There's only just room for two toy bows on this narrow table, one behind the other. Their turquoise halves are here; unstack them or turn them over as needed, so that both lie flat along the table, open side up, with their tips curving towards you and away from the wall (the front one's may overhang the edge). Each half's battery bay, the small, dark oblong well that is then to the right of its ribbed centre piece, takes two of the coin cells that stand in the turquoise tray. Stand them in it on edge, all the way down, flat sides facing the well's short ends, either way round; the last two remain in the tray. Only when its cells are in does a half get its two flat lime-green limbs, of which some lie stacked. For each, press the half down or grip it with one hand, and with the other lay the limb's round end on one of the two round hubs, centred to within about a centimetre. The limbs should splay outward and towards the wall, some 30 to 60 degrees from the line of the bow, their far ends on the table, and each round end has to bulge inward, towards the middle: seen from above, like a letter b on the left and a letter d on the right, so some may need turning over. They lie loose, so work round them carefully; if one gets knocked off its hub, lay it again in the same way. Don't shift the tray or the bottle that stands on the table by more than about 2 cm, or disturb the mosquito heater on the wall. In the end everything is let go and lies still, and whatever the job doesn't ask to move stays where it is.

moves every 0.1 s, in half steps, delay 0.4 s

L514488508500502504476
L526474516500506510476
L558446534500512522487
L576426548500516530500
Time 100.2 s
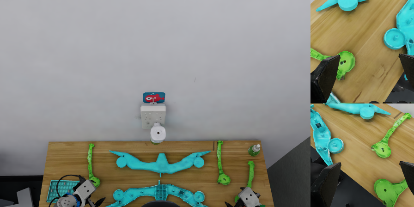C560 R578771302455564563579495562080e578726233 L447783310555567550564504423080e436733248

L594426556500522536500
L596438554500526538500
L594480548498534540500
L590514544496540542500
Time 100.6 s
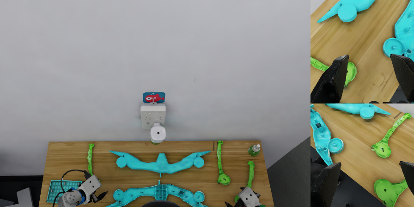C560 R578771302455564563579495562080e578726233 L454777314553570548560508421057e435732250

L588558544496548544500
L584588544496554544500
L570594538496552540500
L556586532498548536500
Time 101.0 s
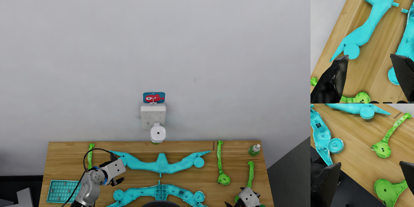C560 R578771302455564563579495562080e578726233 L472766326546579540541521411057e436730266

L532560524500534528500
L520538520502524520500
L506516514504512510500
L504504510504506504500
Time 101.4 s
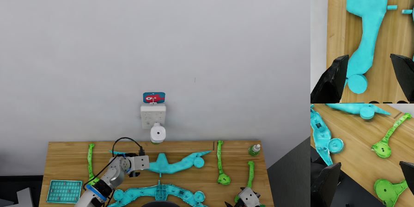C560 R578771302455564563579495562080e578726233 L488778333538589526508525404057e448730283

L500496510
L502494508
L504492508
L504492508
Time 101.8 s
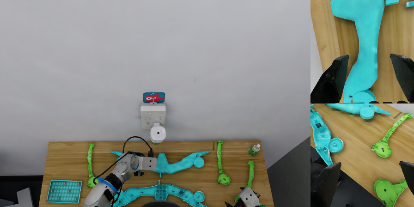C560 R578771302455564563579495562080e578726233 L492785335533592521493524403057e456730288

L504492508
L504494506
L502496504
hold
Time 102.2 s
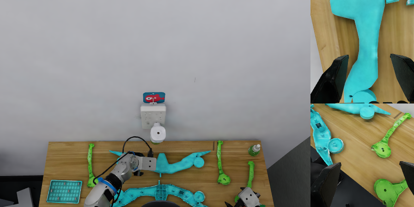C560 R578771302455564563579495562080e578726233 L491785335532592521493524403057e456730288

hold
hold
L506518502500500500491
L510538504500498500491
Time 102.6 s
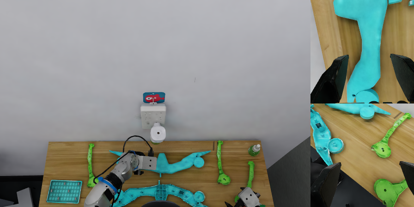C560 R578771302455564563579495562080e578726233 L491784336532592522492526404057e456730288

L508552506500496502494
L502552506
L498540504
L494528502
L492516500
L496508498
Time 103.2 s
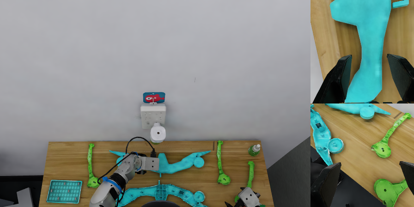C560 R578771302455564563579495562080e578726233 L494790337533592523493526404048e461731289

L496504498
L498504498
L498504498
L498504498
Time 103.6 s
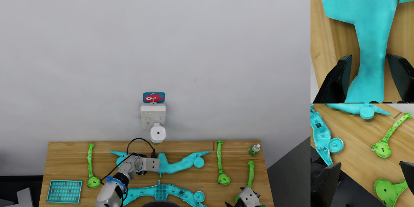C560 R578771302455564563579495562080e578726233 L494794338532592523494527404048e465731290

hold
hold
hold
L500502500500500500495
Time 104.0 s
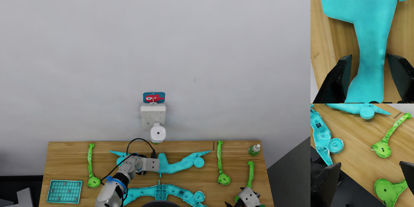C560 R578771302455564563579495562080e578726233 L494794338532592523494526404048e465731290

L500504500500500500495
L500504502
L500506502
L500504500500500500473
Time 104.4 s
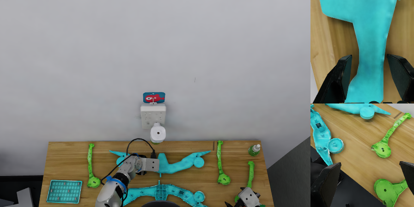C560 R578771302455564563579495562080e578726233 L494794338531592523494526404047e465731290

L498504498498500500473
L496502498498500500483
L496502498498500500483
L498502498500500500483
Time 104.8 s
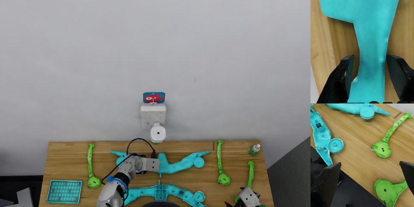C560 R578771302455564563579495562080e578726233 L494795338531592523493527404039e466730290

L498496498
L498490498
L498472496
L502456494
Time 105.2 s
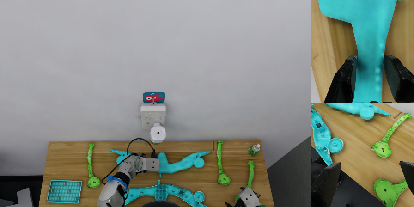C560 R578771302455564563579495562080e578726233 L494795338532592523493527404034e466730290

L502440488
L508432482
L506444486
L508458492
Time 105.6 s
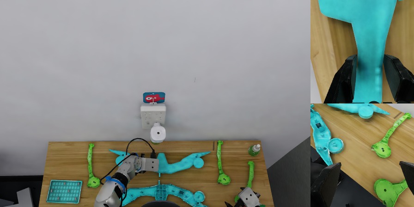C560 R578771302455564563579495562080e578726233 L493793337531592522493526404034e463731290

L506476498
L500488502
L498494502
L498496504
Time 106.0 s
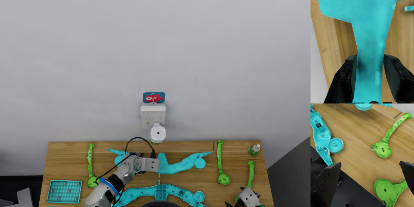C560 R578771302455564563579495562080e578726233 L494784334531592522492525404034e456730288

L498494504
L498496504
L498496504
hold
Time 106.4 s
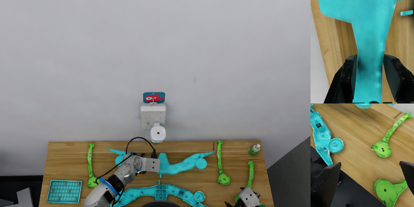C560 R578771302455564563579495562080e578726233 L494782334532592522492525404034e456730287

hold
hold
hold
hold
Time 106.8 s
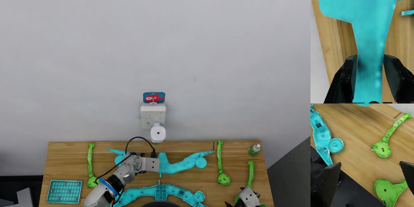C560 R578771302455564563579495562080e578726233 L494782334532592522493526404034e455730287

R490492506510494494482 L502490492498500490490
R478484512520488488482 L506480486496502480490
R454466526540476476489 L510456470494504460490
R434452536556466466500 L520438458492506442490
R420442542566460460500 L522422452492508430490
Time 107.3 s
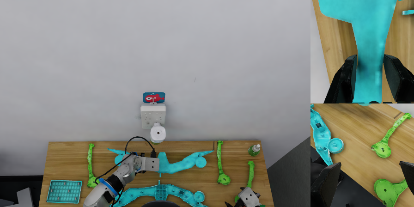C560 R578771302455564563578494562076e577727233 L494782334532592523493526404034e454730287

R416438542570456456500 L528412454494508424490
R416434540572456458500 L526408456490506428490
R414432536572454460500 L524408454484506430490
R414426528572452464500 L520408454474504438490
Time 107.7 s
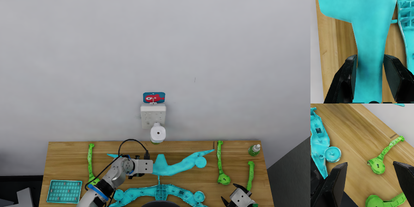C560 R570766306455555570567469567062e575728231 L493776328551584518498523403034e448731281

R414424520570450466500 L516412452464502444490
R418418512568448472500 L514414450452502452490
R418416506566446474500 L512420448442502458490
R420408500566442476500 L512422444430502466490
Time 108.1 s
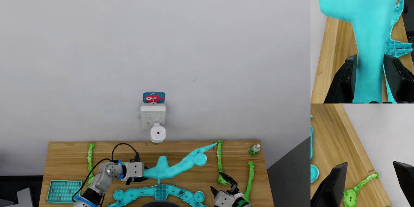C560 R557754314447535577538428558062e573732234 L496763320581558511503514401034e442732274

R422404494564440478500 L512424442422504472490
R426404490562440480500 L512424442416506476490
R428404486560440484500 L510424442416506478490
R440418488552446486500 L508434448424506482490
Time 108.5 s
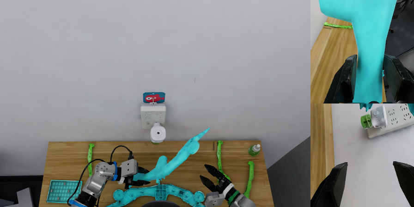C560 R543739317429515569508405529062e574733243 L498749312593536498503486401034e440732271

R450432488544454488500 L506442454434506484490
R466458492528468490500 L504458468452506488490
R476472494518478494500 L504470474466506490490
R488486496508490498500 L502482486482504494490
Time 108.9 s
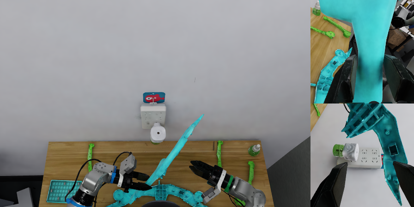C560 R530721317409503542492401489062e576731258 L500737304597519484497444417034e439730273

R494490498504496500500e504490504 L502490492490502494490
R498494498 L502494496496502496490
R498494500 L502494496496502496490
R496494500 L502496496
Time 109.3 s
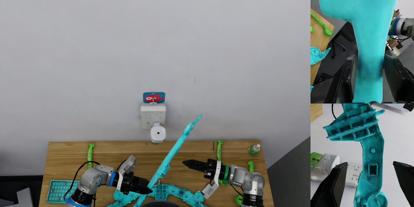C560 R525714316403502525490405470062e575727269 L501731299597509478492424435034e439730274

R496494500 L502496496496502496490
R498492500 L500496498
R498494500
R498494498
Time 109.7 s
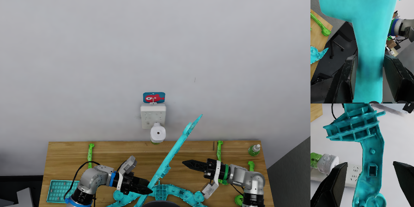C560 R525714316403503525490405470062e576726269 L501730299597509477492424436034e439730274

R500496498
hold
hold
hold
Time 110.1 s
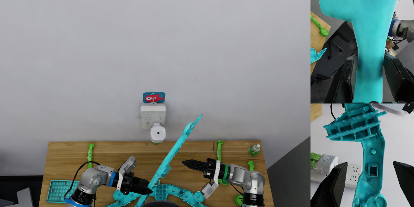C560 R524713316403502524490405470062e576726269 L501730298597507477491423437034e439730274

hold
hold
hold
R482498508494504494500
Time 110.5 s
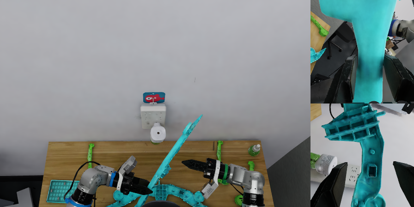C560 R524713316403502524490405469062e576726269 L501730298597507477490423437034e439730274

R464492516490510488500
R444494520488510488500
R436492520490508492500
R450498518494506496500
R466500512
R482502508498502498460
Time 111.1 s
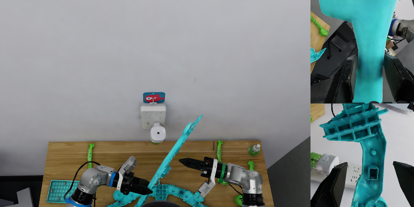C560 R521713317404507527485405473062e576725269 L501730298597507477490423437034e439730274

R492502504500500498460
R496502504500500498471
R498502502502500498480
R498502502502500498480
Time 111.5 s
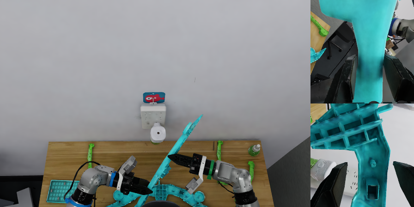C560 R513712319405510530482404477055e575725271 L501730298597507477490423437034e439730274

R498502502502500498480
hold
hold
hold
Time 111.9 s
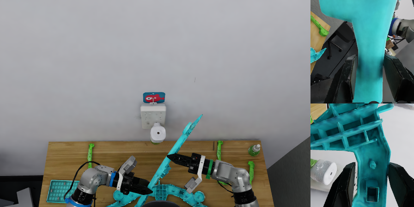C560 R513712320405511530482404477040e575725272 L501730298597507477490423437034e439730274

hold
L502500498500500500529
L502500498500500500529
L500500498500500500522
R500496500
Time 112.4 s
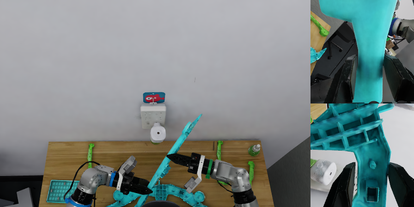C560 R512712320405511530482404477040e574725272 L501730298597507477491423437034e439730274

R500496500
R500496500
hold
L476500506
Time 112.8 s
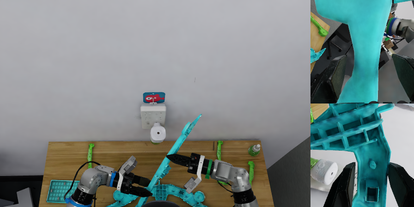C560 R512713320405512530480405476040e574725272 L501729298597507476490423437062e439730274

L454498512
R502510504490506500490 L420514524496482508500
R504522508482510500490 L402530526490468514500
R506544516470518496490 L402554526482444524500
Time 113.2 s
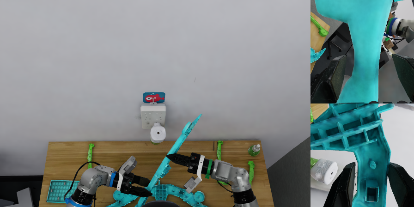C560 R512712320405512530480405476040e574725272 L501729298597507476490423437062e438729273

R508556522462524494490 L412566528480430532500
R510564524456528492490 L420574526476422536500
R510564524454528492490 L420572526478420540500
R510566522454528492490 L418574524476420540500
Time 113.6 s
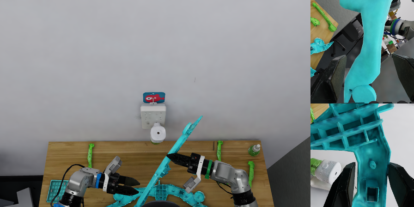C560 R513715321406513533480403484040e575726271 L487734300598512488503419441062e433726267

R508566522454528494490 L414576522476420542500e518518436
R510568522454528492490 L412578518472420542500e522518444
R510568522454528492490 L414578516472418540500
R512572522454530492490 L416574518474418538500
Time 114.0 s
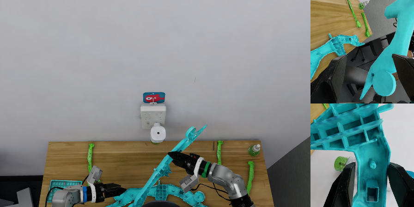C560 R515725325413527542476404512040e575728268 L473748304589535529544417466062e432727253

R510574520452532492490 L414574514472418540500
R512582516450536490490 L412568512468420542480
R514590514446540488490 L414562508466420540480
R518598512444548486490 L416554506464420540489
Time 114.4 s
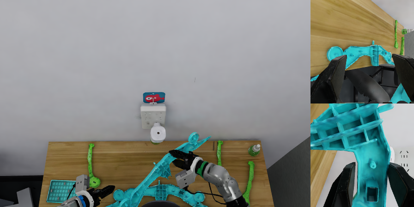C560 R516736329423542547478412542040e573730267 L458763307555562556570429508062e436732244

R520604510442552484490 L418548502462420540500
R526616508438558482490 L416540498460422542500
R528620506436560480490 L416538494456422542500
R528612502442556482490 L426534490460430536500
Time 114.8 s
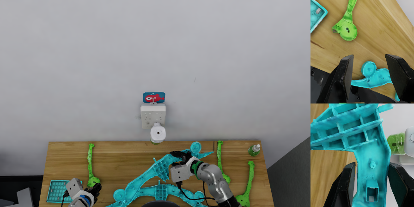C560 R518750331434559546488431572040e569733269 L444774310509580559569453554043e444739243

R526598500448548482490 L434532488462438532500
R522570498464534486490 L452524486472456524500
R518548498476522488490 L468518488480472518500
R514524500490510490490 L486510490488488512500
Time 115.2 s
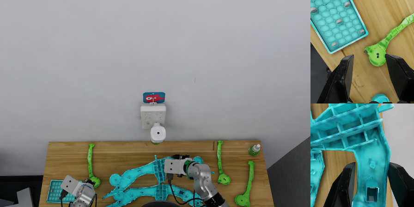C560 R520769332453579538512463592040e560736272 L430780312468588535543480588043e451744253

R506508504498502492490 L496504496494496508500
R504500504502498494490
R500496504502498496490
R500496506504496496490
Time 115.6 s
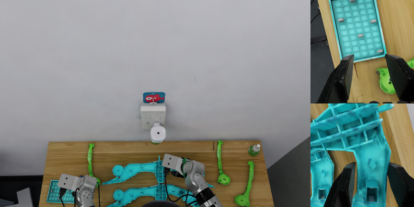C560 R523780332464589528530483594040e554737276 L423783311451587512520498598043e453744262

R500496504504496496490
R500498504
hold
hold
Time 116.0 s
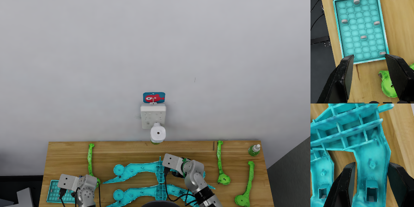C560 R523781332465590527531484594040e554736277 L422784310450586510519499598043e454744262

hold
hold
R500506504 L494502500500520500472
R500512508 L490504500498542498472
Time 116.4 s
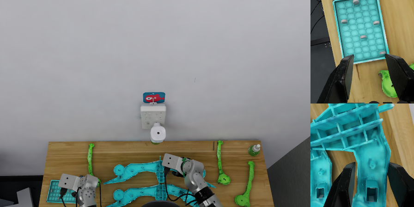C560 R523781332466590528530482594040e553736277 L422784311449585510519500598043e454744262

R502520514500502500490 L484506502498570498483
R502524518 L486506506500586496500
R504526518498504504490 L488508506498594496500
R502528518 L490510504498596494500
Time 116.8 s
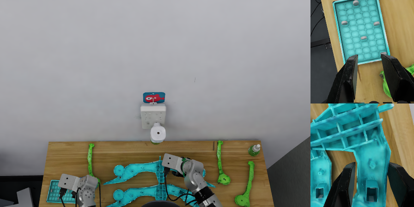C560 R523781333467590528529482594040e553736277 L421784310449585512524501597024e452743261

R502530516 L488514500496594494500
R500532512 L482518494494592496500
R500536506 L482520494494588496500
R500538502 L478522490496584498500
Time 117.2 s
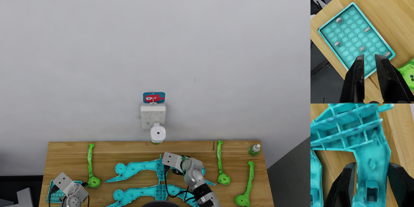C560 R524785336468590528530481594040e551735279 L417784311461585535568501573014e441737254

R500530500 L480520488496562498500
R500520498 L480512490498544500500
R500510500 L484504494498522502500
R500508498 L482498494500508504500
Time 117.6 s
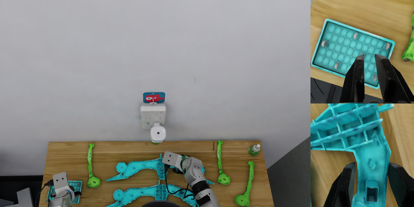C560 R524791338468590528530482594040e548734281 L416787312488586549597499526014e431727253

R500508496 L486496496
R500506496 L484494498
R500506496 L486494498
R502508496 L486494498
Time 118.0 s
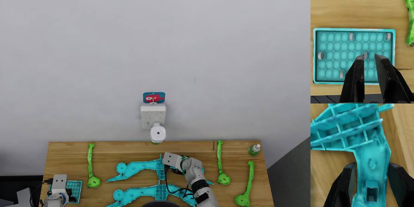C560 R524793338466590528529482594040e547733283 L415790311502587549600498500014e430725256

R502508496 L488494498
R502508496 L492496500
R502506496 L494498500
R502506496
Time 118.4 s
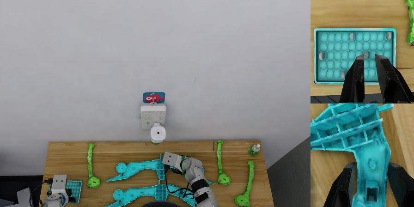C560 R524793338466590528529482594040e547733283 L414790311502587549600499499014e430725256

R502506496
R502506496
R502506496
R502506494498502500516
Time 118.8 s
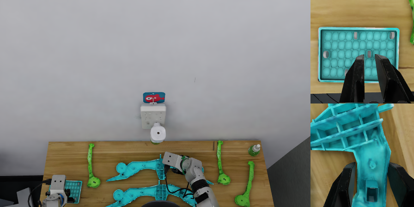C560 R524793338466590528530482594040e547733283 L413789310500587549600499500014e430724256

R502506494498502500516
R500504494496502500513
R496496502
R496496502
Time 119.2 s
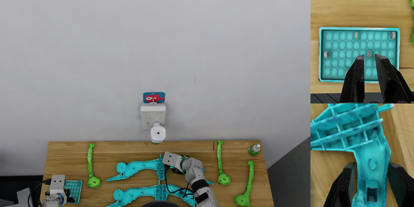C560 R524794338466590529530482594041e547733283 L413789311500587549600500500014e430724256

hold
hold
hold
hold
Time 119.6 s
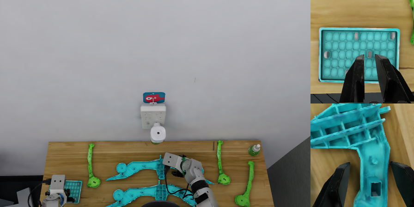C560 R525795338467590528531483593055e547733283 L413789311500587550600499500014e430724256

R500492502
R502484500
R504464500
R508450496
R520442484498500510475
R532440474494500522475
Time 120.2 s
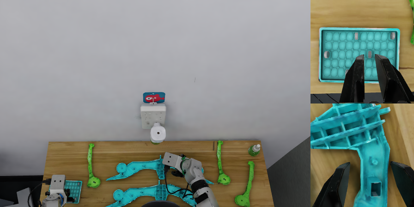C560 R524793338466590527531483594055e548733282 L413789311500587550600500500014e430724256

R542460466490504534485
R536478462488504544500
R528492470492502536500
R522494482496502526500
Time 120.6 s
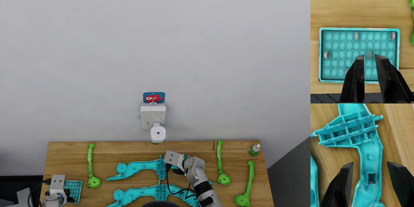C560 R528785335462589525532487594032e553735279 L413789311500587550600500500014e430724256

R512498492498502514500
R510502496498502506500
R508502498
R510502498
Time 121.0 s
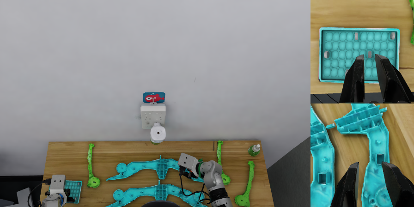C560 R532783330446582521535499594030e560736274 L413789311500587550600500500014e430724256

R508500500
R508500500
R506502500
R504502498
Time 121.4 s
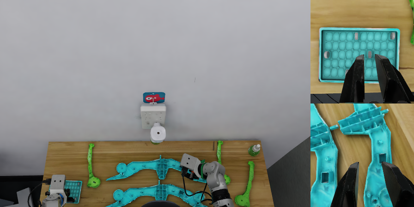C560 R532783329443580520534501594030e561736274 L413789311500587550600500500014e430724256

hold
hold
hold
hold
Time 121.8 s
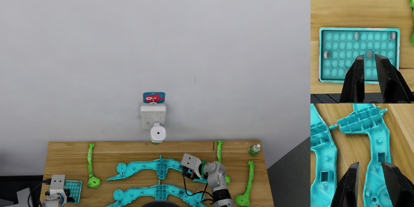C560 R533782329443580521535501594030e561735273 L413789311500587550600500500014e430724256

Le488474510
Le480452526
L504504496e480438542
L508516484496496494500e490446550
L494512478494494500500e494458540
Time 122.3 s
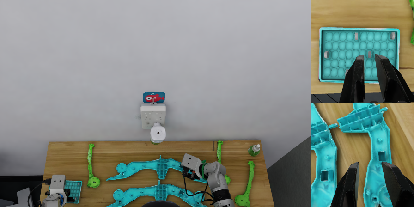C560 R533783329443580521535501594030e561736273 L413789311500587550600500500014e429723257

L470502478496492506500
L458486492502490510500
L462472518510492510500
L474476522510494508500
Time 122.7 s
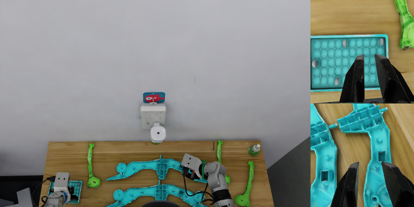C560 R533783329443580521535501594030e561736273 L418790312506587549600495496014e427716263

L484484514506496504500
L492496500
L494502494
L496500496
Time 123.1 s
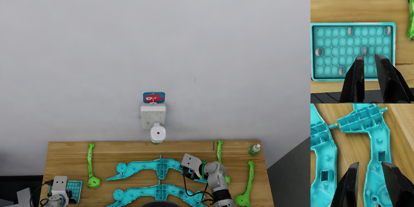C560 R533783329443580521535501594030e561736273 L415790310502588548600498498014e427714264

hold
hold
hold
hold
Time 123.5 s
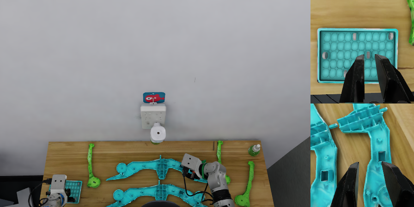C560 R533783329443580521535501594030e561736273 L413789311501587550600499500014e426713265

Re522482506
Re542460516
Re550442526
R486504494e536438532
R498508492e530432536
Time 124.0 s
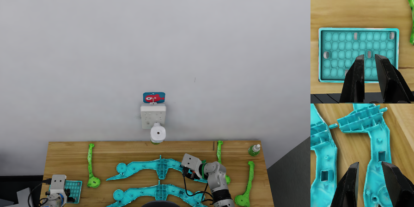C560 R533783329443580521535501594030e562735274 L413789311501587549600499500014e426713265

R518510496496508498500e522424540
R530510502498512494500e512422542
R536510502498514494500
R542508508500516494500
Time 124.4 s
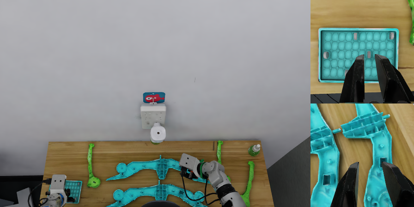C560 R529781328440578518530502595030e568726279 L413789311501587549600499500014e426713265

R540500518504516494500
R524492522506510496500
R516492514504506496500
R510498506
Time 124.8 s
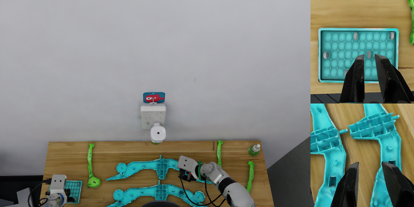C560 R530783326440579516530504595030e569718283 L413789311501587549600499500014e426713265

R506504496
R502506492
R500502496
hold
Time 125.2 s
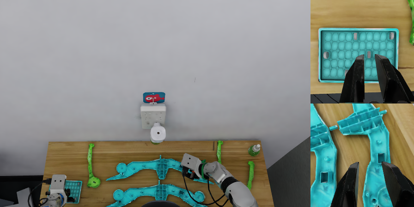C560 R533782329443579522535500594030e570717284 L413789311501587549600499500014e426713265

hold
hold
hold
L502512500
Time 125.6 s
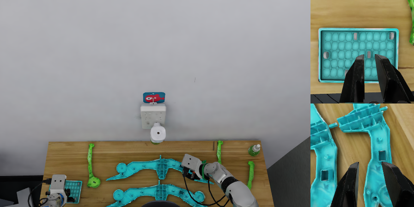C560 R534783329443580521536501593030e570716284 L413789311501587549600499500014e426713265

L502522502
L500526502
L498524500
L498518498
L498514498
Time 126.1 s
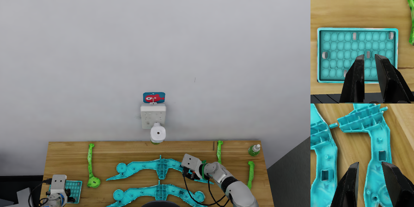C560 R533783329443580521535501594030e570716284 L414791311501587549600498500014e427714265

L498506500
L500504500
hold
hold
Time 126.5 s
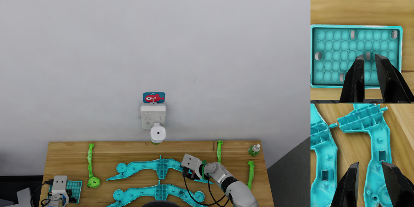C560 R533783329443580521535501594030e570716284 L414794311501587549600499501014e428717266

hold
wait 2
L500502500500502500486
L500502500500502500486
hold
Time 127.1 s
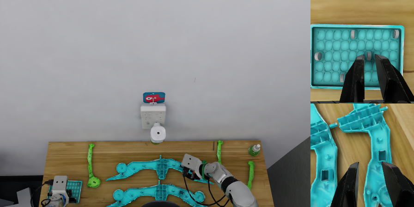C560 R533783329443580521535501594030e570716284 L414794311501587549600499500014e428718266

hold
hold
L500496498
L500490498
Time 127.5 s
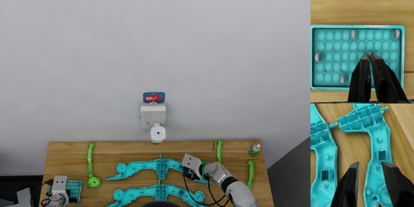C560 R533783329443580521535501594030e570716284 L414794311501587550600499499004e428718266

L518456502
L530422502
L584432512500494496497
L638468518500490492497
L668494522500488490497
L664492524500488494497
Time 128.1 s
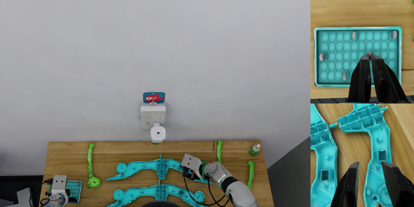C560 R533783329443580521535501594030e570716284 L413789311499587549600502499004e427714266

L668494524500488494497
L664494522500488496497
L660492522500488498497
L656492522500488498497
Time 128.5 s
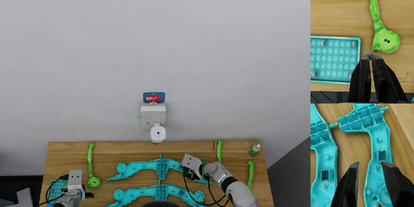C560 R533783329443580521535501594030e570716284 L433784314498587549600500505004e426709266

L654492522500488498497e590590544
L650494522500486500497e610582540
L626500526502488502497
L604508528504488504497
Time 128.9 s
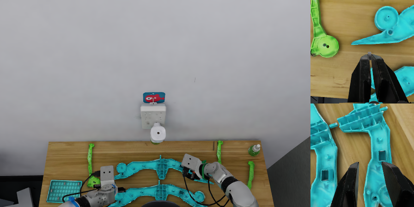C560 R533783329443580521535501594030e570716284 L463784318496587549599498511004e433721273

L566526520504492502497
L542538512
L518530510
L520518508
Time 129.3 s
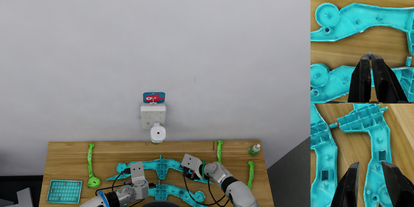C560 R533783329443580521535501594030e570716284 L489785321494588547598497518004e451734280

L516504506e516510492
L514496506e510508492
L516492506
L514490506
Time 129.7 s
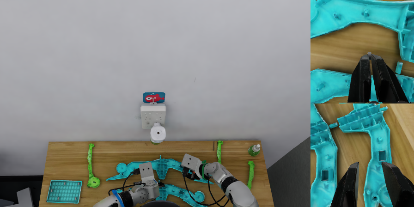C560 R533783329443580521535501594030e570716284 L495792322490588547598499522004e461737281

L514490504
L516490502
L514492502
L510494502
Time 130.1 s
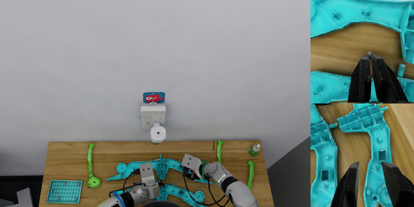C560 R533783329443580521535501594030e570716284 L495792323490587547598500522004e462738280

L506496502
L504498502
hold
hold
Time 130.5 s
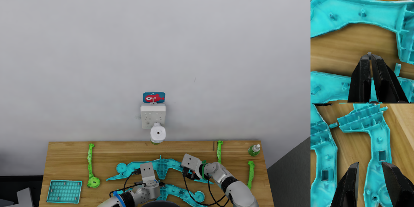C560 R533783329443580521535501594030e570716284 L496792323491587548598498521004e462738280

hold
hold
L498506500
L498512500
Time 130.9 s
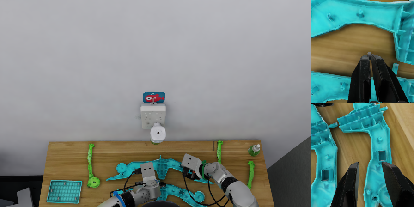C560 R533783329443580521535501594030e570716284 L497791323492587548598498520004e462738280

L498512500
L498514498
L498516496
L498516496
L496514496
L496512496
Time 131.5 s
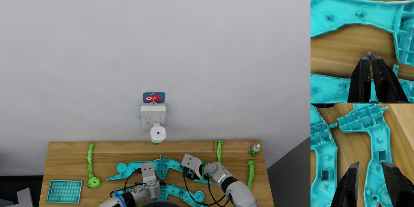C560 R533783329443580521535501594030e570716284 L497792324492587549598497520004e463739280

L496512496
L496512496
L496510496
L498508494
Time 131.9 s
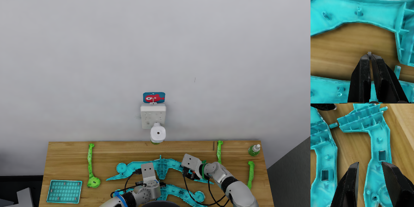C560 R533783329443580521535501594030e570716284 L497794324492587549598497520004e463739280

L500500500500500500497
hold
hold
hold
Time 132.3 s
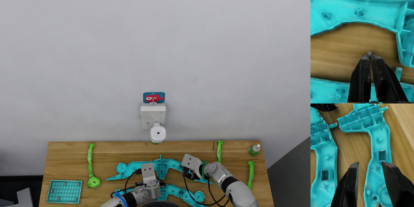C560 R533783329443580521535501594030e570716284 L497795324492587549598497520004e464739280

L500502498500500500514
L500502498500500500510
L500502498500500500506
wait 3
L498494500
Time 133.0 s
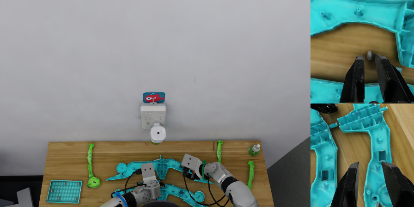C560 R533783329443580521535501594030e570716284 L497795324493587549598497520014e464739280

L498488498
R498500500 L490456496
L476428494
R480502496498514500483 L436434484498504500500
R460502494496526500483 L406458474498508498500
R444502490494536502490 L376480468498510498500
R440502490492540502500 L378486470500512496500
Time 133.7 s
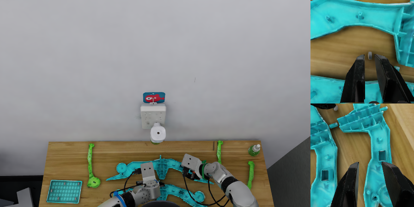C560 R533783329443580521535501593030e570716284 L496791324492586550598497520013e460738280

R434502488492540504500 L376490470500512496500e408442436
R436504484492540504500 L374492472500512496500e422432436
R438506482492540502500 L368490478502512498500
R438502484492540502500 L362486484506512500500
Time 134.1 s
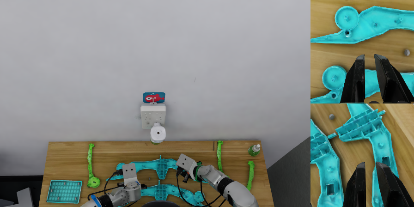C560 R528783329448580529549501587014e569716284 L476785319491587549598500517013e443732275

R438502486492542502500 L360490482504510500500
R440502486492542502500 L352492482504508502500
R440502486492540502500 L350492484504508502500
R442504486494540502500 L344494480504508504500
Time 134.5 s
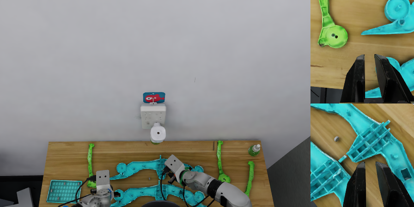C560 R516784327457581539570503571014e564721285 L450785311497588547600499509013e428718263

R448506488494540502500 L342494478504508506500
R450508490494540502500 L342496474502506508500
R468520494496528500500 L374508476500504508500
R482534496496518500500 L408522478498500508500
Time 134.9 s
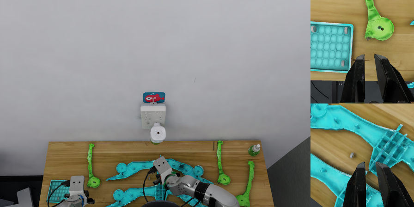C560 R506784325465582545583505555014e557726285 L430785307501588548600496504013e425710259

R498534498498508500500 L440520482498498508500
R498526496 L452512484498498510500
R496514494 L464502486498498508500
R492508492 L472498490498498506500
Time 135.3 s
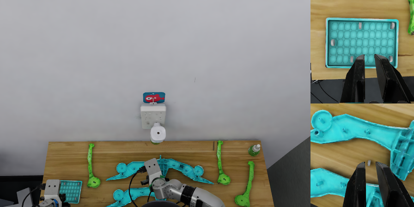C560 R498786324474583549592507537014e548731284 L410786305504587550600496500013e425712259

R490504492 L476494490498496506500
R492504492 L478494492498496506500
R492504492 L480494492498496506500
R492504490 L480494492498496506500
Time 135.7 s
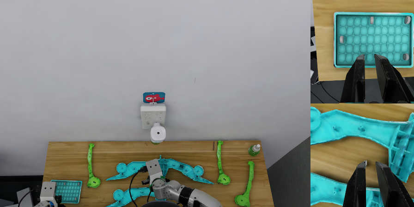C560 R500789325477584550594506534014e546732284 L406789304504586550600497499013e427716260

R492502492 L482496494498496506500
R494500496 L486496496
R496500498 L492496496
L496498500
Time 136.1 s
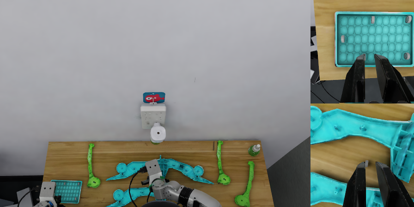C560 R499790325476584550594506534014e546732283 L405789304503587550600497499013e427716260

hold
L504500502
hold
hold
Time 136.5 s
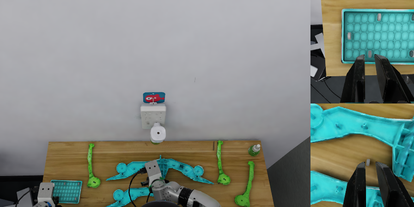C560 R499790324476584549594506535014e546732283 L403789303500587549600500500013e426716260

hold
hold
R498510500 L502512502
R496518500 L504522502
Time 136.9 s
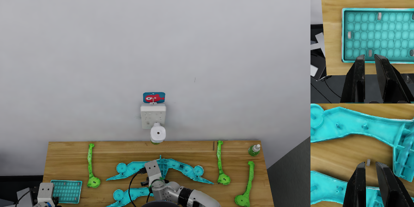C560 R498790324476583549593506535014e546732283 L403789303500587549600500500013e426716260

R500526502 L502528500
R506528504 L498528494
R506522504 L498522494
R506516502 L496516494
R508510502 L496508494
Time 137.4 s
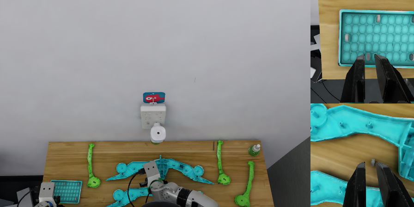C560 R497791324474583549593508536014e545733283 L404791304501587550600499501013e427718261

R506506502 L498506494
R504504502 L500504494
R504502502 L500504496
R504502502 L502504496
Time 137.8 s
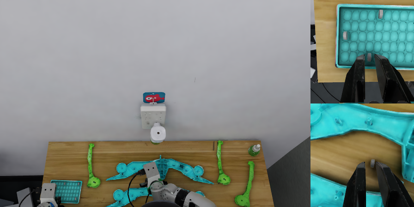C560 R497794324475583549593507535014e543734282 L404794304500587550600499502013e429722262

R504502502 L502504496
R504500502
hold
hold
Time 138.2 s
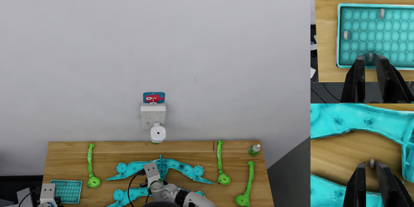C560 R497795324475583549593507535014e543734282 L404794304500587550600499501013e429722262

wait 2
R500500500500500500486 L500500500500500500487
R500500500500500500486 L500500500500500500487
R500500500500500500495
hold
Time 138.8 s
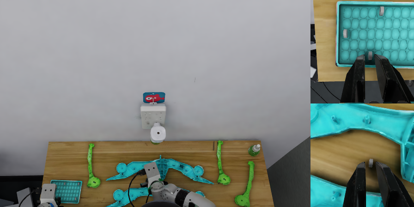C560 R498795324475583549593507535014e543734282 L404794303500587549600500501013e429722262

hold
R500494500 L500496500
R500490500 L500490500
R510458502 L514456502
R520426504 L524424506
R530432506498512502496 L580430526504496496497
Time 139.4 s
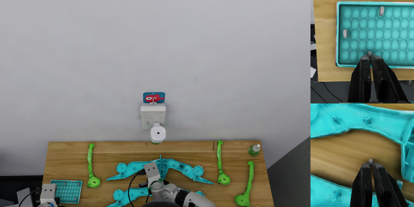C560 R497795324475583549593507535004e543733282 L404794303500587549600500501004e429721262

R528456502496522502496 L634462542506492490497
R536482506494532502496 L660486542504490490497
R548494510494536500496 L658492538502490494497
R548496512494538500496 L658494538502490496497
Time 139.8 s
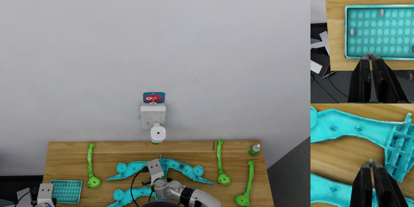C560 R502788326478583551594504534004e548732283 L404786302496588547600504500004e425713259

R548498512494538500496e504516482 L660496534500490496497
R550498510494538500496e502518480 L656494532500490496497
R552498514496538498496 L654494530500490498497
R554496518498538496496 L650496526498492500497
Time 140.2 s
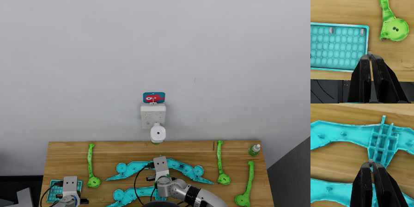C560 R508784327487584552598504519004e551732283 L429784308497587549600500506004e425709259

R554500516498540496496 L650496526498492500497
R552502512496540496496 L646496528498492500497
R552502510494538498496 L640498528500490502497
R550508506494534498496 L624508526500490502497
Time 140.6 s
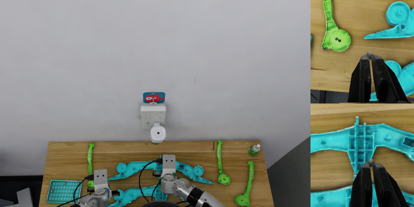C560 R516784328499586551600503497004e552734280 L457784315496587549599498512004e431722265

R546510506496528500496e496510490 L604518526502490504497
R540516504496520500496e498510488 L564530522502494504497
R534518506498510498496 L540536516
R524514506 L518528510
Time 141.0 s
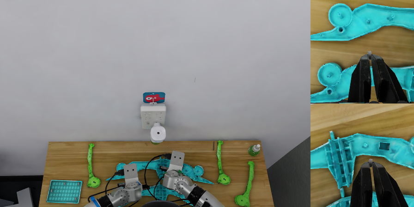C560 R525783331512586550597500476004e552734280 L485784319495588548599496517004e447735275

R516512502 L522516510
R512508502 L518502510504502496497
R508506500 L516494508504502496497
R508504498 L516488508504502496497
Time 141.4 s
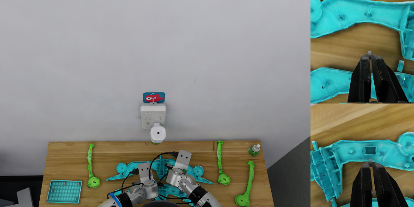C560 R531785332517587546594500466004e552735279 L494790322490588546598500521004e460739279

R506502500 L516488508504502496497
R504502500 L516488508504504496497
L516488508504504496497
L514490504
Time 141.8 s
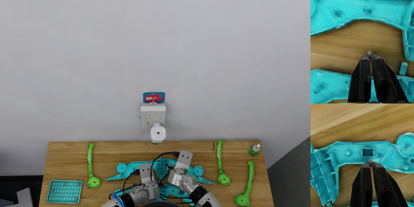C560 R532786332517587546594499466004e552735279 L495793322490588546598500522004e462739279

L510494502
L506496502
hold
hold
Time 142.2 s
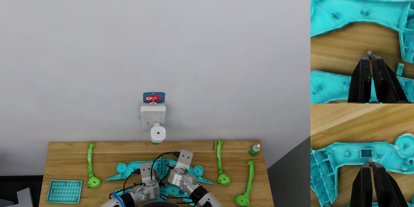C560 R532786332518587546594499466004e552735279 L496792323491588548598499521004e462739279

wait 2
R502506508 L500504500
R506510518 L500510500
R508514522500502500496 L500516500
R506514522 L498520500
R504516512 L496518500
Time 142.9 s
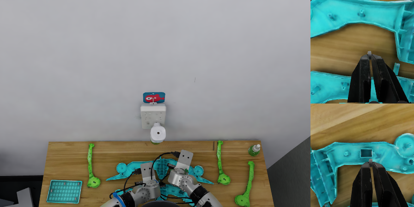C560 R532787332518587546594499466004e552735279 L497792323492587548598498520004e462739279

R506514508 L494516498
R506506502 L494510498
R504500502 L496506498
R502496502 L496506498
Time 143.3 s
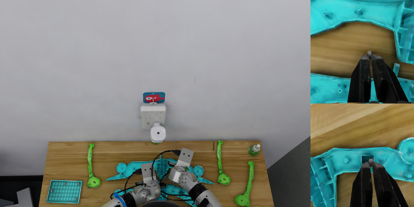C560 R533789335518588545594499465004e550734281 L497793323493587548598498520004e463740279

R502498502 L496506498
L496504498
L498502498
hold
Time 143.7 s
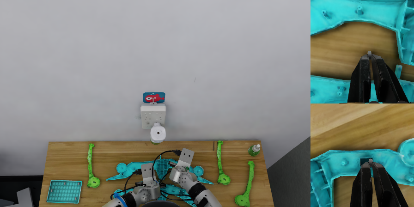C560 R534791335518588545593499464004e550734281 L497794323492587548598498520004e464740279

hold
hold
hold
R500498502502500500514 L500500498500500500514
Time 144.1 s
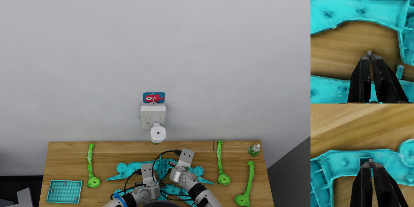C560 R534791335518587545593499465004e550734281 L497795323492587548598498520004e464740279

R500498502502500500505 L500500500500500500510
L500500500500500500507
hold
hold
hold
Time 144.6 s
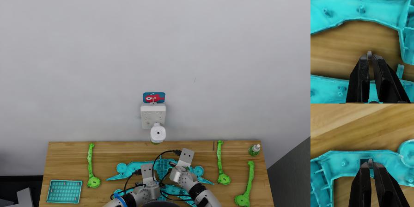C560 R534791336518587546594499465009e550734281 L497795323492587548598498520010e464740279

hold
R500494498 L500494500
R500488498 L502486500
R492464492500500500507 L488452500
R486444484498498502507 L470422500
R462454478500486504500 L422432498
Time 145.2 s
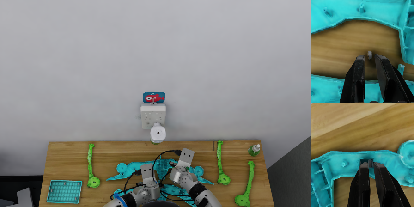C560 R534791336518587546594499465008e550734281 L497795323492587548598498520014e463740279

R442474478500472506500 L394460490500504496500
R428494476500464506500 L362484490502504498500
R424500476500460506500 L366488492504506496500
R424504476502460506500 L360492494504504496500
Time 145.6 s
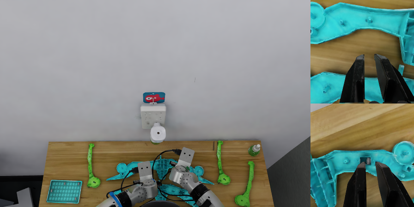C560 R533784334518586547594499466013e552734280 L492787323490587549598499520014e457738279

R426504476504460504500e484508494 L360492496504504496500
R426502478504460504500 L356492498
R426502478504460504500 L350494500504502498500
R430502478502460504500 L342494500
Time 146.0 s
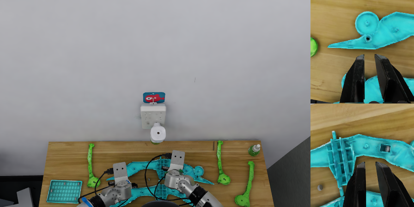C560 R523783331506586550599501485014e552735279 L467785321490586549598501519014e439730272

R426502480504458504500 L336494502506500502500
R428502480504460504500 L334494500506500504500
R432506478504462504500 L332496498506500506500
R454520484502474502500 L362508494502498508500
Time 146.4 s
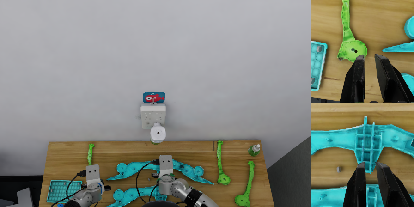C560 R511784327492585552600504508014e550736279 L442785319493587550599498516014e429719265

R472532490500484500500 L396518492500496508500
R488532498500494500500 L438522490498496506500
R494524502 L450514488498496506500
R496512502 L464502490500496506500
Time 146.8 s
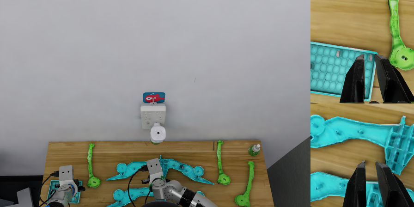C560 R498785323477583550594507533014e546735280 L415786320494585553599497515014e427716265

R496506500 L472498492500496506500
L478494496
L480494494
R496500498 L480494494
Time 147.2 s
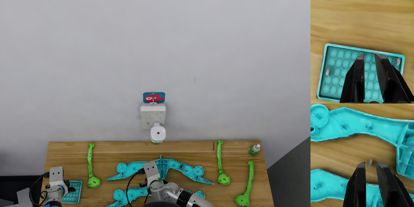C560 R497789323476583550593506535014e544735280 L410790319495585553599497514014e430720268

R496500498 L482494496
L484494496
L488496498
L494496498
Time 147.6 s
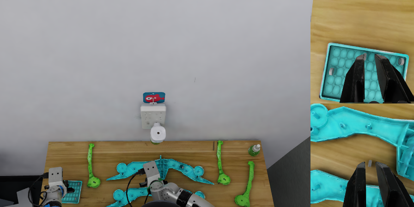C560 R497789323476583550593506535014e544736280 L409790319494585553599498514014e430720268

L494496500
hold
hold
hold
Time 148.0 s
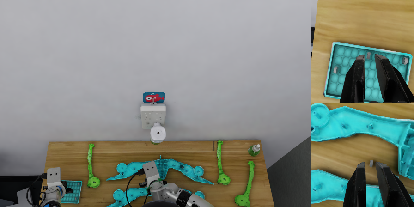C560 R497789323476583550593506535014e544736280 L408789318492585552599500515014e430720268

R502512500 L504510502
R504522500 L508520500
R504526502 L504526498
R504526502 L502526496
R502518500 L498520496
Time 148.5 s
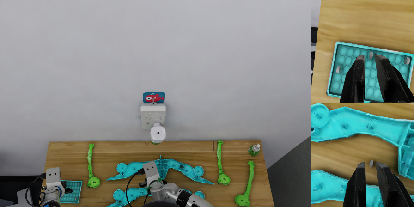C560 R497790323475583549593507535014e544736280 L408789319492585553599500516014e430720268

R502514500 L498514496
R502506500 L498510496
L502506496
L502506496
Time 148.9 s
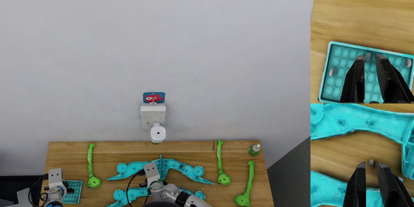C560 R497793323475583549594507535014e543736279 L408793319492584553599499516014e432723269

L502504498
L500504498
L502504498
L502502498
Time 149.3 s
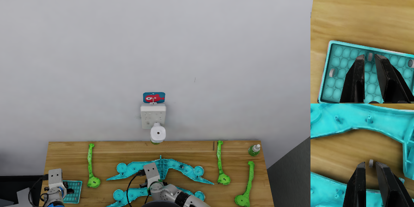C560 R497795323475583549594507535014e542736279 L408794319492584553599500517014e433724270

hold
hold
hold
hold
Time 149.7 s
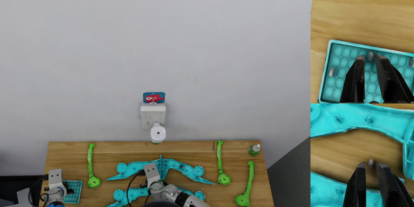C560 R497795323476583549593507535014e542736279 L408794319492585553599500516014e433724270

R498500500500500500485 L500500498500500500486
R498500500500500500485 L500500500500500500486
R498500500500500500495
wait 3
R500496500 L500496500
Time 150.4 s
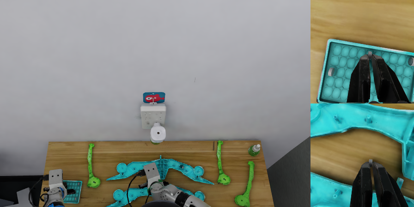C560 R497795323476583550593506535004e542736279 L408794318492585553599500516005e433724270

R500492500 L500492500
R510460502 L512460500
R520430506 L524430502
R530432508496512502496 L576434510500500496496
R528448508496520502496 L628458518502500490496
R540474512496532500496 L656482518502498490496
R548488514494536498496 L656488516502498492496
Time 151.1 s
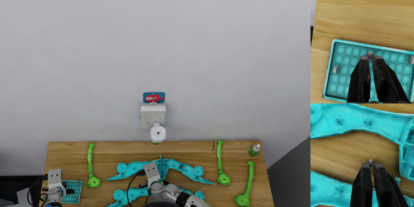C560 R499792324477583550594505535004e544736279 L407790317490585552599503516005e430721268

R548494514494538500496 L658492516500498494496
R550496516496540500496 L658494512
R552498514496540498496 L656494510500498496496
R554498516496540498496 L654496506498498496496
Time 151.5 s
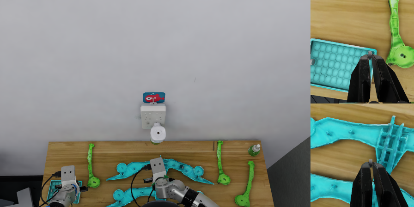C560 R505784326484584552597504523004e549735280 L425784318491586551599501516005e427714264

R554498514494540498496 L650496506
R552500514494540500496 L648494506498498498496
R552500512494540498496 L648496506
R550502512494540498496 L644496508498496500496
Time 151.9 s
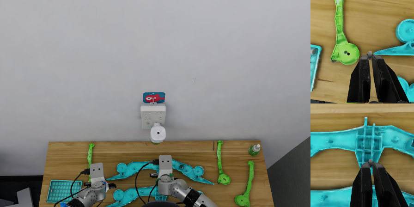C560 R513783328497585553600503501004e549736279 L452784321492586550598499518005e432723268

R548506510494534498496 L616510506e602542526
R544508512496526500496 L596522504e592530516
R534510510498516500496 L558534506
R528512510500508500496 L536536508
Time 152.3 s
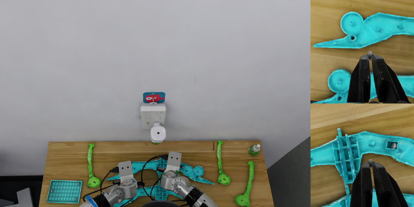C560 R522783331511586550598500479004e549736278 L480783322494587549598497518005e445734275

R518510508 L520530506
R514506506 L520516504
R508502504 L518502506504502496496
R508498504 L518496504504502494496
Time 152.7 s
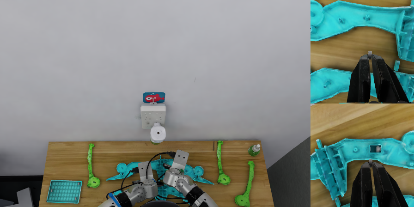C560 R529786332518587546594499465004e549736279 L494789322490588547598500521005e460739278

R506498504 L518492504504502494496
R506498504 L518492504
R506498504 L516492502
R504498504 L516492502
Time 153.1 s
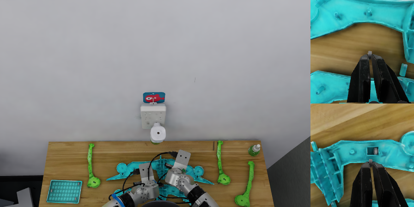C560 R530787332518587546594499465004e550736279 L494792323489588547598501521005e462740278

R502498502 L514494502
L510494502
L506496500
L504498500
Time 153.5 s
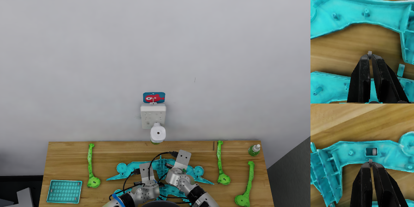C560 R531787332518587546593499464004e550736279 L496792323491587548598499521005e463740278

hold
hold
hold
R504504512 L500506500
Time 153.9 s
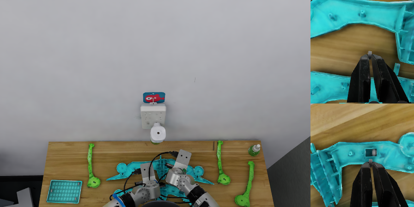C560 R531787333519587546593499464004e550736279 L497792323492587549598498520005e463740278

R510510522 L500514500
R514520520 L498518500
R510528512 L496520500
R504524504 L496516500
R502518500 L496514498
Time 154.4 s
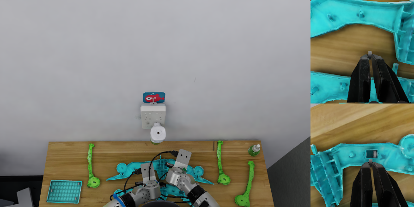C560 R531786334518587547594499465004e550735279 L497792323492587549598497520005e463740278

R500510498 L496508498
R498506498 L498506498
R498504496 L498504498
R498504496 L498504498
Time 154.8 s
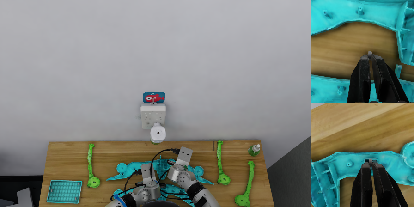C560 R533790337519587546593499464004e548734281 L497794323492587549598497520005e464740278

R498504496 L498504498
R500504496 L498504498
R500504498 L498502498
L496502498
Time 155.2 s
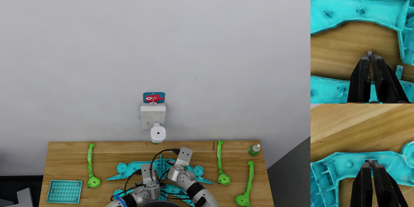C560 R533790337519587546593499464004e548734281 L497795323492587549598497520005e464740278

L498502498
L498502496
L498502496
hold
R500500500500500502514 L500502498498500500514
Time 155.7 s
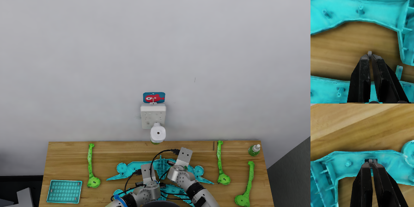C560 R533791336519587546593499464004e548734281 L497795323492587549598497521005e464740278

R500500500500500502506 L500502498498500500510
L500502500498500500506
L500498502
hold
L502496504
L502496504
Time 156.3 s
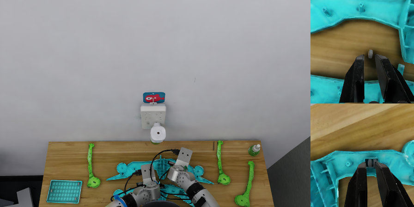C560 R533791336518587546593499464010e548734281 L497795323492587548598498520014e464740278

R500494498 L502490504
R498488498 L502484502
R492464492500498500505 L486452500
R486444484500498500505 L472422500
R460452478502482502500 L428432496502506500500
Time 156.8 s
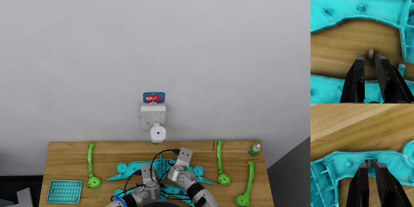C560 R533790336518587546593500465009e548734281 L497795323492587548598498520014e463740278

R436472476502468506500 L396462488500512498500
R422492474502456504500 L364486488500516500500
R420502472504454504500 L366490490500518496500
R418504472504452504500 L364492492500518496500
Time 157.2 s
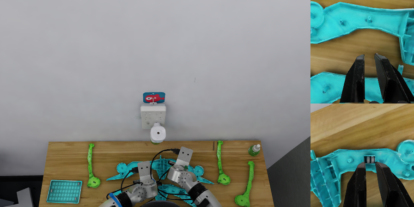C560 R530783335517587547594500467014e550735280 L491786323491587549598499520014e455737277

R416504474506450504500 L360494492500516496500
R418504474506450504500 L358494494500516498500
R416502476506450504500 L350496496502514500500
R418502476506452504500 L344498498502512502500
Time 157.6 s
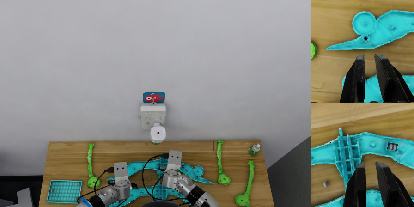C560 R520783331504586550599502488014e550735279 L467785321493587549599501512014e439730272

R422504476506454504500 L342498498504512504500
R450522482504470500500 L374510500504508504500
R472534490504482500500 L404522496502504506500
R490532498502492500500 L442524496
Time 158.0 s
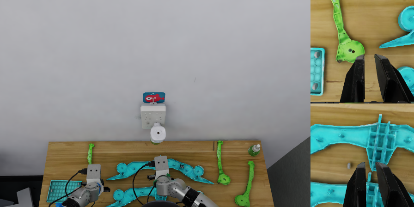C560 R505784326486585551598506518014e548735280 L444785318501588547600498502014e428718266

R498524502 L458518496500498506500
R498514500 L470508496500498506500
R498506500 L476502498500496506500
R498502500 L480498500
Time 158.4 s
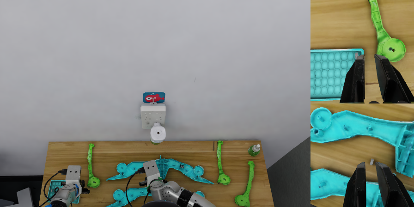C560 R497788323475583549593507535014e545735280 L426788319505587549600497496014e427716265

L482496500
L482498498
L482498498
L484498498
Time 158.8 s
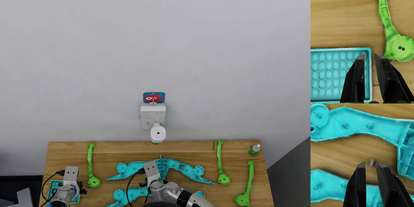C560 R497789323475584549593507536014e544735280 L425789318504587549600497496014e428717265

L490498498
L492498498
L494498500
L496496502
hold
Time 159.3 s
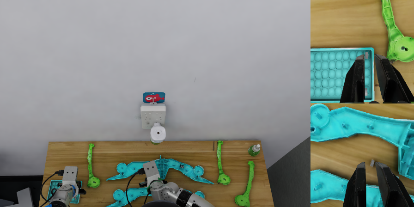C560 R497789323475583549593507536014e544735280 L423789318503587549600499497014e428717265

hold
hold
hold
R502512502 L502512500
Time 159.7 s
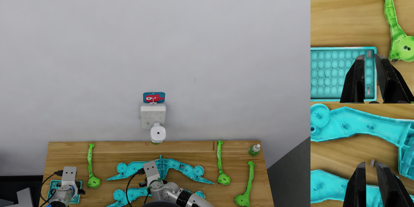C560 R497789323475583549593507536014e544735280 L422789318502587549600500497014e428717265

R506522502 L502522500
R506528502 L500528500
R506526502 L500528498
R502518502 L500522498
R502512502 L500516498
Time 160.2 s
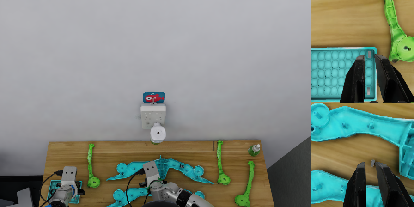C560 R497791323475583549593507536014e544736280 L422790318501587549600500498014e428718266

R502506502 L502508498
L504506498
L506504498
L504504498
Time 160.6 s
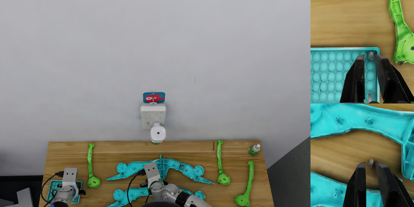C560 R497794323475583549593507536014e543736279 L422793318501587549600500498014e430721266

L506504498
L504504498
hold
hold
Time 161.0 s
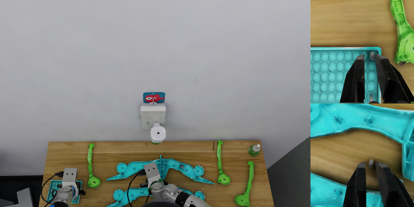C560 R497795324475583549593507536014e542736279 L422794318501587549600500498014e430721267

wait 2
R500500500500500498486 L500500502500502500487
R500500500500500498486 L500500502500502500487
R500500500500500500495
R498500498500500500495
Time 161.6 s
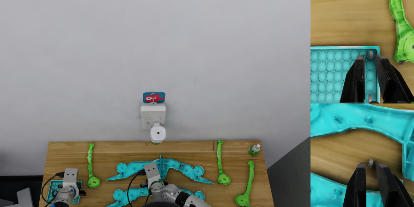C560 R497795323475583549593507536014e542736279 L422794318501587549600500498014e430721267

R498500498500500500495
R500496500 L500496498
R498490500 L500490498
R506458494 L512458500
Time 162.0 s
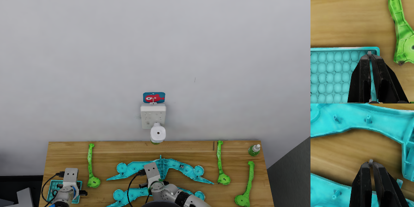C560 R498795324475583549593507536005e542736279 L422794318502587549600500497004e430721267

R516430490 L522428502
R530432478498514502495 L570434506500494496497
R534452464496526504495 L616456510502490492497
R546474464496536502495 L650480512500488492497
R552482470498542500495 L652488510500486494497
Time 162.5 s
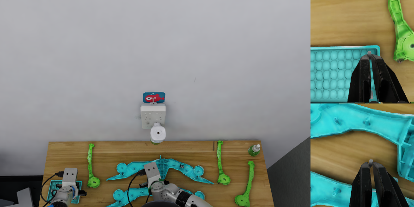C560 R499791324477583550593504536005e544736279 L422790318500587549600502496004e429719266

R554490470498544500495 L656494508500486494497
R556492470500544500495 L650492508500486498497
R560492470500544498495 L648494508500486498497
R560492472500544498495 L646496506498486498497
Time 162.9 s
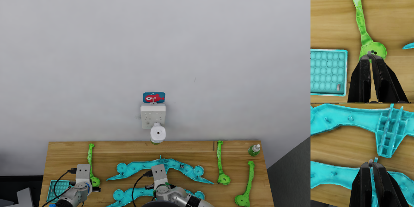C560 R508784318487584552598503518005e552739274 L444784320499587549600500503004e429718266

R560492472500546496495 L642496504500486500497
R560494472500546496495 L642498506500486500497
R554500474502536498495 L614512504500488502497
R548506476502528498495 L588526506500490504497
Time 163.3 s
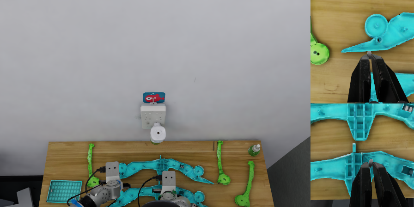C560 R516784312500585552600502496005e554741267 L467783321496587549599498511004e438729271

R536510482502516498495 L550538504502494504497
R524512488502508500495 L536540504
R514510492 L518530504
R510508494 L518520502
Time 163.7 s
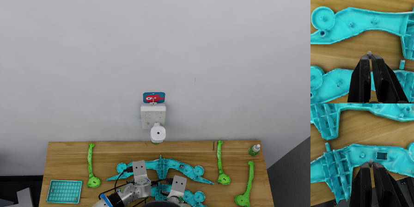C560 R526784307515585550596500472005e556743260 L491784322494588548598496519004e455738277

R504504494 L516504502
R504504494 L516498502
R502502496 L516494502
R502502496 L516492502
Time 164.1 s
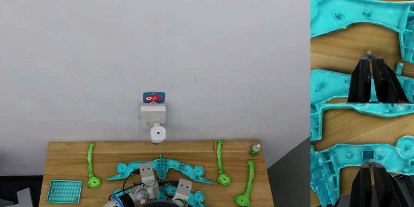C560 R530786305518585550594499467005e558743257 L495792322490588547597499522004e462740278

R502502496 L516492502
R502502496 L516492502
R500502496 L514494502
L510494500
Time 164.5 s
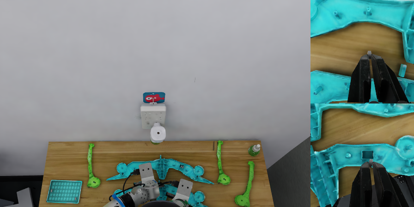C560 R531786305518585550594499467005e558743257 L495793323489587547597500522004e463740278

L506496500
hold
hold
hold
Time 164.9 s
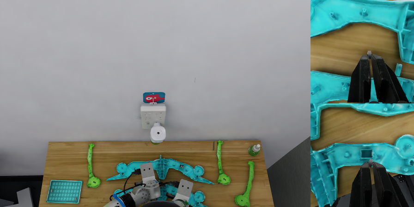C560 R531787305518585550594499467005e559743257 L496792323491587548598499521004e463740278

R502504508500484500495 L500506500
R506510518500466500495 L500510500
R506516522498460500495 L498516500
R498520516496464502495 L494518500
R498522506494480502495 L496516500
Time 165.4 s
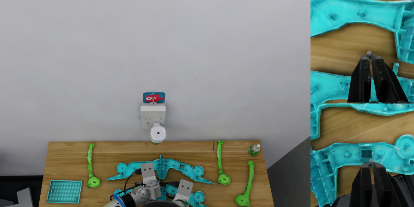C560 R531787305517585551595499469005e560742257 L497792323492587549598498521004e463740278

R504520500496492500495 L496516498
R504512498 L496512498
R506506500 L494506498
R508502500 L494504498
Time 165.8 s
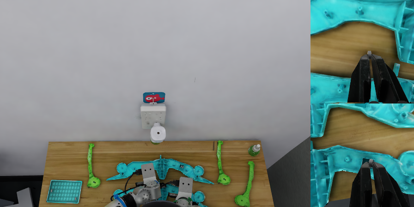C560 R532789309507584554599499488005e564740259 L497794323492587549598497520004e464740278

R508502500 L496504498
R506502500 L496504498
L496504498
R504502502 L496504498
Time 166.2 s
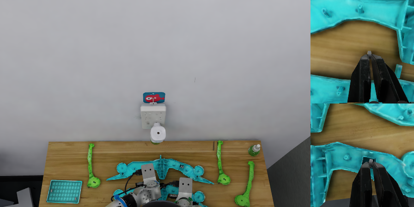C560 R532790308505585553600500490005e564740259 L497795323492587549598498520004e464740278

L496502498
hold
hold
hold
hold
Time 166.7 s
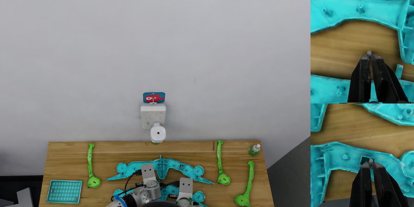C560 R532791308506585552600499490005e565740259 L497795323492587549598498521004e464741278

R500500500500500500514 L500502498498500500514
R500500500500500500505 L500502498498500500510
L500502498498500500506
hold
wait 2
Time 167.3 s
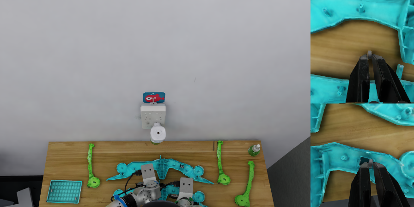C560 R533791308506585552599499490012e565740259 L497795323492587548598498521014e464741278

hold
R500492500 L500492502
R500486498 L500484502
R490460502500498502506 L488450504502502500529
R480438504500496502505 L474418508502502498529
R446448518500484504500 L428426514506504498517
R420474528500472506500 L396450516510508498500
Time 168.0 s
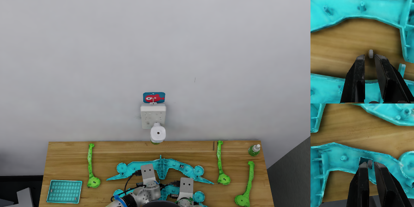C560 R533790308506585552599499490009e565739260 L497795322491587548598498521013e462740278

R402498534500464506500 L364472520512508500500
R404512530498460504500 L366478522512510498500
R400514532498460504500 L362480526514510498500
R402512534498460504500 L360482526514510500500
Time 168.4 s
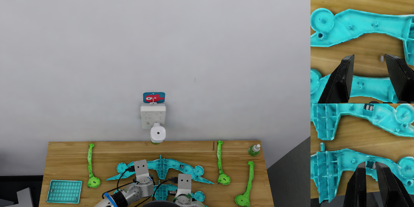C560 R528782311503584554600500494013e564739263 L487785324490586550598500520041e454737278

R408516534500462502500 L360484528514508500500
R418520532502466502500 L354484530514506502500
R446530520500478500500 L378490526512504502500
R474536512500488498500 L400494522512502504500
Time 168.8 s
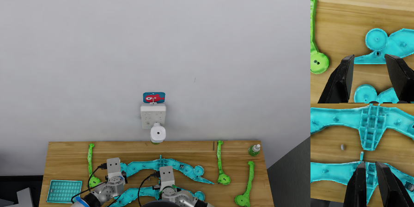C560 R510782318487584553598505517013e555738273 L461783327492583555599500515041e437728272

R494530506 L436498514508500504500
R496518506 L448496508506498504500
R496506506 L468496504
R494500504 L476494504
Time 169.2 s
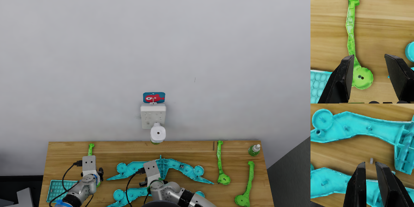C560 R497787322476584548594507534013e545735280 L439782331496579561600498510041e430720268

R492496502 L482494504
R492494502 L484494502
R492494502 L484494502
R494496502 L486494502
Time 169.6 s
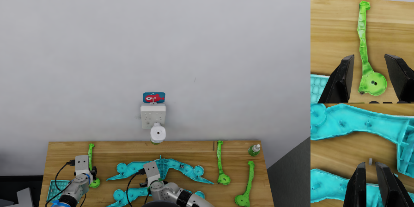C560 R498790323476584549594506534013e544736280 L435782332496578562600498509041e430720268

R496496502 L488494502
L492496502
L494496502
hold
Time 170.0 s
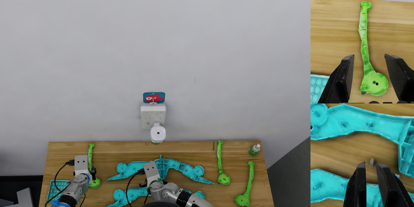C560 R497790323476584549594507535013e544736280 L434782332495578562600498509041e430720268

hold
hold
hold
R504512502500508500500
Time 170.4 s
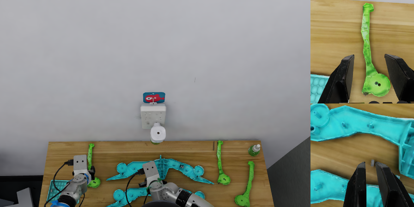C560 R497790323476584549593506535013e544736280 L433781332494578563599499510041e430719268

R508522502500516500500
R510528502500516500500
R512530502500510500500
R508522502
R504518498
R504512496
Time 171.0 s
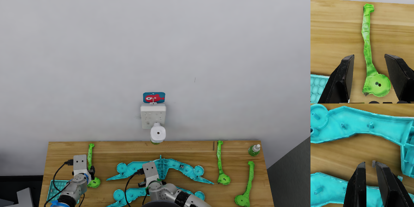C560 R497792323478583551595507530013e542736279 L433781332494578563599499510041e430719268

R504508496
R504506496
R504506496
R504506496
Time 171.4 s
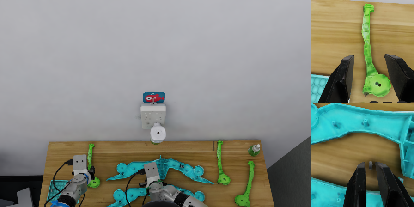C560 R497794324479583552596507528013e541737279 L433781332494578563599499510041e430719268

R502504498
hold
hold
hold
hold
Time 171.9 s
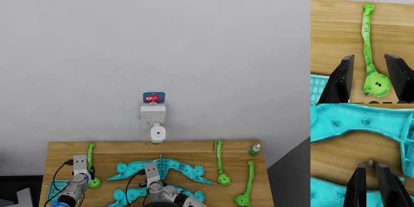C560 R497795323479583551596507528013e541737278 L433781332494578563599499510041e430719268

R500500498500500500486
R500500498500500500486
R500500500500500500495
hold
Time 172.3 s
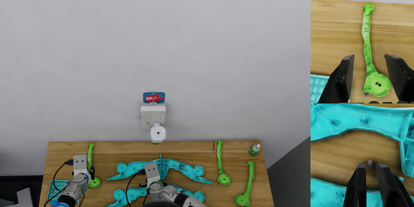C560 R498795324479583551596506528013e541737278 L433781332494578563599499510041e430719268

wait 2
R500494500
R500490500
R512454492500502500497
R526424486500508500497
R562430460496536500497
R586454440496560500496
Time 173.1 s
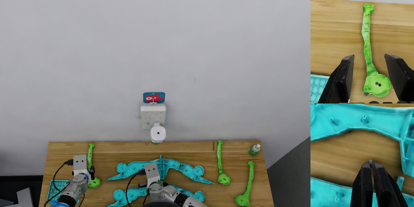C560 R498795323479583551596506528004e542737278 L433781332494578563599499510041e430719268

R612476432496582498497
R620478438500590494496
R598490454502568496497
R578500470504546496497
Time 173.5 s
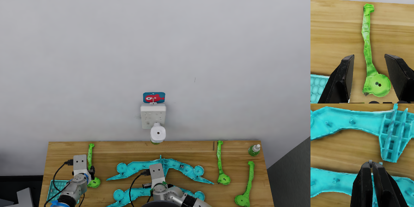C560 R506786319488584553599503517004e549738275 L433781332494578563599499510041e430719268

R548508486504522498496
R526510490502510500497
R512504496
R504502498
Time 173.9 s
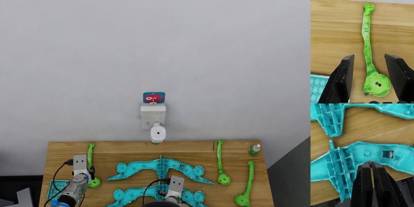C560 R524785307515586550596500472004e555743261 L433781332494578563599499510041e430719268

hold
hold
hold
R506504506
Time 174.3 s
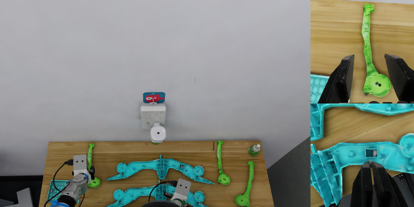C560 R529786305519585549594499466004e557744258 L433781332494578563599499510041e430719268

R508508514
R512514520
R512518522
R508520514
R504520506
R502516500
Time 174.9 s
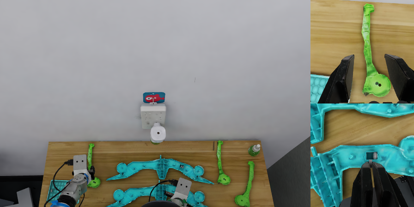C560 R530787307519585550594500466004e557743258 L433781332494578563599499510041e430719268

R500510500
R498504500
hold
hold
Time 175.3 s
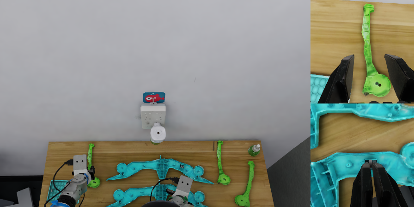C560 R531790309519585550594499466004e557743260 L433781332494578563599499510041e430719268

hold
R498502500500500500514
R498502500500500500506
hold
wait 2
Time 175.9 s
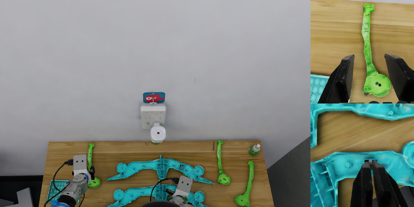C560 R531791309519585549594499465006e557743260 L433781332494578563599499510041e430719268

hold
hold
R500492498 L500514504502498500500
R500484498 L500526508502494500500
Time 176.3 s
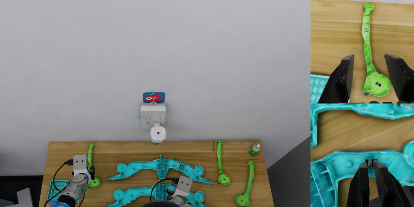C560 R531791309519585549594499465009e557743260 L433781332494578563599499510041e430720268

R498474492 L496550516504490502500
R500472484 L496568522506486502500
R500476482 L494566514504490502491
R500482480 L490554506502494504491
R500490484 L490532500500500506494
R500494486 L498524500
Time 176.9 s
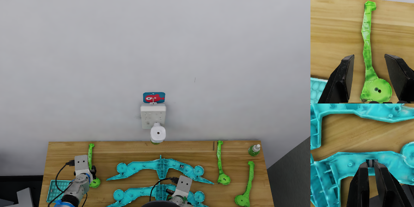C560 R531787309519584551594499466009e557743259 L434788335492576564599497516041e433724270

R500498490 L500512500
R500500492 L504508500
R500502494 L506502500
R500502494 L508502502
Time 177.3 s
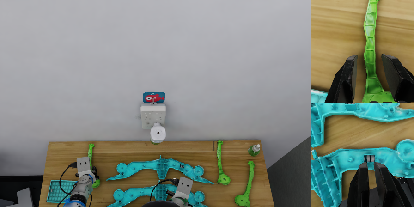C560 R530785307519584551594500466009e558743258 L432795335488576564598499519033e439730273

R500502494 L508502502
R500502496 L508504500
L506502500
hold
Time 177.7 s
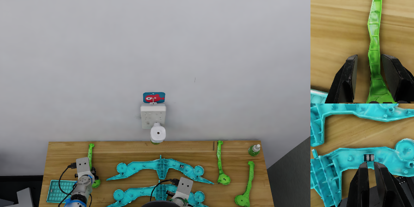C560 R530784307519584550594500466009e558743258 L431796335488576564598500519033e439730273

hold
hold
hold
L502500500502500498475
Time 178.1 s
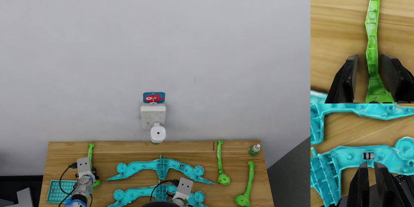C560 R530785306519585550594500466009e558743258 L432796335488576564598500518033e440730273

L502500500502500498475
L500500500500500500487
L500502500500498500493
L500502498500498500493
L500500500500500500493
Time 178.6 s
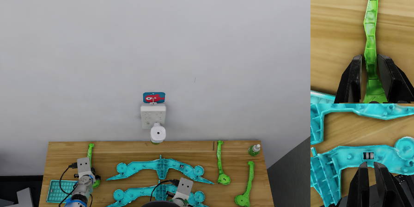C560 R530785306519585550594500466009e558743258 L432796335488575565598500518018e440730273

L498494500
L498488500
R500500502 L500456498
R500500506500498500500 L500428498500496500490
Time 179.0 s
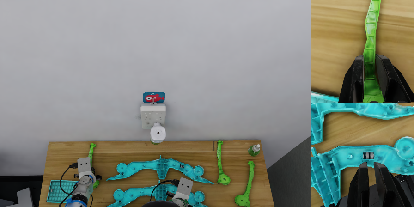C560 R530785306519585550594500466009e558743258 L433796336489575565598499518016e439730273

R488498548510482498500 L532434488498484492490
R474496590518468496500 L570458478496472486490
R466498616524458494500 L588482470494464482490
R466504618522458494500 L584486470494460486490
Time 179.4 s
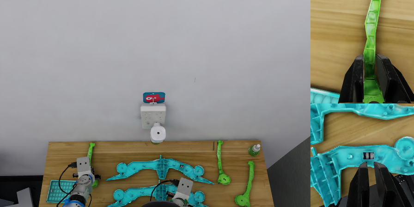C560 R530785306519585550594499466009e558743259 L431792335487575565598501518016e437729272

R470502606522462494500 L574490474496464486490
R476502592518468496500 L558490476498470490490
R484502564514478496500 L538492484498478492490
R490498546510486498500 L526494490500486494490
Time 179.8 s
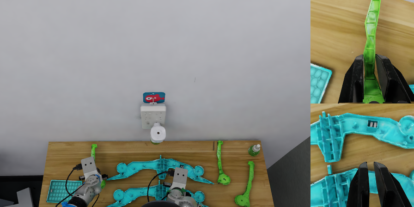C560 R526784321509579561599501484009e557740267 L441786330482578559594497533016e434727268

R496496526506494498500 L512496496500492498490
R498492518506496500500 L506496500
R498490512 L504498500
R496488510 L504498502
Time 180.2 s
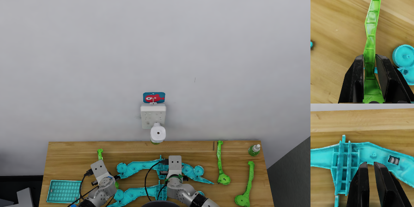C560 R522785334499573568600500501009e554737275 L451785326477581554588493548016e437732267

R500488512 L504498502
R500488512 L506498502
R500490510 L504498502
R500494508 L504498502
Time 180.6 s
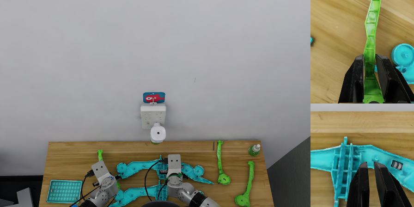C560 R521786336497573569600500504009e554737276 L451785326475581553586493550016e438732267

R500496504 L502498500
hold
hold
hold
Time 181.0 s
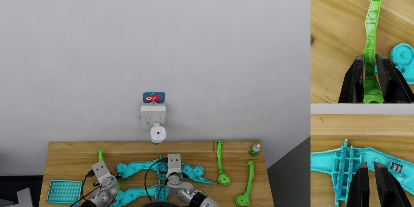C560 R521785337497572570600499504009e554736276 L452785326476581553586493550016e438733267

hold
R500508502 L498500514498482500490
R500516502 L496500530498464500490
R500530504 L494502554498436502490
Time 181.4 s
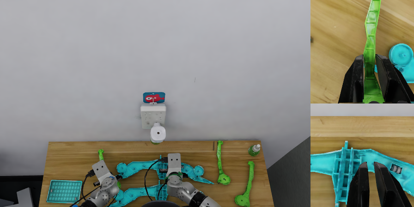C560 R521784337497571570600500504009e554736276 L452785326476581554586492550016e439733267

R496540502 L484504564496416504490
R498542502 L482518556494430504490
R502538502 L470532538494454508490
R502526500 L472540518494480508490
R500518498 L484538512498492506490
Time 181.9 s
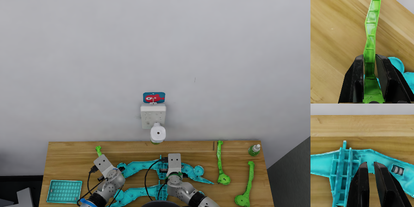C560 R521787338497571570600500504009e552737276 L454784334465581547572491569016e446735274

R500512494 L488528504
R502512492 L494518504
R500512490 L496506504
R500512490 L500498506
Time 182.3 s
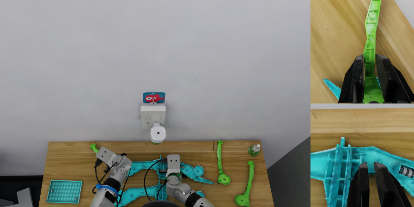C560 R521792339497570571600501503009e549738277 L453789341454582534551493586016e459734285

R500512490 L500496506
R500512490 L502496506
R502512490 L502496506
R502512490 L502496506
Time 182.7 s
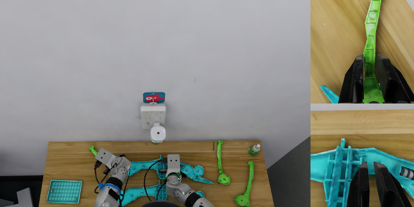C560 R521792339497570572600501503009e549738277 L451793340453582532549494587016e462734286

R500512490 L502496506
R502512490 L502496504
R502512490
R502512488
R502512488
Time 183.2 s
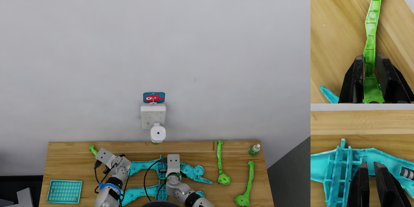C560 R521792339497570572600500503009e548737277 L451792341453582533550494586016e463734286

R502510490
R502510490
R502510490
R502510490
R502510490 L498500500498500500514
R502510490 L498500500498500500514
R502510490 L498502498498500500511
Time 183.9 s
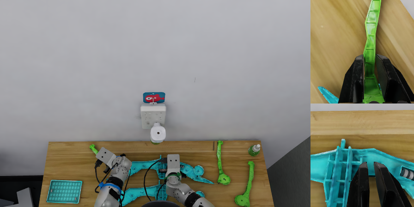C560 R521792339497569572600500503009e548737277 L452792341453581534551494586016e463734287

R500510490 L498502498
R502510490
R502510490
R502510490
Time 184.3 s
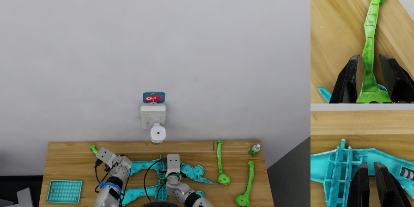C560 R521792339497569572600500503009e548737277 L452792341453581534551494586028e463733287

R502510490 L500492500
R502510490 L500484500
R500504490 L512472496
R500498492 L524466490
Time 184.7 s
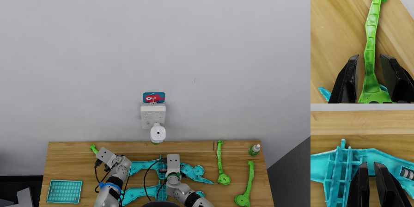C560 R521792339497569572600500503009e548737277 L452792341453581533551495586028e462734287

R500484492 L538464484
R500470494 L548464482
R516454494498504502533 L546468480
R530446492498504504533 L540470482
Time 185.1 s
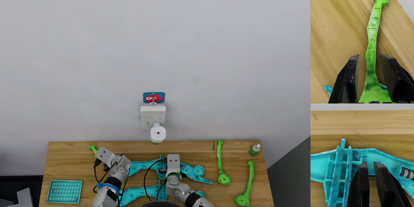C560 R521792339497570572600500504009e549737277 L451789340452581532550496586028e460734286

R576460494496506504521 L528480490
R606474498494508506500 L516490496
R630484500492510506500 L508498498
R630486502492508508500 L506500500
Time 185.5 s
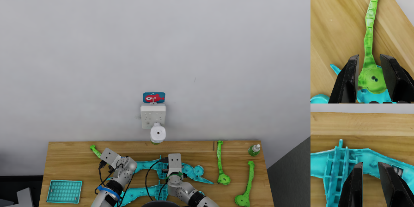C560 R524787338499571570600497504029e554736276 L458784337452582532551496586028e459736283

R632486502494508508500 L506500500
R632488504494510506500 L506500500
R620490504496512506500
R606492504496510504500
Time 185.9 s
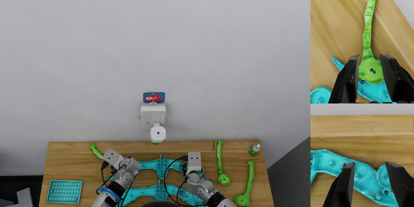C560 R545784337504574567600496499041e567732273 L460782336452581533551495586028e459736282

R576492504498508504500
R556492502498508502500
R528490506
R518488508
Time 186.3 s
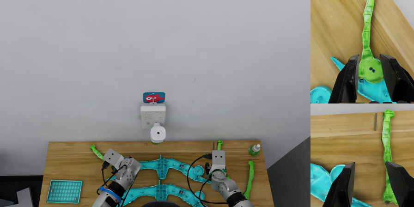C560 R566783337505577564600498495041e575725270 L460782336452581533551495586028e459737282

R510488508
R508488508
R508488508
R508488508
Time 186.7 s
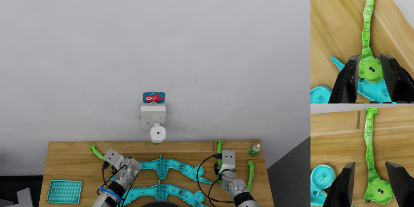C560 R574783336505579562600499493041e577723270 L461782336452581533551495586028e459737282

R506492506
R504494504
R504498502
hold
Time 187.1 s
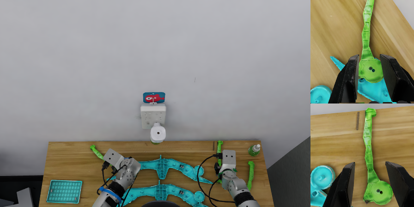C560 R574783336505578562600499493041e577723270 L461782336453581533551495586028e459737282

hold
hold
hold
Le520516484
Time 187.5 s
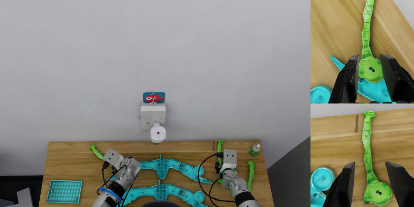C560 R575782337506578562600499492041e577722270 L461782336453581533551495586028e459737282

Le544528472
L494498502e558530470
L482492506502498506500
L486500496
L500508490
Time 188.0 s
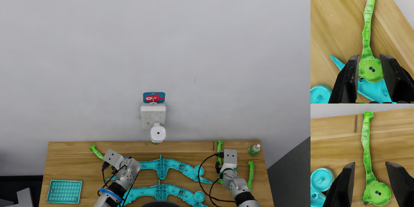C560 R575782337506578563600499491041e577722270 L462782335453582533551494586028e460738281

L512510490
L510508492
L504506494
L502504496
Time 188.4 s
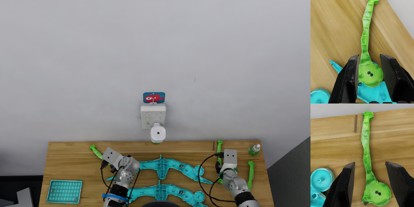C560 R575782337506578563600499491041e577722270 L459781337451580534550493586028e466740279

hold
hold
hold
R500516504508496500500
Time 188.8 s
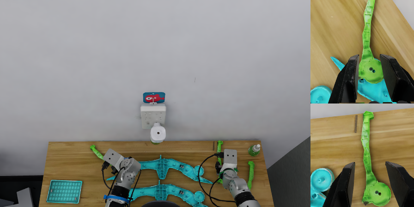C560 R575782337506578563600499491041e577722270 L460782336452581533551495586028e467741278

R498532508516492500500
R500556510524488496490
R502570510526484494490
R504560506518488494494
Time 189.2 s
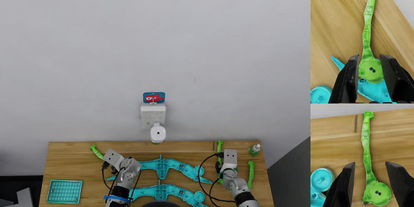C560 R575782337505577563600500492041e577723270 L460782336452581533551495586028e467741278

R512546500508494494500
R510526498502498494500
R504522496
R502514494
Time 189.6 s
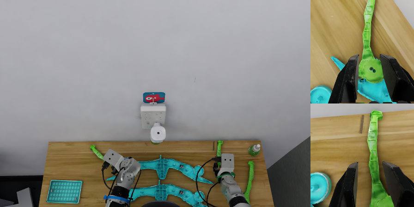C560 R573791339500568573600502498032e572729270 L460782336452581533551495586028e467741278

R496510496
R496506496
R494506496
R494504496
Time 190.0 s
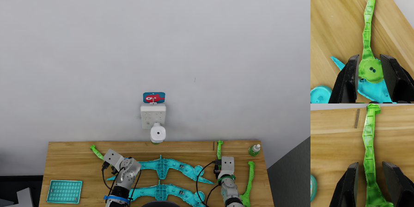C560 R576795340502566575600500498032e567732272 L460782336452581533551495586028e467741278

R494506496
R494504498
R498504498
hold
hold
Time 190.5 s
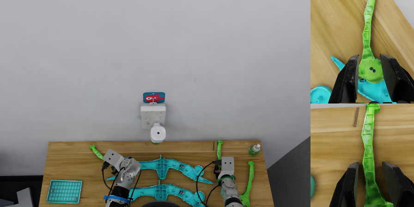C560 R576796340502566575600500498032e566733272 L460782336452581533551495586028e467741278

hold
hold
R500500500500500500475
R500500500500500500475
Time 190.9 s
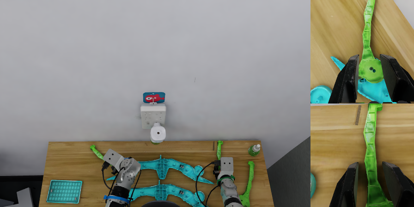C560 R575796339501567574600499499032e566733272 L460782336452581533551495586028e467741278

R500500500500500500486
R500500500500500500493
R500500500500500500493
R500500500500500500493
R500492496
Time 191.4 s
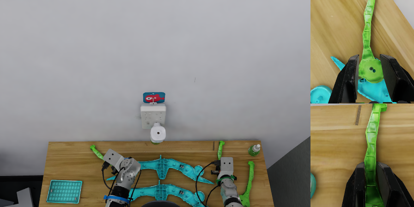C560 R575796339501567574600499499015e566733272 L460782336452581533551495586028e467741278

R500486494
R492452478 L502500500
R488422464500498502490 L502498500500502498500
R434424466506484500490 L514492500500510494514
R370450478510472500490 L524486500502520488514
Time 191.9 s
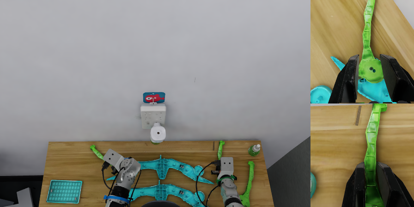C560 R575795339501567574600498500015e569731270 L460782336452581533551495586028e467741277

R338476482514462496490 L530480500502526486508
R344484478514460486490 L534478500502528484500
R342488478514458484490 L540476500502530484500
R342488478514458484490 L542476498502530482500
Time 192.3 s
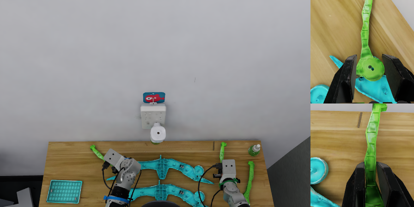C560 R571786333499566575600496504015e577727264 L462781336455582535554493584038e467741277

R344488478514458484490 L546474496502530482500e502504490
R344490476514458484490 L548474496502530482500e504504492
R348490474514458484490 L546472496504528484500
R352492474514458482490 L548472496504528484500
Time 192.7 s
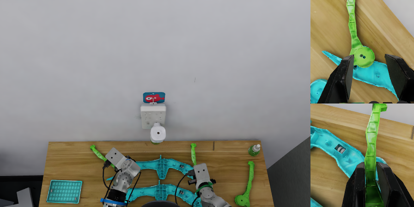C560 R540783330483561578594487530015e573731265 L469777336471585544567486573042e465742275

R374494476512464484490 L544476494504524486500
R394498480510470484490 L538480494502522486500
R430500486508480490490 L526486496502516490500
R450500490506486494490 L518492498500510492500
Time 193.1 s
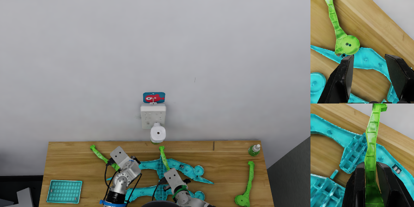C560 R515782327470557577584478549015e564735270 L476773335485586548576478562042e465743274

R478500494502494496490 L508494500
R486496496 L504496500
R494494498
R494494498
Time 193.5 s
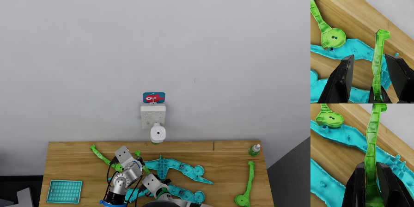C560 R498782324461555574572468562015e554737275 L482770334498586551581472552042e465743274

R492492498
R492492498
R492494500
R496496500
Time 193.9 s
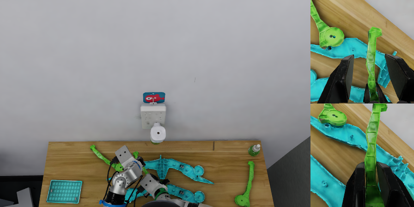C560 R497782324461556573570467563015e553737275 L483770334499586551581471551042e465743274

R498498500
hold
hold
hold
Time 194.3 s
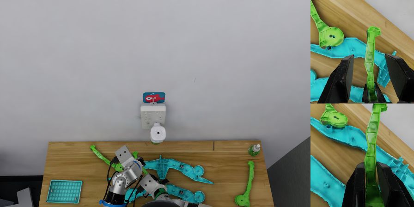C560 R496781324461556573570467563015e553738275 L483770334499586551581471551042e465743274

L504518508500506500500
L508536516498512498500
L506552522496514498490
L504558522494512500490
L500546516496506500494
L498534510
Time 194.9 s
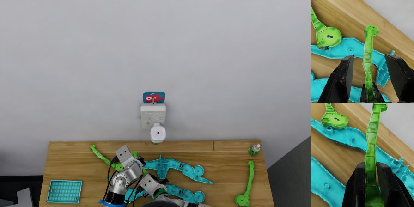C560 R496781324460555573571467563015e553738275 L484770335502586551581469549042e464742274

L496518504
L494508504
L496504502500500502475
L496502502500500502475
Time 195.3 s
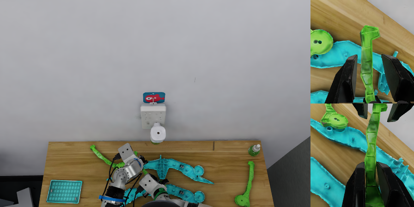C560 R496781324460555573571468563015e553738275 L485778339507587549584468545033e464741277

L496502500500500502487
L496502500500500502494
L496502500500500502493
L496502500500500502493
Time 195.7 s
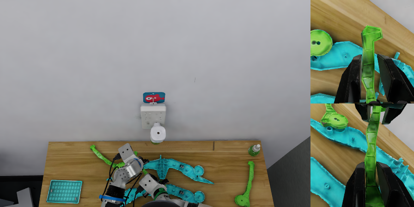C560 R496781324461555574571467562015e553738275 L485779339507587549584468545015e464741278

hold
hold
L496500500
hold
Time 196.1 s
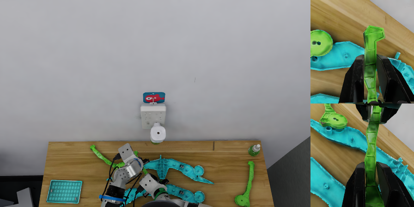C560 R496781324461555574571467562015e553738275 L485779339507587549584469544015e464741278

hold
R498500500500500500515
R498500500500500500515
R500500500502500500512
L506500500
L506500500
L506500500
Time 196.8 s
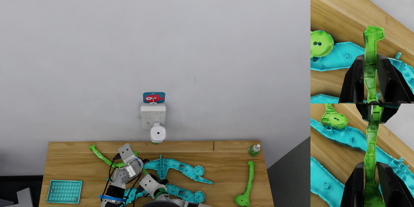C560 R496781324460555573571468563022e553738275 L484779339505587549584470544015e464741278

L504500500
R510486484500500500512
R520474466500500500512
R536458454492506508507 L476504476494504502490
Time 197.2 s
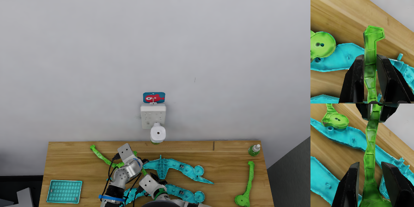C560 R496781323460555573571468563029e553738275 L484780339505587549584470545015e463741278

R546452452486514516500 L450510452488506506490
R554460470476524524500 L418512420480514508490
R552470486472528528500 L404512404476518508490
R556502486468532524465 L392514394474522508490
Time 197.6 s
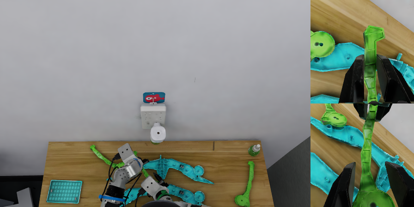C560 R499779321461555574571467562040e556737274 L484780339505587549584470545015e462741277

R558528478468534520465 L396516392474522508490
R550548472472532514478 L406514404476518506490
R546554474476528510500 L420512416480516504490
R534544480482520506500 L444508442486512502490e476490470
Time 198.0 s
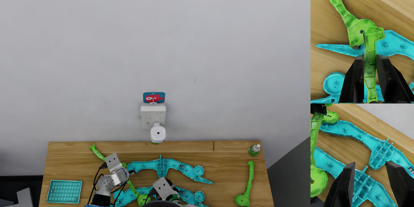C560 R510774315466561571584485553028e566736268 L466784323502594535589483542015e452741268

R524530486488514504500 L460506460490508502490e488494480
R512516492494506502500 L478504480
R508510494 L480504486
R502504496 L488502492
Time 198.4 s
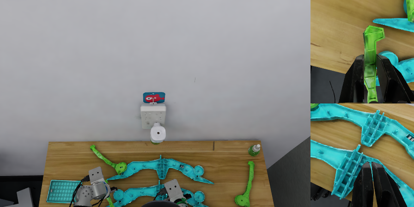C560 R518783310474569567592497539003e569736262 L451787308501598522593491534015e442738260

R502504496 L490502492
R502504496 L490500492
R502504496 L490500494
R502502496 L494500494
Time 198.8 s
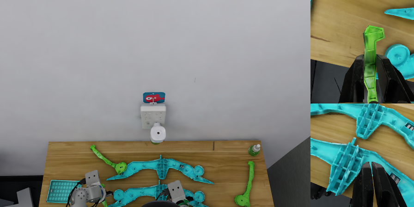C560 R520784310475570567593499536003e569737260 L450787306502598521594491532015e442738259

R502502496 L496500496
hold
hold
hold
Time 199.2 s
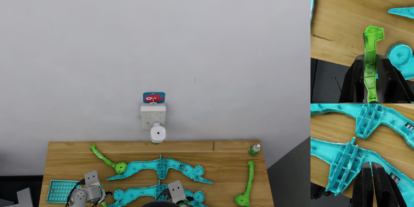C560 R520784310475571566593499536003e569736260 L449787306501598520594492533015e441737259

hold
R498504500 L490500514500488500490
R498510502 L480502528500476500490
R498522504 L464502554500454500490
R498530504 L454506570500438500490
R498532504 L448510572498436500490
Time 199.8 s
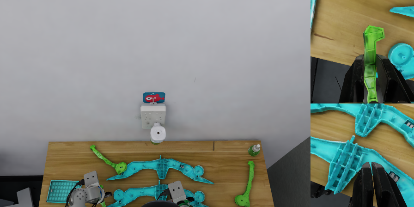C560 R520785309475571566593499536003e569736260 L449787305501598520594492533015e441737259

R500532504 L446516564496440502490
R500528504 L456526546496462502490
R502524504 L464534534498482502490
R502516502 L476538514496496504490
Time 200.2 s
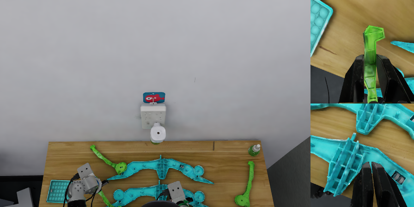C560 R519789310475571565593501536003e568738260 L442786318496598521579491560015e443736268

R502512500 L484538504
R504510496 L492528500
R504510494 L494518502
R504510494 L498508502
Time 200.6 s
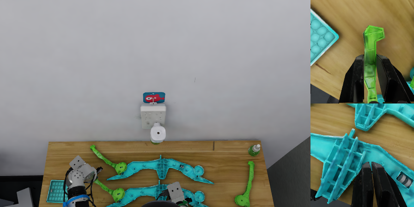C560 R519792310474571566594501535002e566739260 L437790325493598519568491572015e444733277

R504510494 L500504504
R504510494 L502500506
R504510494 L502500504
R504510494 L502498506
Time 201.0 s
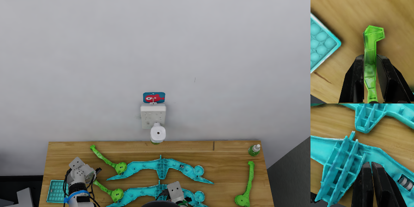C560 R519792311474570567594501535002e566739260 L435795324492598517568492573015e445731280

R504510494 L502498506
R504510494 L502498506
R504510492
R504510492
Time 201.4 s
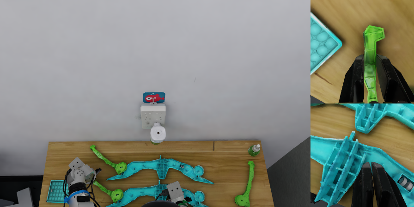C560 R519792311474570567594501535002e566739260 L435795324492598517568493573015e445731280

R504510492
R506510492
R504510492 L500500500500500500514
R504510492 L500500500500500500511
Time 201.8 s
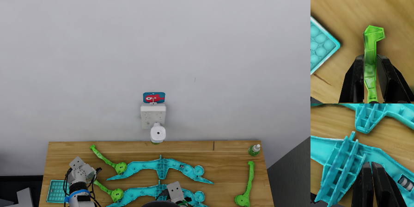C560 R519792311474570567594501535002e566739260 L435795325491598518568493573015e445731280

R504510492 L500500500500500500508
R504510492
R504510492
R504510494
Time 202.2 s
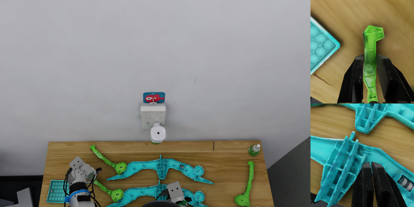C560 R519792311474570567594501535002e566739260 L435795325491598517568493573021e445731280

R504510492 L500490500
R504510492 L500480500
R504498494 L506464498
R502488496 L512452494
R508464492496500498500 L526444484502512498500
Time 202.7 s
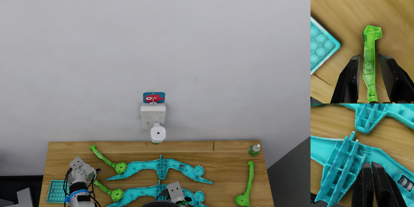C560 R519792311474570567594501535002e566739260 L435795325491598517568494573025e445731280

R514440494 L542444478502522496500
R558442502498514502539 L540462482496524496500
R598462504496524502539 L532478492490518496500
R636478510496534502526 L522496492482512498500
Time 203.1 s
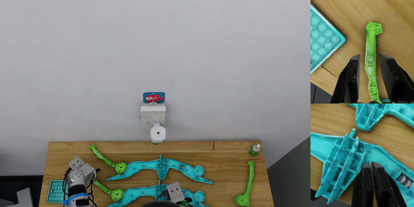C560 R520791310475571565593499536002e567738260 L436790323490598516569496572025e444732277

R642480516498536504507 L522506488478510498500e522494534
R646482518500536506500 L520508484480512498500e522500524
R650482520500538504500 L516506482486512498500
R658486520500540502500 L510500478496514500500
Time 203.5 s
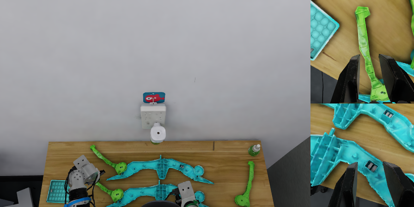C560 R533785309483574565596497528037e575732257 L441784321492599514577497564025e445735275

R660484522500540502500 L518496480504518498500
R664486520502542502500 L522488480514522496500
R668486518502542502500 L522482482522522496500
R652486516502538500500 L522480484524522496500
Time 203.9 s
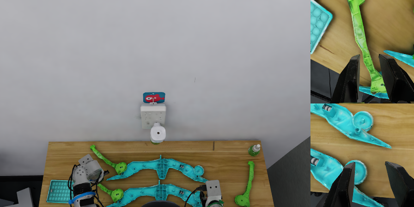C560 R559784309496576564600499508040e583721251 L445785319494600504581503559025e448735278

R638486514502534498500 L520480490522520496500
R598488510502526498500 L514484494516514496500
R574488508502518498500 L512490494512510496500e478496474
R542490506502510498500 L508494498506504498500e478492482
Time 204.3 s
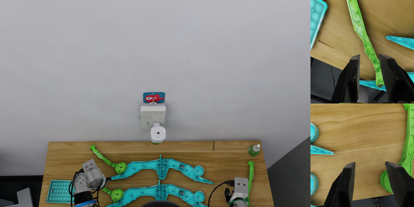C560 R585783310509578562599500485040e586714250 L448784314496599510587499550025e448738272

R528490508502506498500 L506496498
R516490508 L510500500
R512490508
R512490506
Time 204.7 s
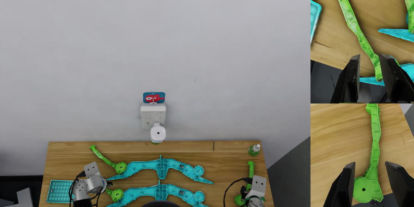C560 R599783311516578560596500473040e586714251 L449782313497598519591494542025e447740266

R512490506
R512492506
R508494504
R506496504
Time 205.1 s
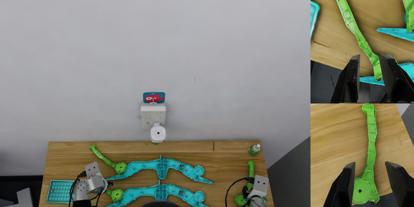C560 R600782311517578560596500473040e586714252 L450782313498598520591494542025e446739266

R502496502
hold
hold
hold
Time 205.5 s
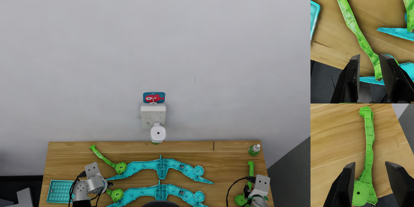C560 R602782312518578560596500471040e586713252 L450782312498598520591494542025e446739266

hold
R504524508504506496500
R508546518510512492500
R510562516510512488491
R516562508506508486491
R514546500500502490494
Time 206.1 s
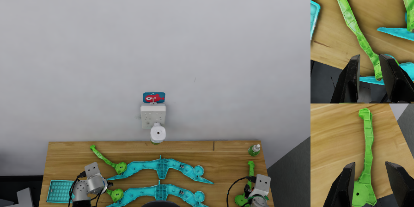C560 R602782312518577561596500471040e586715252 L450782312498598520591493542025e446739265

R508530498498500494500
R504514496
R496510498
R496506500
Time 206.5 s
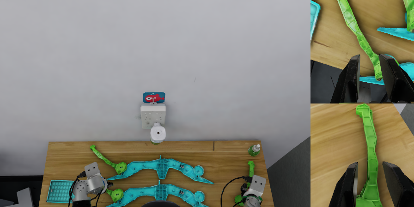C560 R602791316525573564593500464032e582724255 L450782312498598520591493542025e446739265

R494506500
R492506500
R492506500
R494504500
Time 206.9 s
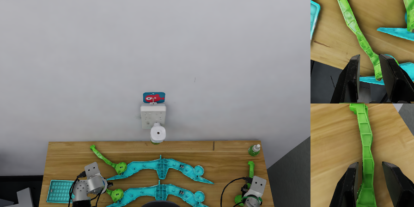C560 R604793315528572563593498462032e580726256 L450782312498598520591493542025e446739265

hold
hold
hold
R500500500500500500475
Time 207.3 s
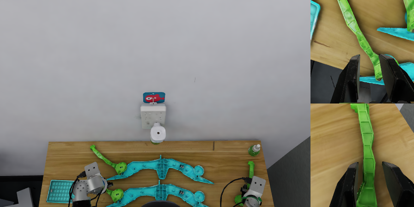C560 R604794315527573563593497463032e580726256 L450782312498598520591493542025e446739265

R500500500500500500475
R500500500500500500487
R500500500500500500492
R500500500500500500492
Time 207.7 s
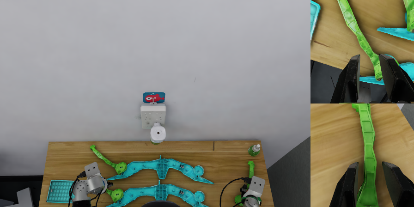C560 R603794315527573563593497464026e580726256 L450782312498598520591493542025e446739265

R500500500500500500492
R500492500
R500484500
R496450502 L508500504502504500500
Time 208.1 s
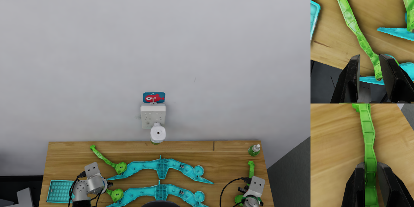C560 R603794315527573563593497464016e580726256 L450782312498598520591493542025e446739265

R494420502500504502490 L514500508504506500500
R464438520500512510490 L560502532514526504500
R430474536502520520490 L604506554524542506500
R420502540500526522490 L632506570534554510481
R426504538498526520490 L630508570538556514481
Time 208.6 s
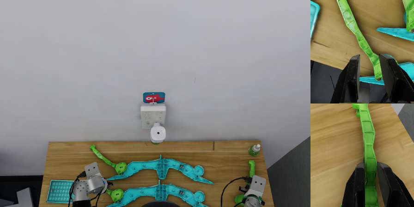C560 R604789315528572563593495465015e582724255 L451782313498598520591493541025e446739266

R428506538498526518490 L632508572544556514491
R428506536496526518490 L634508572548556514500
R438504530498524516490 L622508564544550512500
R450502524498522514490e464534524 L606508554540542510500
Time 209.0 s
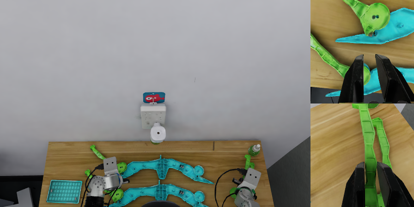C560 R594784321528574560589503455015e582722256 L468782322504594534598489517010e453741270

R468502516498516508490e470528514 L574506536528530508500
R478498514500510506490 L552504524520520506500
R498492510 L526500514512512504500
R498494508 L514498508508506502500
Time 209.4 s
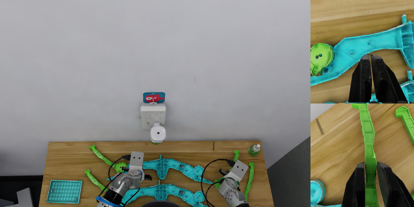C560 R581786327529579554580511441015e577728263 L492783334514581556598496482003e459740276

R498494506 L510496506
R498494506 L506496506
R496494506 L506496504
R496494506 L508496504
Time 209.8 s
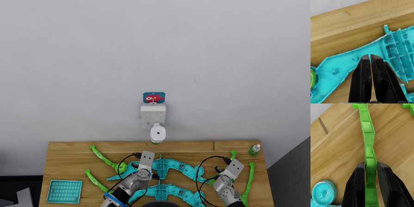C560 R578786328530580553577512438015e574731264 L497784337517577561597500474003e462740278

R496494506 L506496504
R496496504 L504496502
R496498502
hold
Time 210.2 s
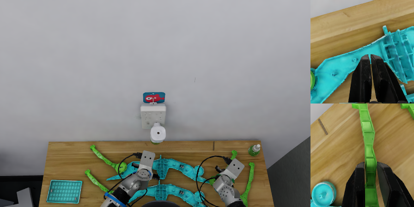C560 R578786329530579553577512437015e574731264 L497784337517577562596500474003e462740278

hold
hold
hold
hold
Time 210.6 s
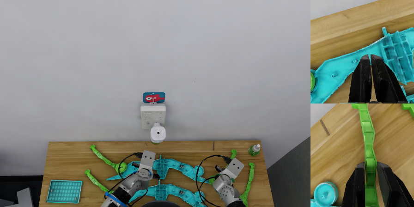C560 R578785329530579553577513438015e574731264 L498784338517576562596501473003e462740278

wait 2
R490500510500510500490 L500510500
R480500522500522500490 L500520500
R466502540500540500490 L500536502
R466504546498554498490 L498546502
R472520536498540496490 L498544500
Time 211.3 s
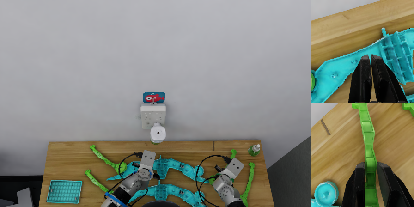C560 R577785329530579553577513437015e572732265 L498784338517576563596501473003e462740278

R490534518496522494490 L496534502
R508538504496508494490 L498520502
R504534502 L498510502
R506524500 L496508500
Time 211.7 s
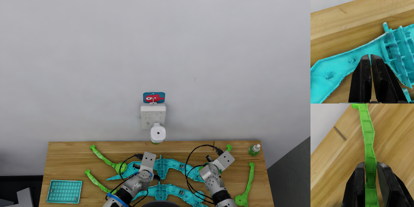C560 R569785338538579547562516423015e563734274 L498789337517577562596500473003e464740278

R504516500 L496506498
R502506502 L496506496
L496506496
R498500504 L498506496
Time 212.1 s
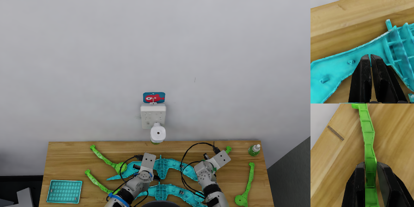C560 R569791339543580542556514418015e555734279 L498792338517576563596500474003e465740278

R498498504 L498506496
R498498504 L498506496
R498498504 L496506496
L496506496
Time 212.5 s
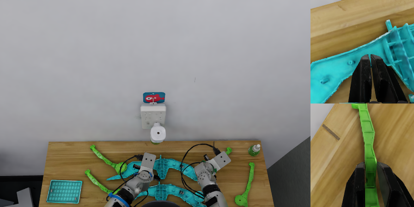C560 R569792339543580542555513418015e554734280 L498792338517575563596500473003e465740278

L498506496
L498506496
L496506496
R500500500500500500514 L496506496
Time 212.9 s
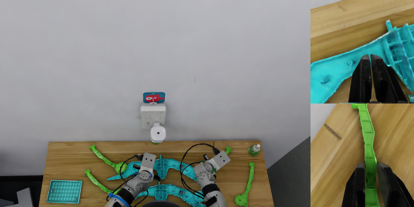C560 R569792339543579543556513418015e554733280 L498792338517575563596500473003e465740278

R500500500500500500513 L498506494
R500500500500500500510 L498506494
L496504496
L496504496
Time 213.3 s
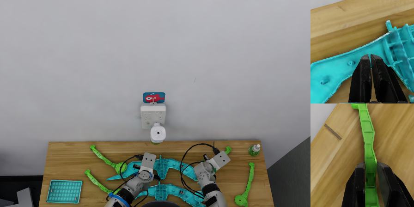C560 R569792339544579543557513419017e554733280 L498792339517575564596500473003e465740278

L498506494
L498506494
R500492500 L498504494
R500484500 L498504494
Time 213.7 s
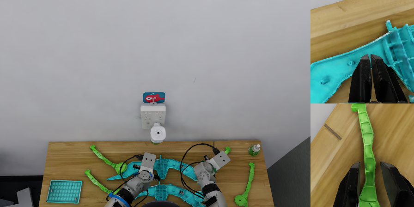C560 R569792339544579543557513419027e554733280 L498792339517575564596500473003e465740278

R498466500 L500496494
R500458496 L500488496
R496454496 L500466494
R494456494 L498442498
R526472472500484500514 L502442502
R556486452500470496514 L504454502
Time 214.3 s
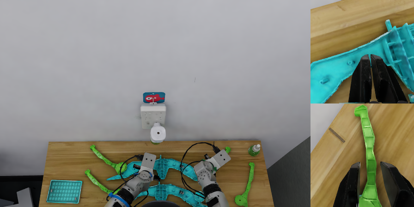C560 R569787340545578544557512419027e557733279 L498792338517576562596501472003e464740278

R584494434498454492509 L502474504
R582496432500446494500 L500484506
R588496424496446494500e580450404 L500490508
R584494424496446496500e564440416 L500490508
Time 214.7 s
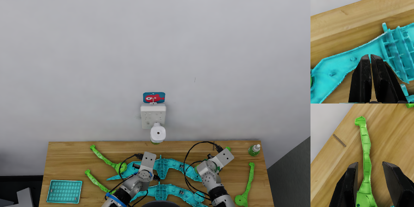C560 R573782336545577545561510421036e563733274 L498786337517577562596502472003e462740278

R576488438496454496500 L500490508
R572484448498462494500 L500490508
R548490464500474496500 L502492506
R542492472500486494500 L502494506
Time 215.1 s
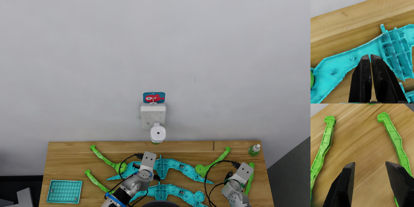C560 R590783322534577554582504443041e579727258 L498784336517577561596501472003e462740278

R526492488502494496500 L500496504
R522492494 L500496502
R518492494
R518494494
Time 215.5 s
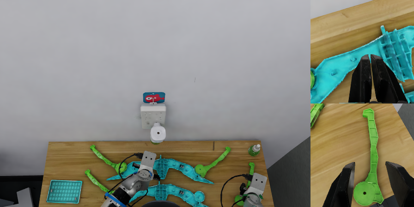C560 R599783313522578558593501463041e585719250 L498784337517577562596501473003e462740278

R518494494
R516494496
R512496496
R508496498
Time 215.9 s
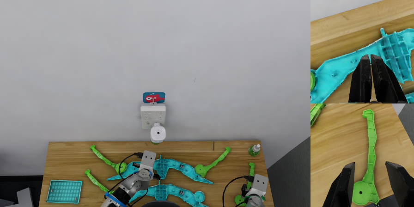C560 R600782312521578560594501466041e585718250 L498783337517576563596501473003e462740278

R506498498
hold
hold
hold
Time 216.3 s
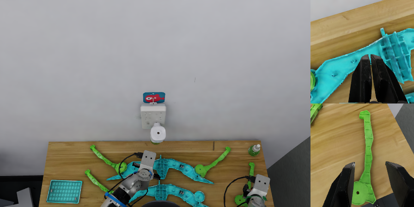C560 R602782312522577559594500465041e585717249 L498783337517576563596501473003e462740278

hold
R500516504500504500500
R502532510500508498500
R504556514500510498490
R506570512498510494490
R508562504498508494494
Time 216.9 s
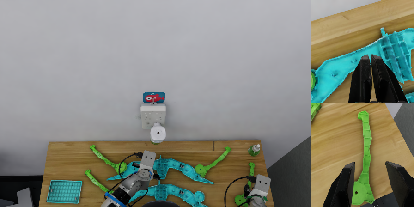C560 R602782312523577559593500464041e584719250 L498783337517576563596501473003e462740278

R504548498
R502530496
R496522500
R496512500
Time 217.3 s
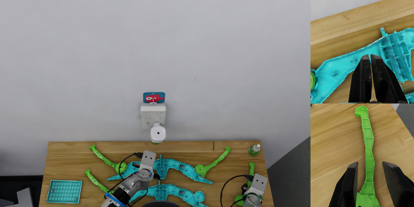C560 R602792315528576558590500457032e581725254 L498783337517576563596501473003e462740278

R492508502
R492504504
R490504504
R490504504
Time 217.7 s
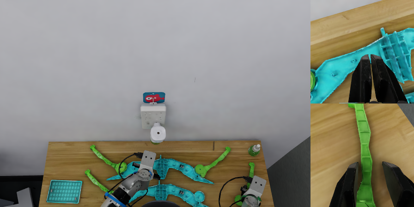C560 R604795314530576558590498456032e579728256 L498783337517576563596501473003e462740278

R490504504
R492502502
R496502500
hold
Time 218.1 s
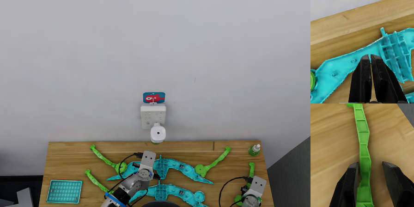C560 R604795314530576558590498456032e578728256 L498783337517576563596501473003e462740278

hold
R498500500500498500475
R498500500500500500475
R498500500500500500486
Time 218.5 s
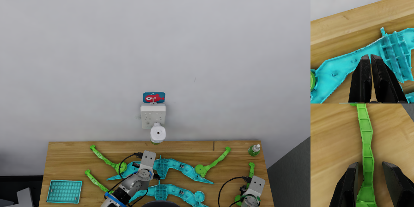C560 R603796314529576558590498457032e578729256 L498783337517576563596501473003e462740278

R500500500500500500492
R500500500500500502492
R502500500500500500492
R502492498
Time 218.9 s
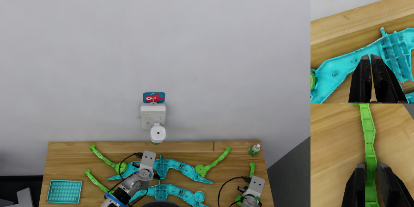C560 R603796314529576558591498458015e578729256 L498783337517576563596501473003e462740278

R502482498
R488448494500504502490 L500500488500502500500
R476416492500510504490 L500502478500504500500
R422432476498524512490 L498502430502516500500
R372464462498536518490 L498502388502526500500
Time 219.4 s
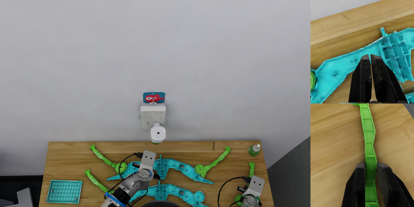C560 R603795314528576558591497459015e579727255 L498783337517576563596501473003e461740277

R362488454498540520490 L502496378502528498500
R382488458498538516490 L514488392502528496500
R422488472498528510490 L512490426500520496500
R446494478496518508490 L508494448500514498500
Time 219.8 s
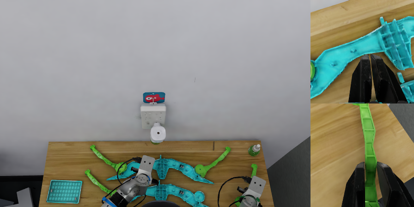C560 R597786309533578553587496451015e582723249 L496785329519577561595501469003e458741273

R474496486498508504490 L508496476500508498500
R484500492 L504500486
R492500496 L502500496
R492500498
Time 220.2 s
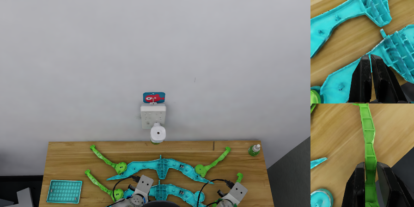C560 R578785303536582544575502434015e578730244 L496784312528577557590500456003e450742262

R492500498
R494500498
R494502498
hold
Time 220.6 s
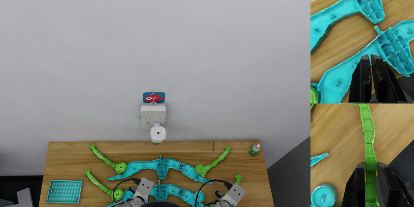C560 R577785302537582543574502432015e577731244 L497784310530577557589500454003e449742261

hold
hold
hold
R490500512500510500490 L500510500
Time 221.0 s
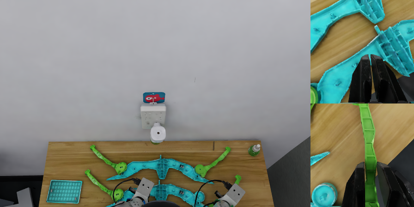C560 R576785302536583543574503432015e577731244 L497784310529577557589500454003e449742261

R480500522500518500490 L500518500
R466502540500532500490 L498536500
R464504546500542496490 L498546500
R470516540500530496490 L498544500
R486530524498516494490 L500536500
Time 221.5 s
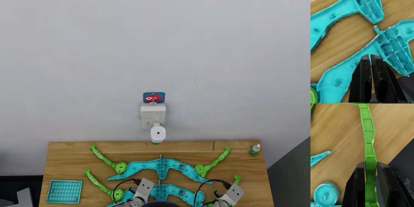C560 R574785303537583542571504430015e575732245 L497784310530576557589500454003e449742260

R502532508498504492490 L500522498
R500530508 L500512498
R504518506 L500508496
R502512506 L498508496
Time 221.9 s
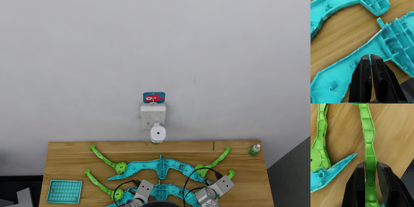C560 R567786310543583535557506418015e566740254 L496791310529577557589500454003e449742260

R502504508 L498508496
R500500508 L498506496
R500498508 L498506496
R500496508 L498506496
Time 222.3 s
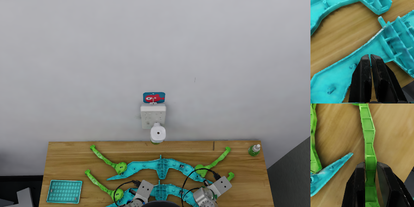C560 R567791310545583533555503417015e564741256 L497792310530576558589500454003e450742260

R500496508 L498506496
R498496508 L498506494
R500498506 L498506494
L498506494
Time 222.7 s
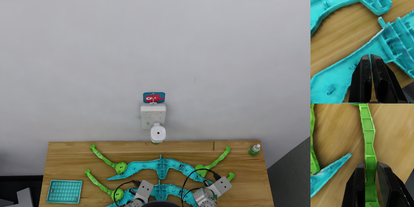C560 R567792310545583533555503417015e564741256 L497792310530576558589500455003e450742260

L498506494
L498506496
L498506496
R500500500500500500514 L498506494
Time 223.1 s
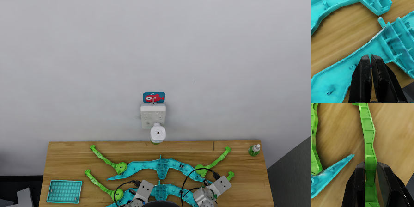C560 R567792311545582534556503417015e564741256 L497792310530576558589500455003e450742260

R500500500500500500510 L498506494
R500500500500500500507 L498506494
L498506494
L498506494
L498506494
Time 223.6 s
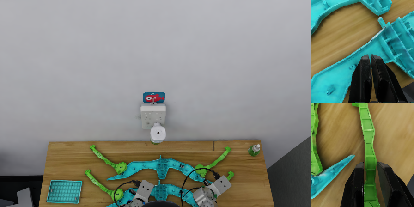C560 R567792311545582534556503417025e564741256 L497792310530576558589500455003e450742260

R500490500 L498506494
R500480500 L498506494
R498462500 L498494496
R498450498 L498484496
R494450496500496504540 L492456494498498502540
R492454494498492504540 L484430498500492500540
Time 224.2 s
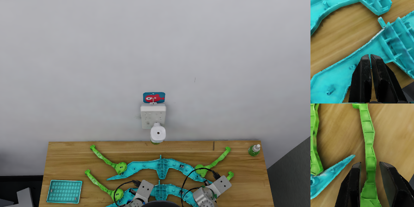C560 R567791311546582535556503417025e564741256 L497792310530576558589500455003e450742260

R484466490500466504540 L440422502500474498540
R474476486502440506523 L400426504498456498540
R464470484502420504510 L370426510498442498532
R452458486502412502500 L366420516500436498516
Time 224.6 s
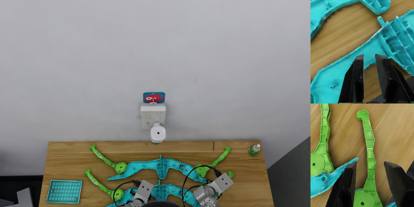C560 R567783312546581536558504418047e567739256 L496789309528577557589501455026e448742259

R450444486502422496500 L378424516500438498500
R454440484500434492500 L392432514500442498500
R464450488500454494500 L426450508500460498500
R476466490498470496500 L448464504500472498500
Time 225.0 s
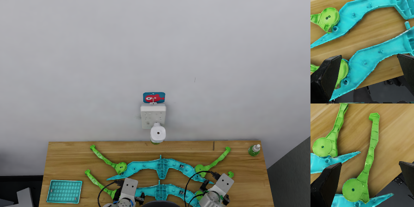C560 R565777310532581550582504442078e575733251 L478778309512579560598501480078e443739253

R486484494498486500500 L474480502500486500500
R494492496500494502500 L486488504502494500500
R500496496 L494494504
R500498498 L496494504
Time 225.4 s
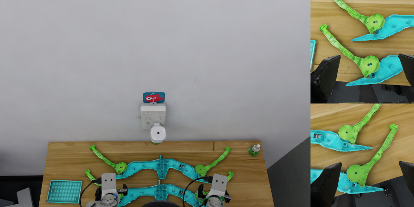C560 R559768308516579559597499476078e582724250 L462768311494580560600500510079e440736250

L496494502
L496494502
L496496502
hold
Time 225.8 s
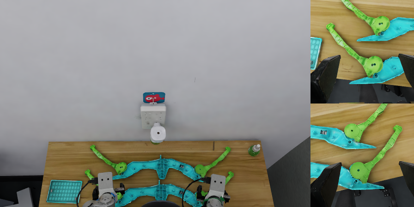C560 R557767308512579560598499481078e583723250 L460767310492580560599500513079e439736250

hold
hold
hold
hold
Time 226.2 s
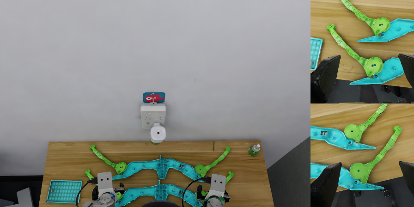C560 R557767308512579560598499480078e583722250 L459766311491579560599500514079e439736250

hold
hold
hold
hold
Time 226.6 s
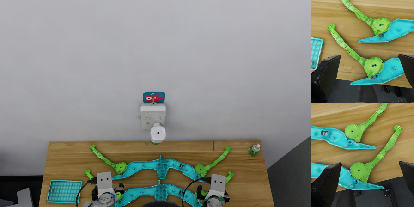C560 R557767308512579560598500480078e583722250 L459766311491579560599500514079e439736250

hold
hold
hold
hold
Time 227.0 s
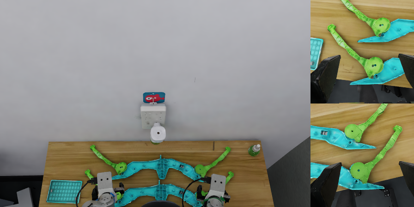C560 R557767308512579560598500480078e583722250 L459766311491579560599500514079e439736250

hold
hold
hold
hold
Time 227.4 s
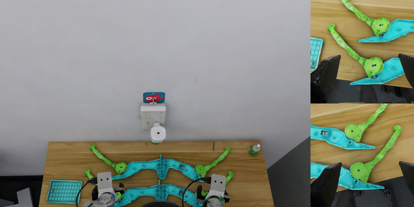C560 R557767308512579560598500480078e583722250 L459766311491579560599500514079e439736250

done
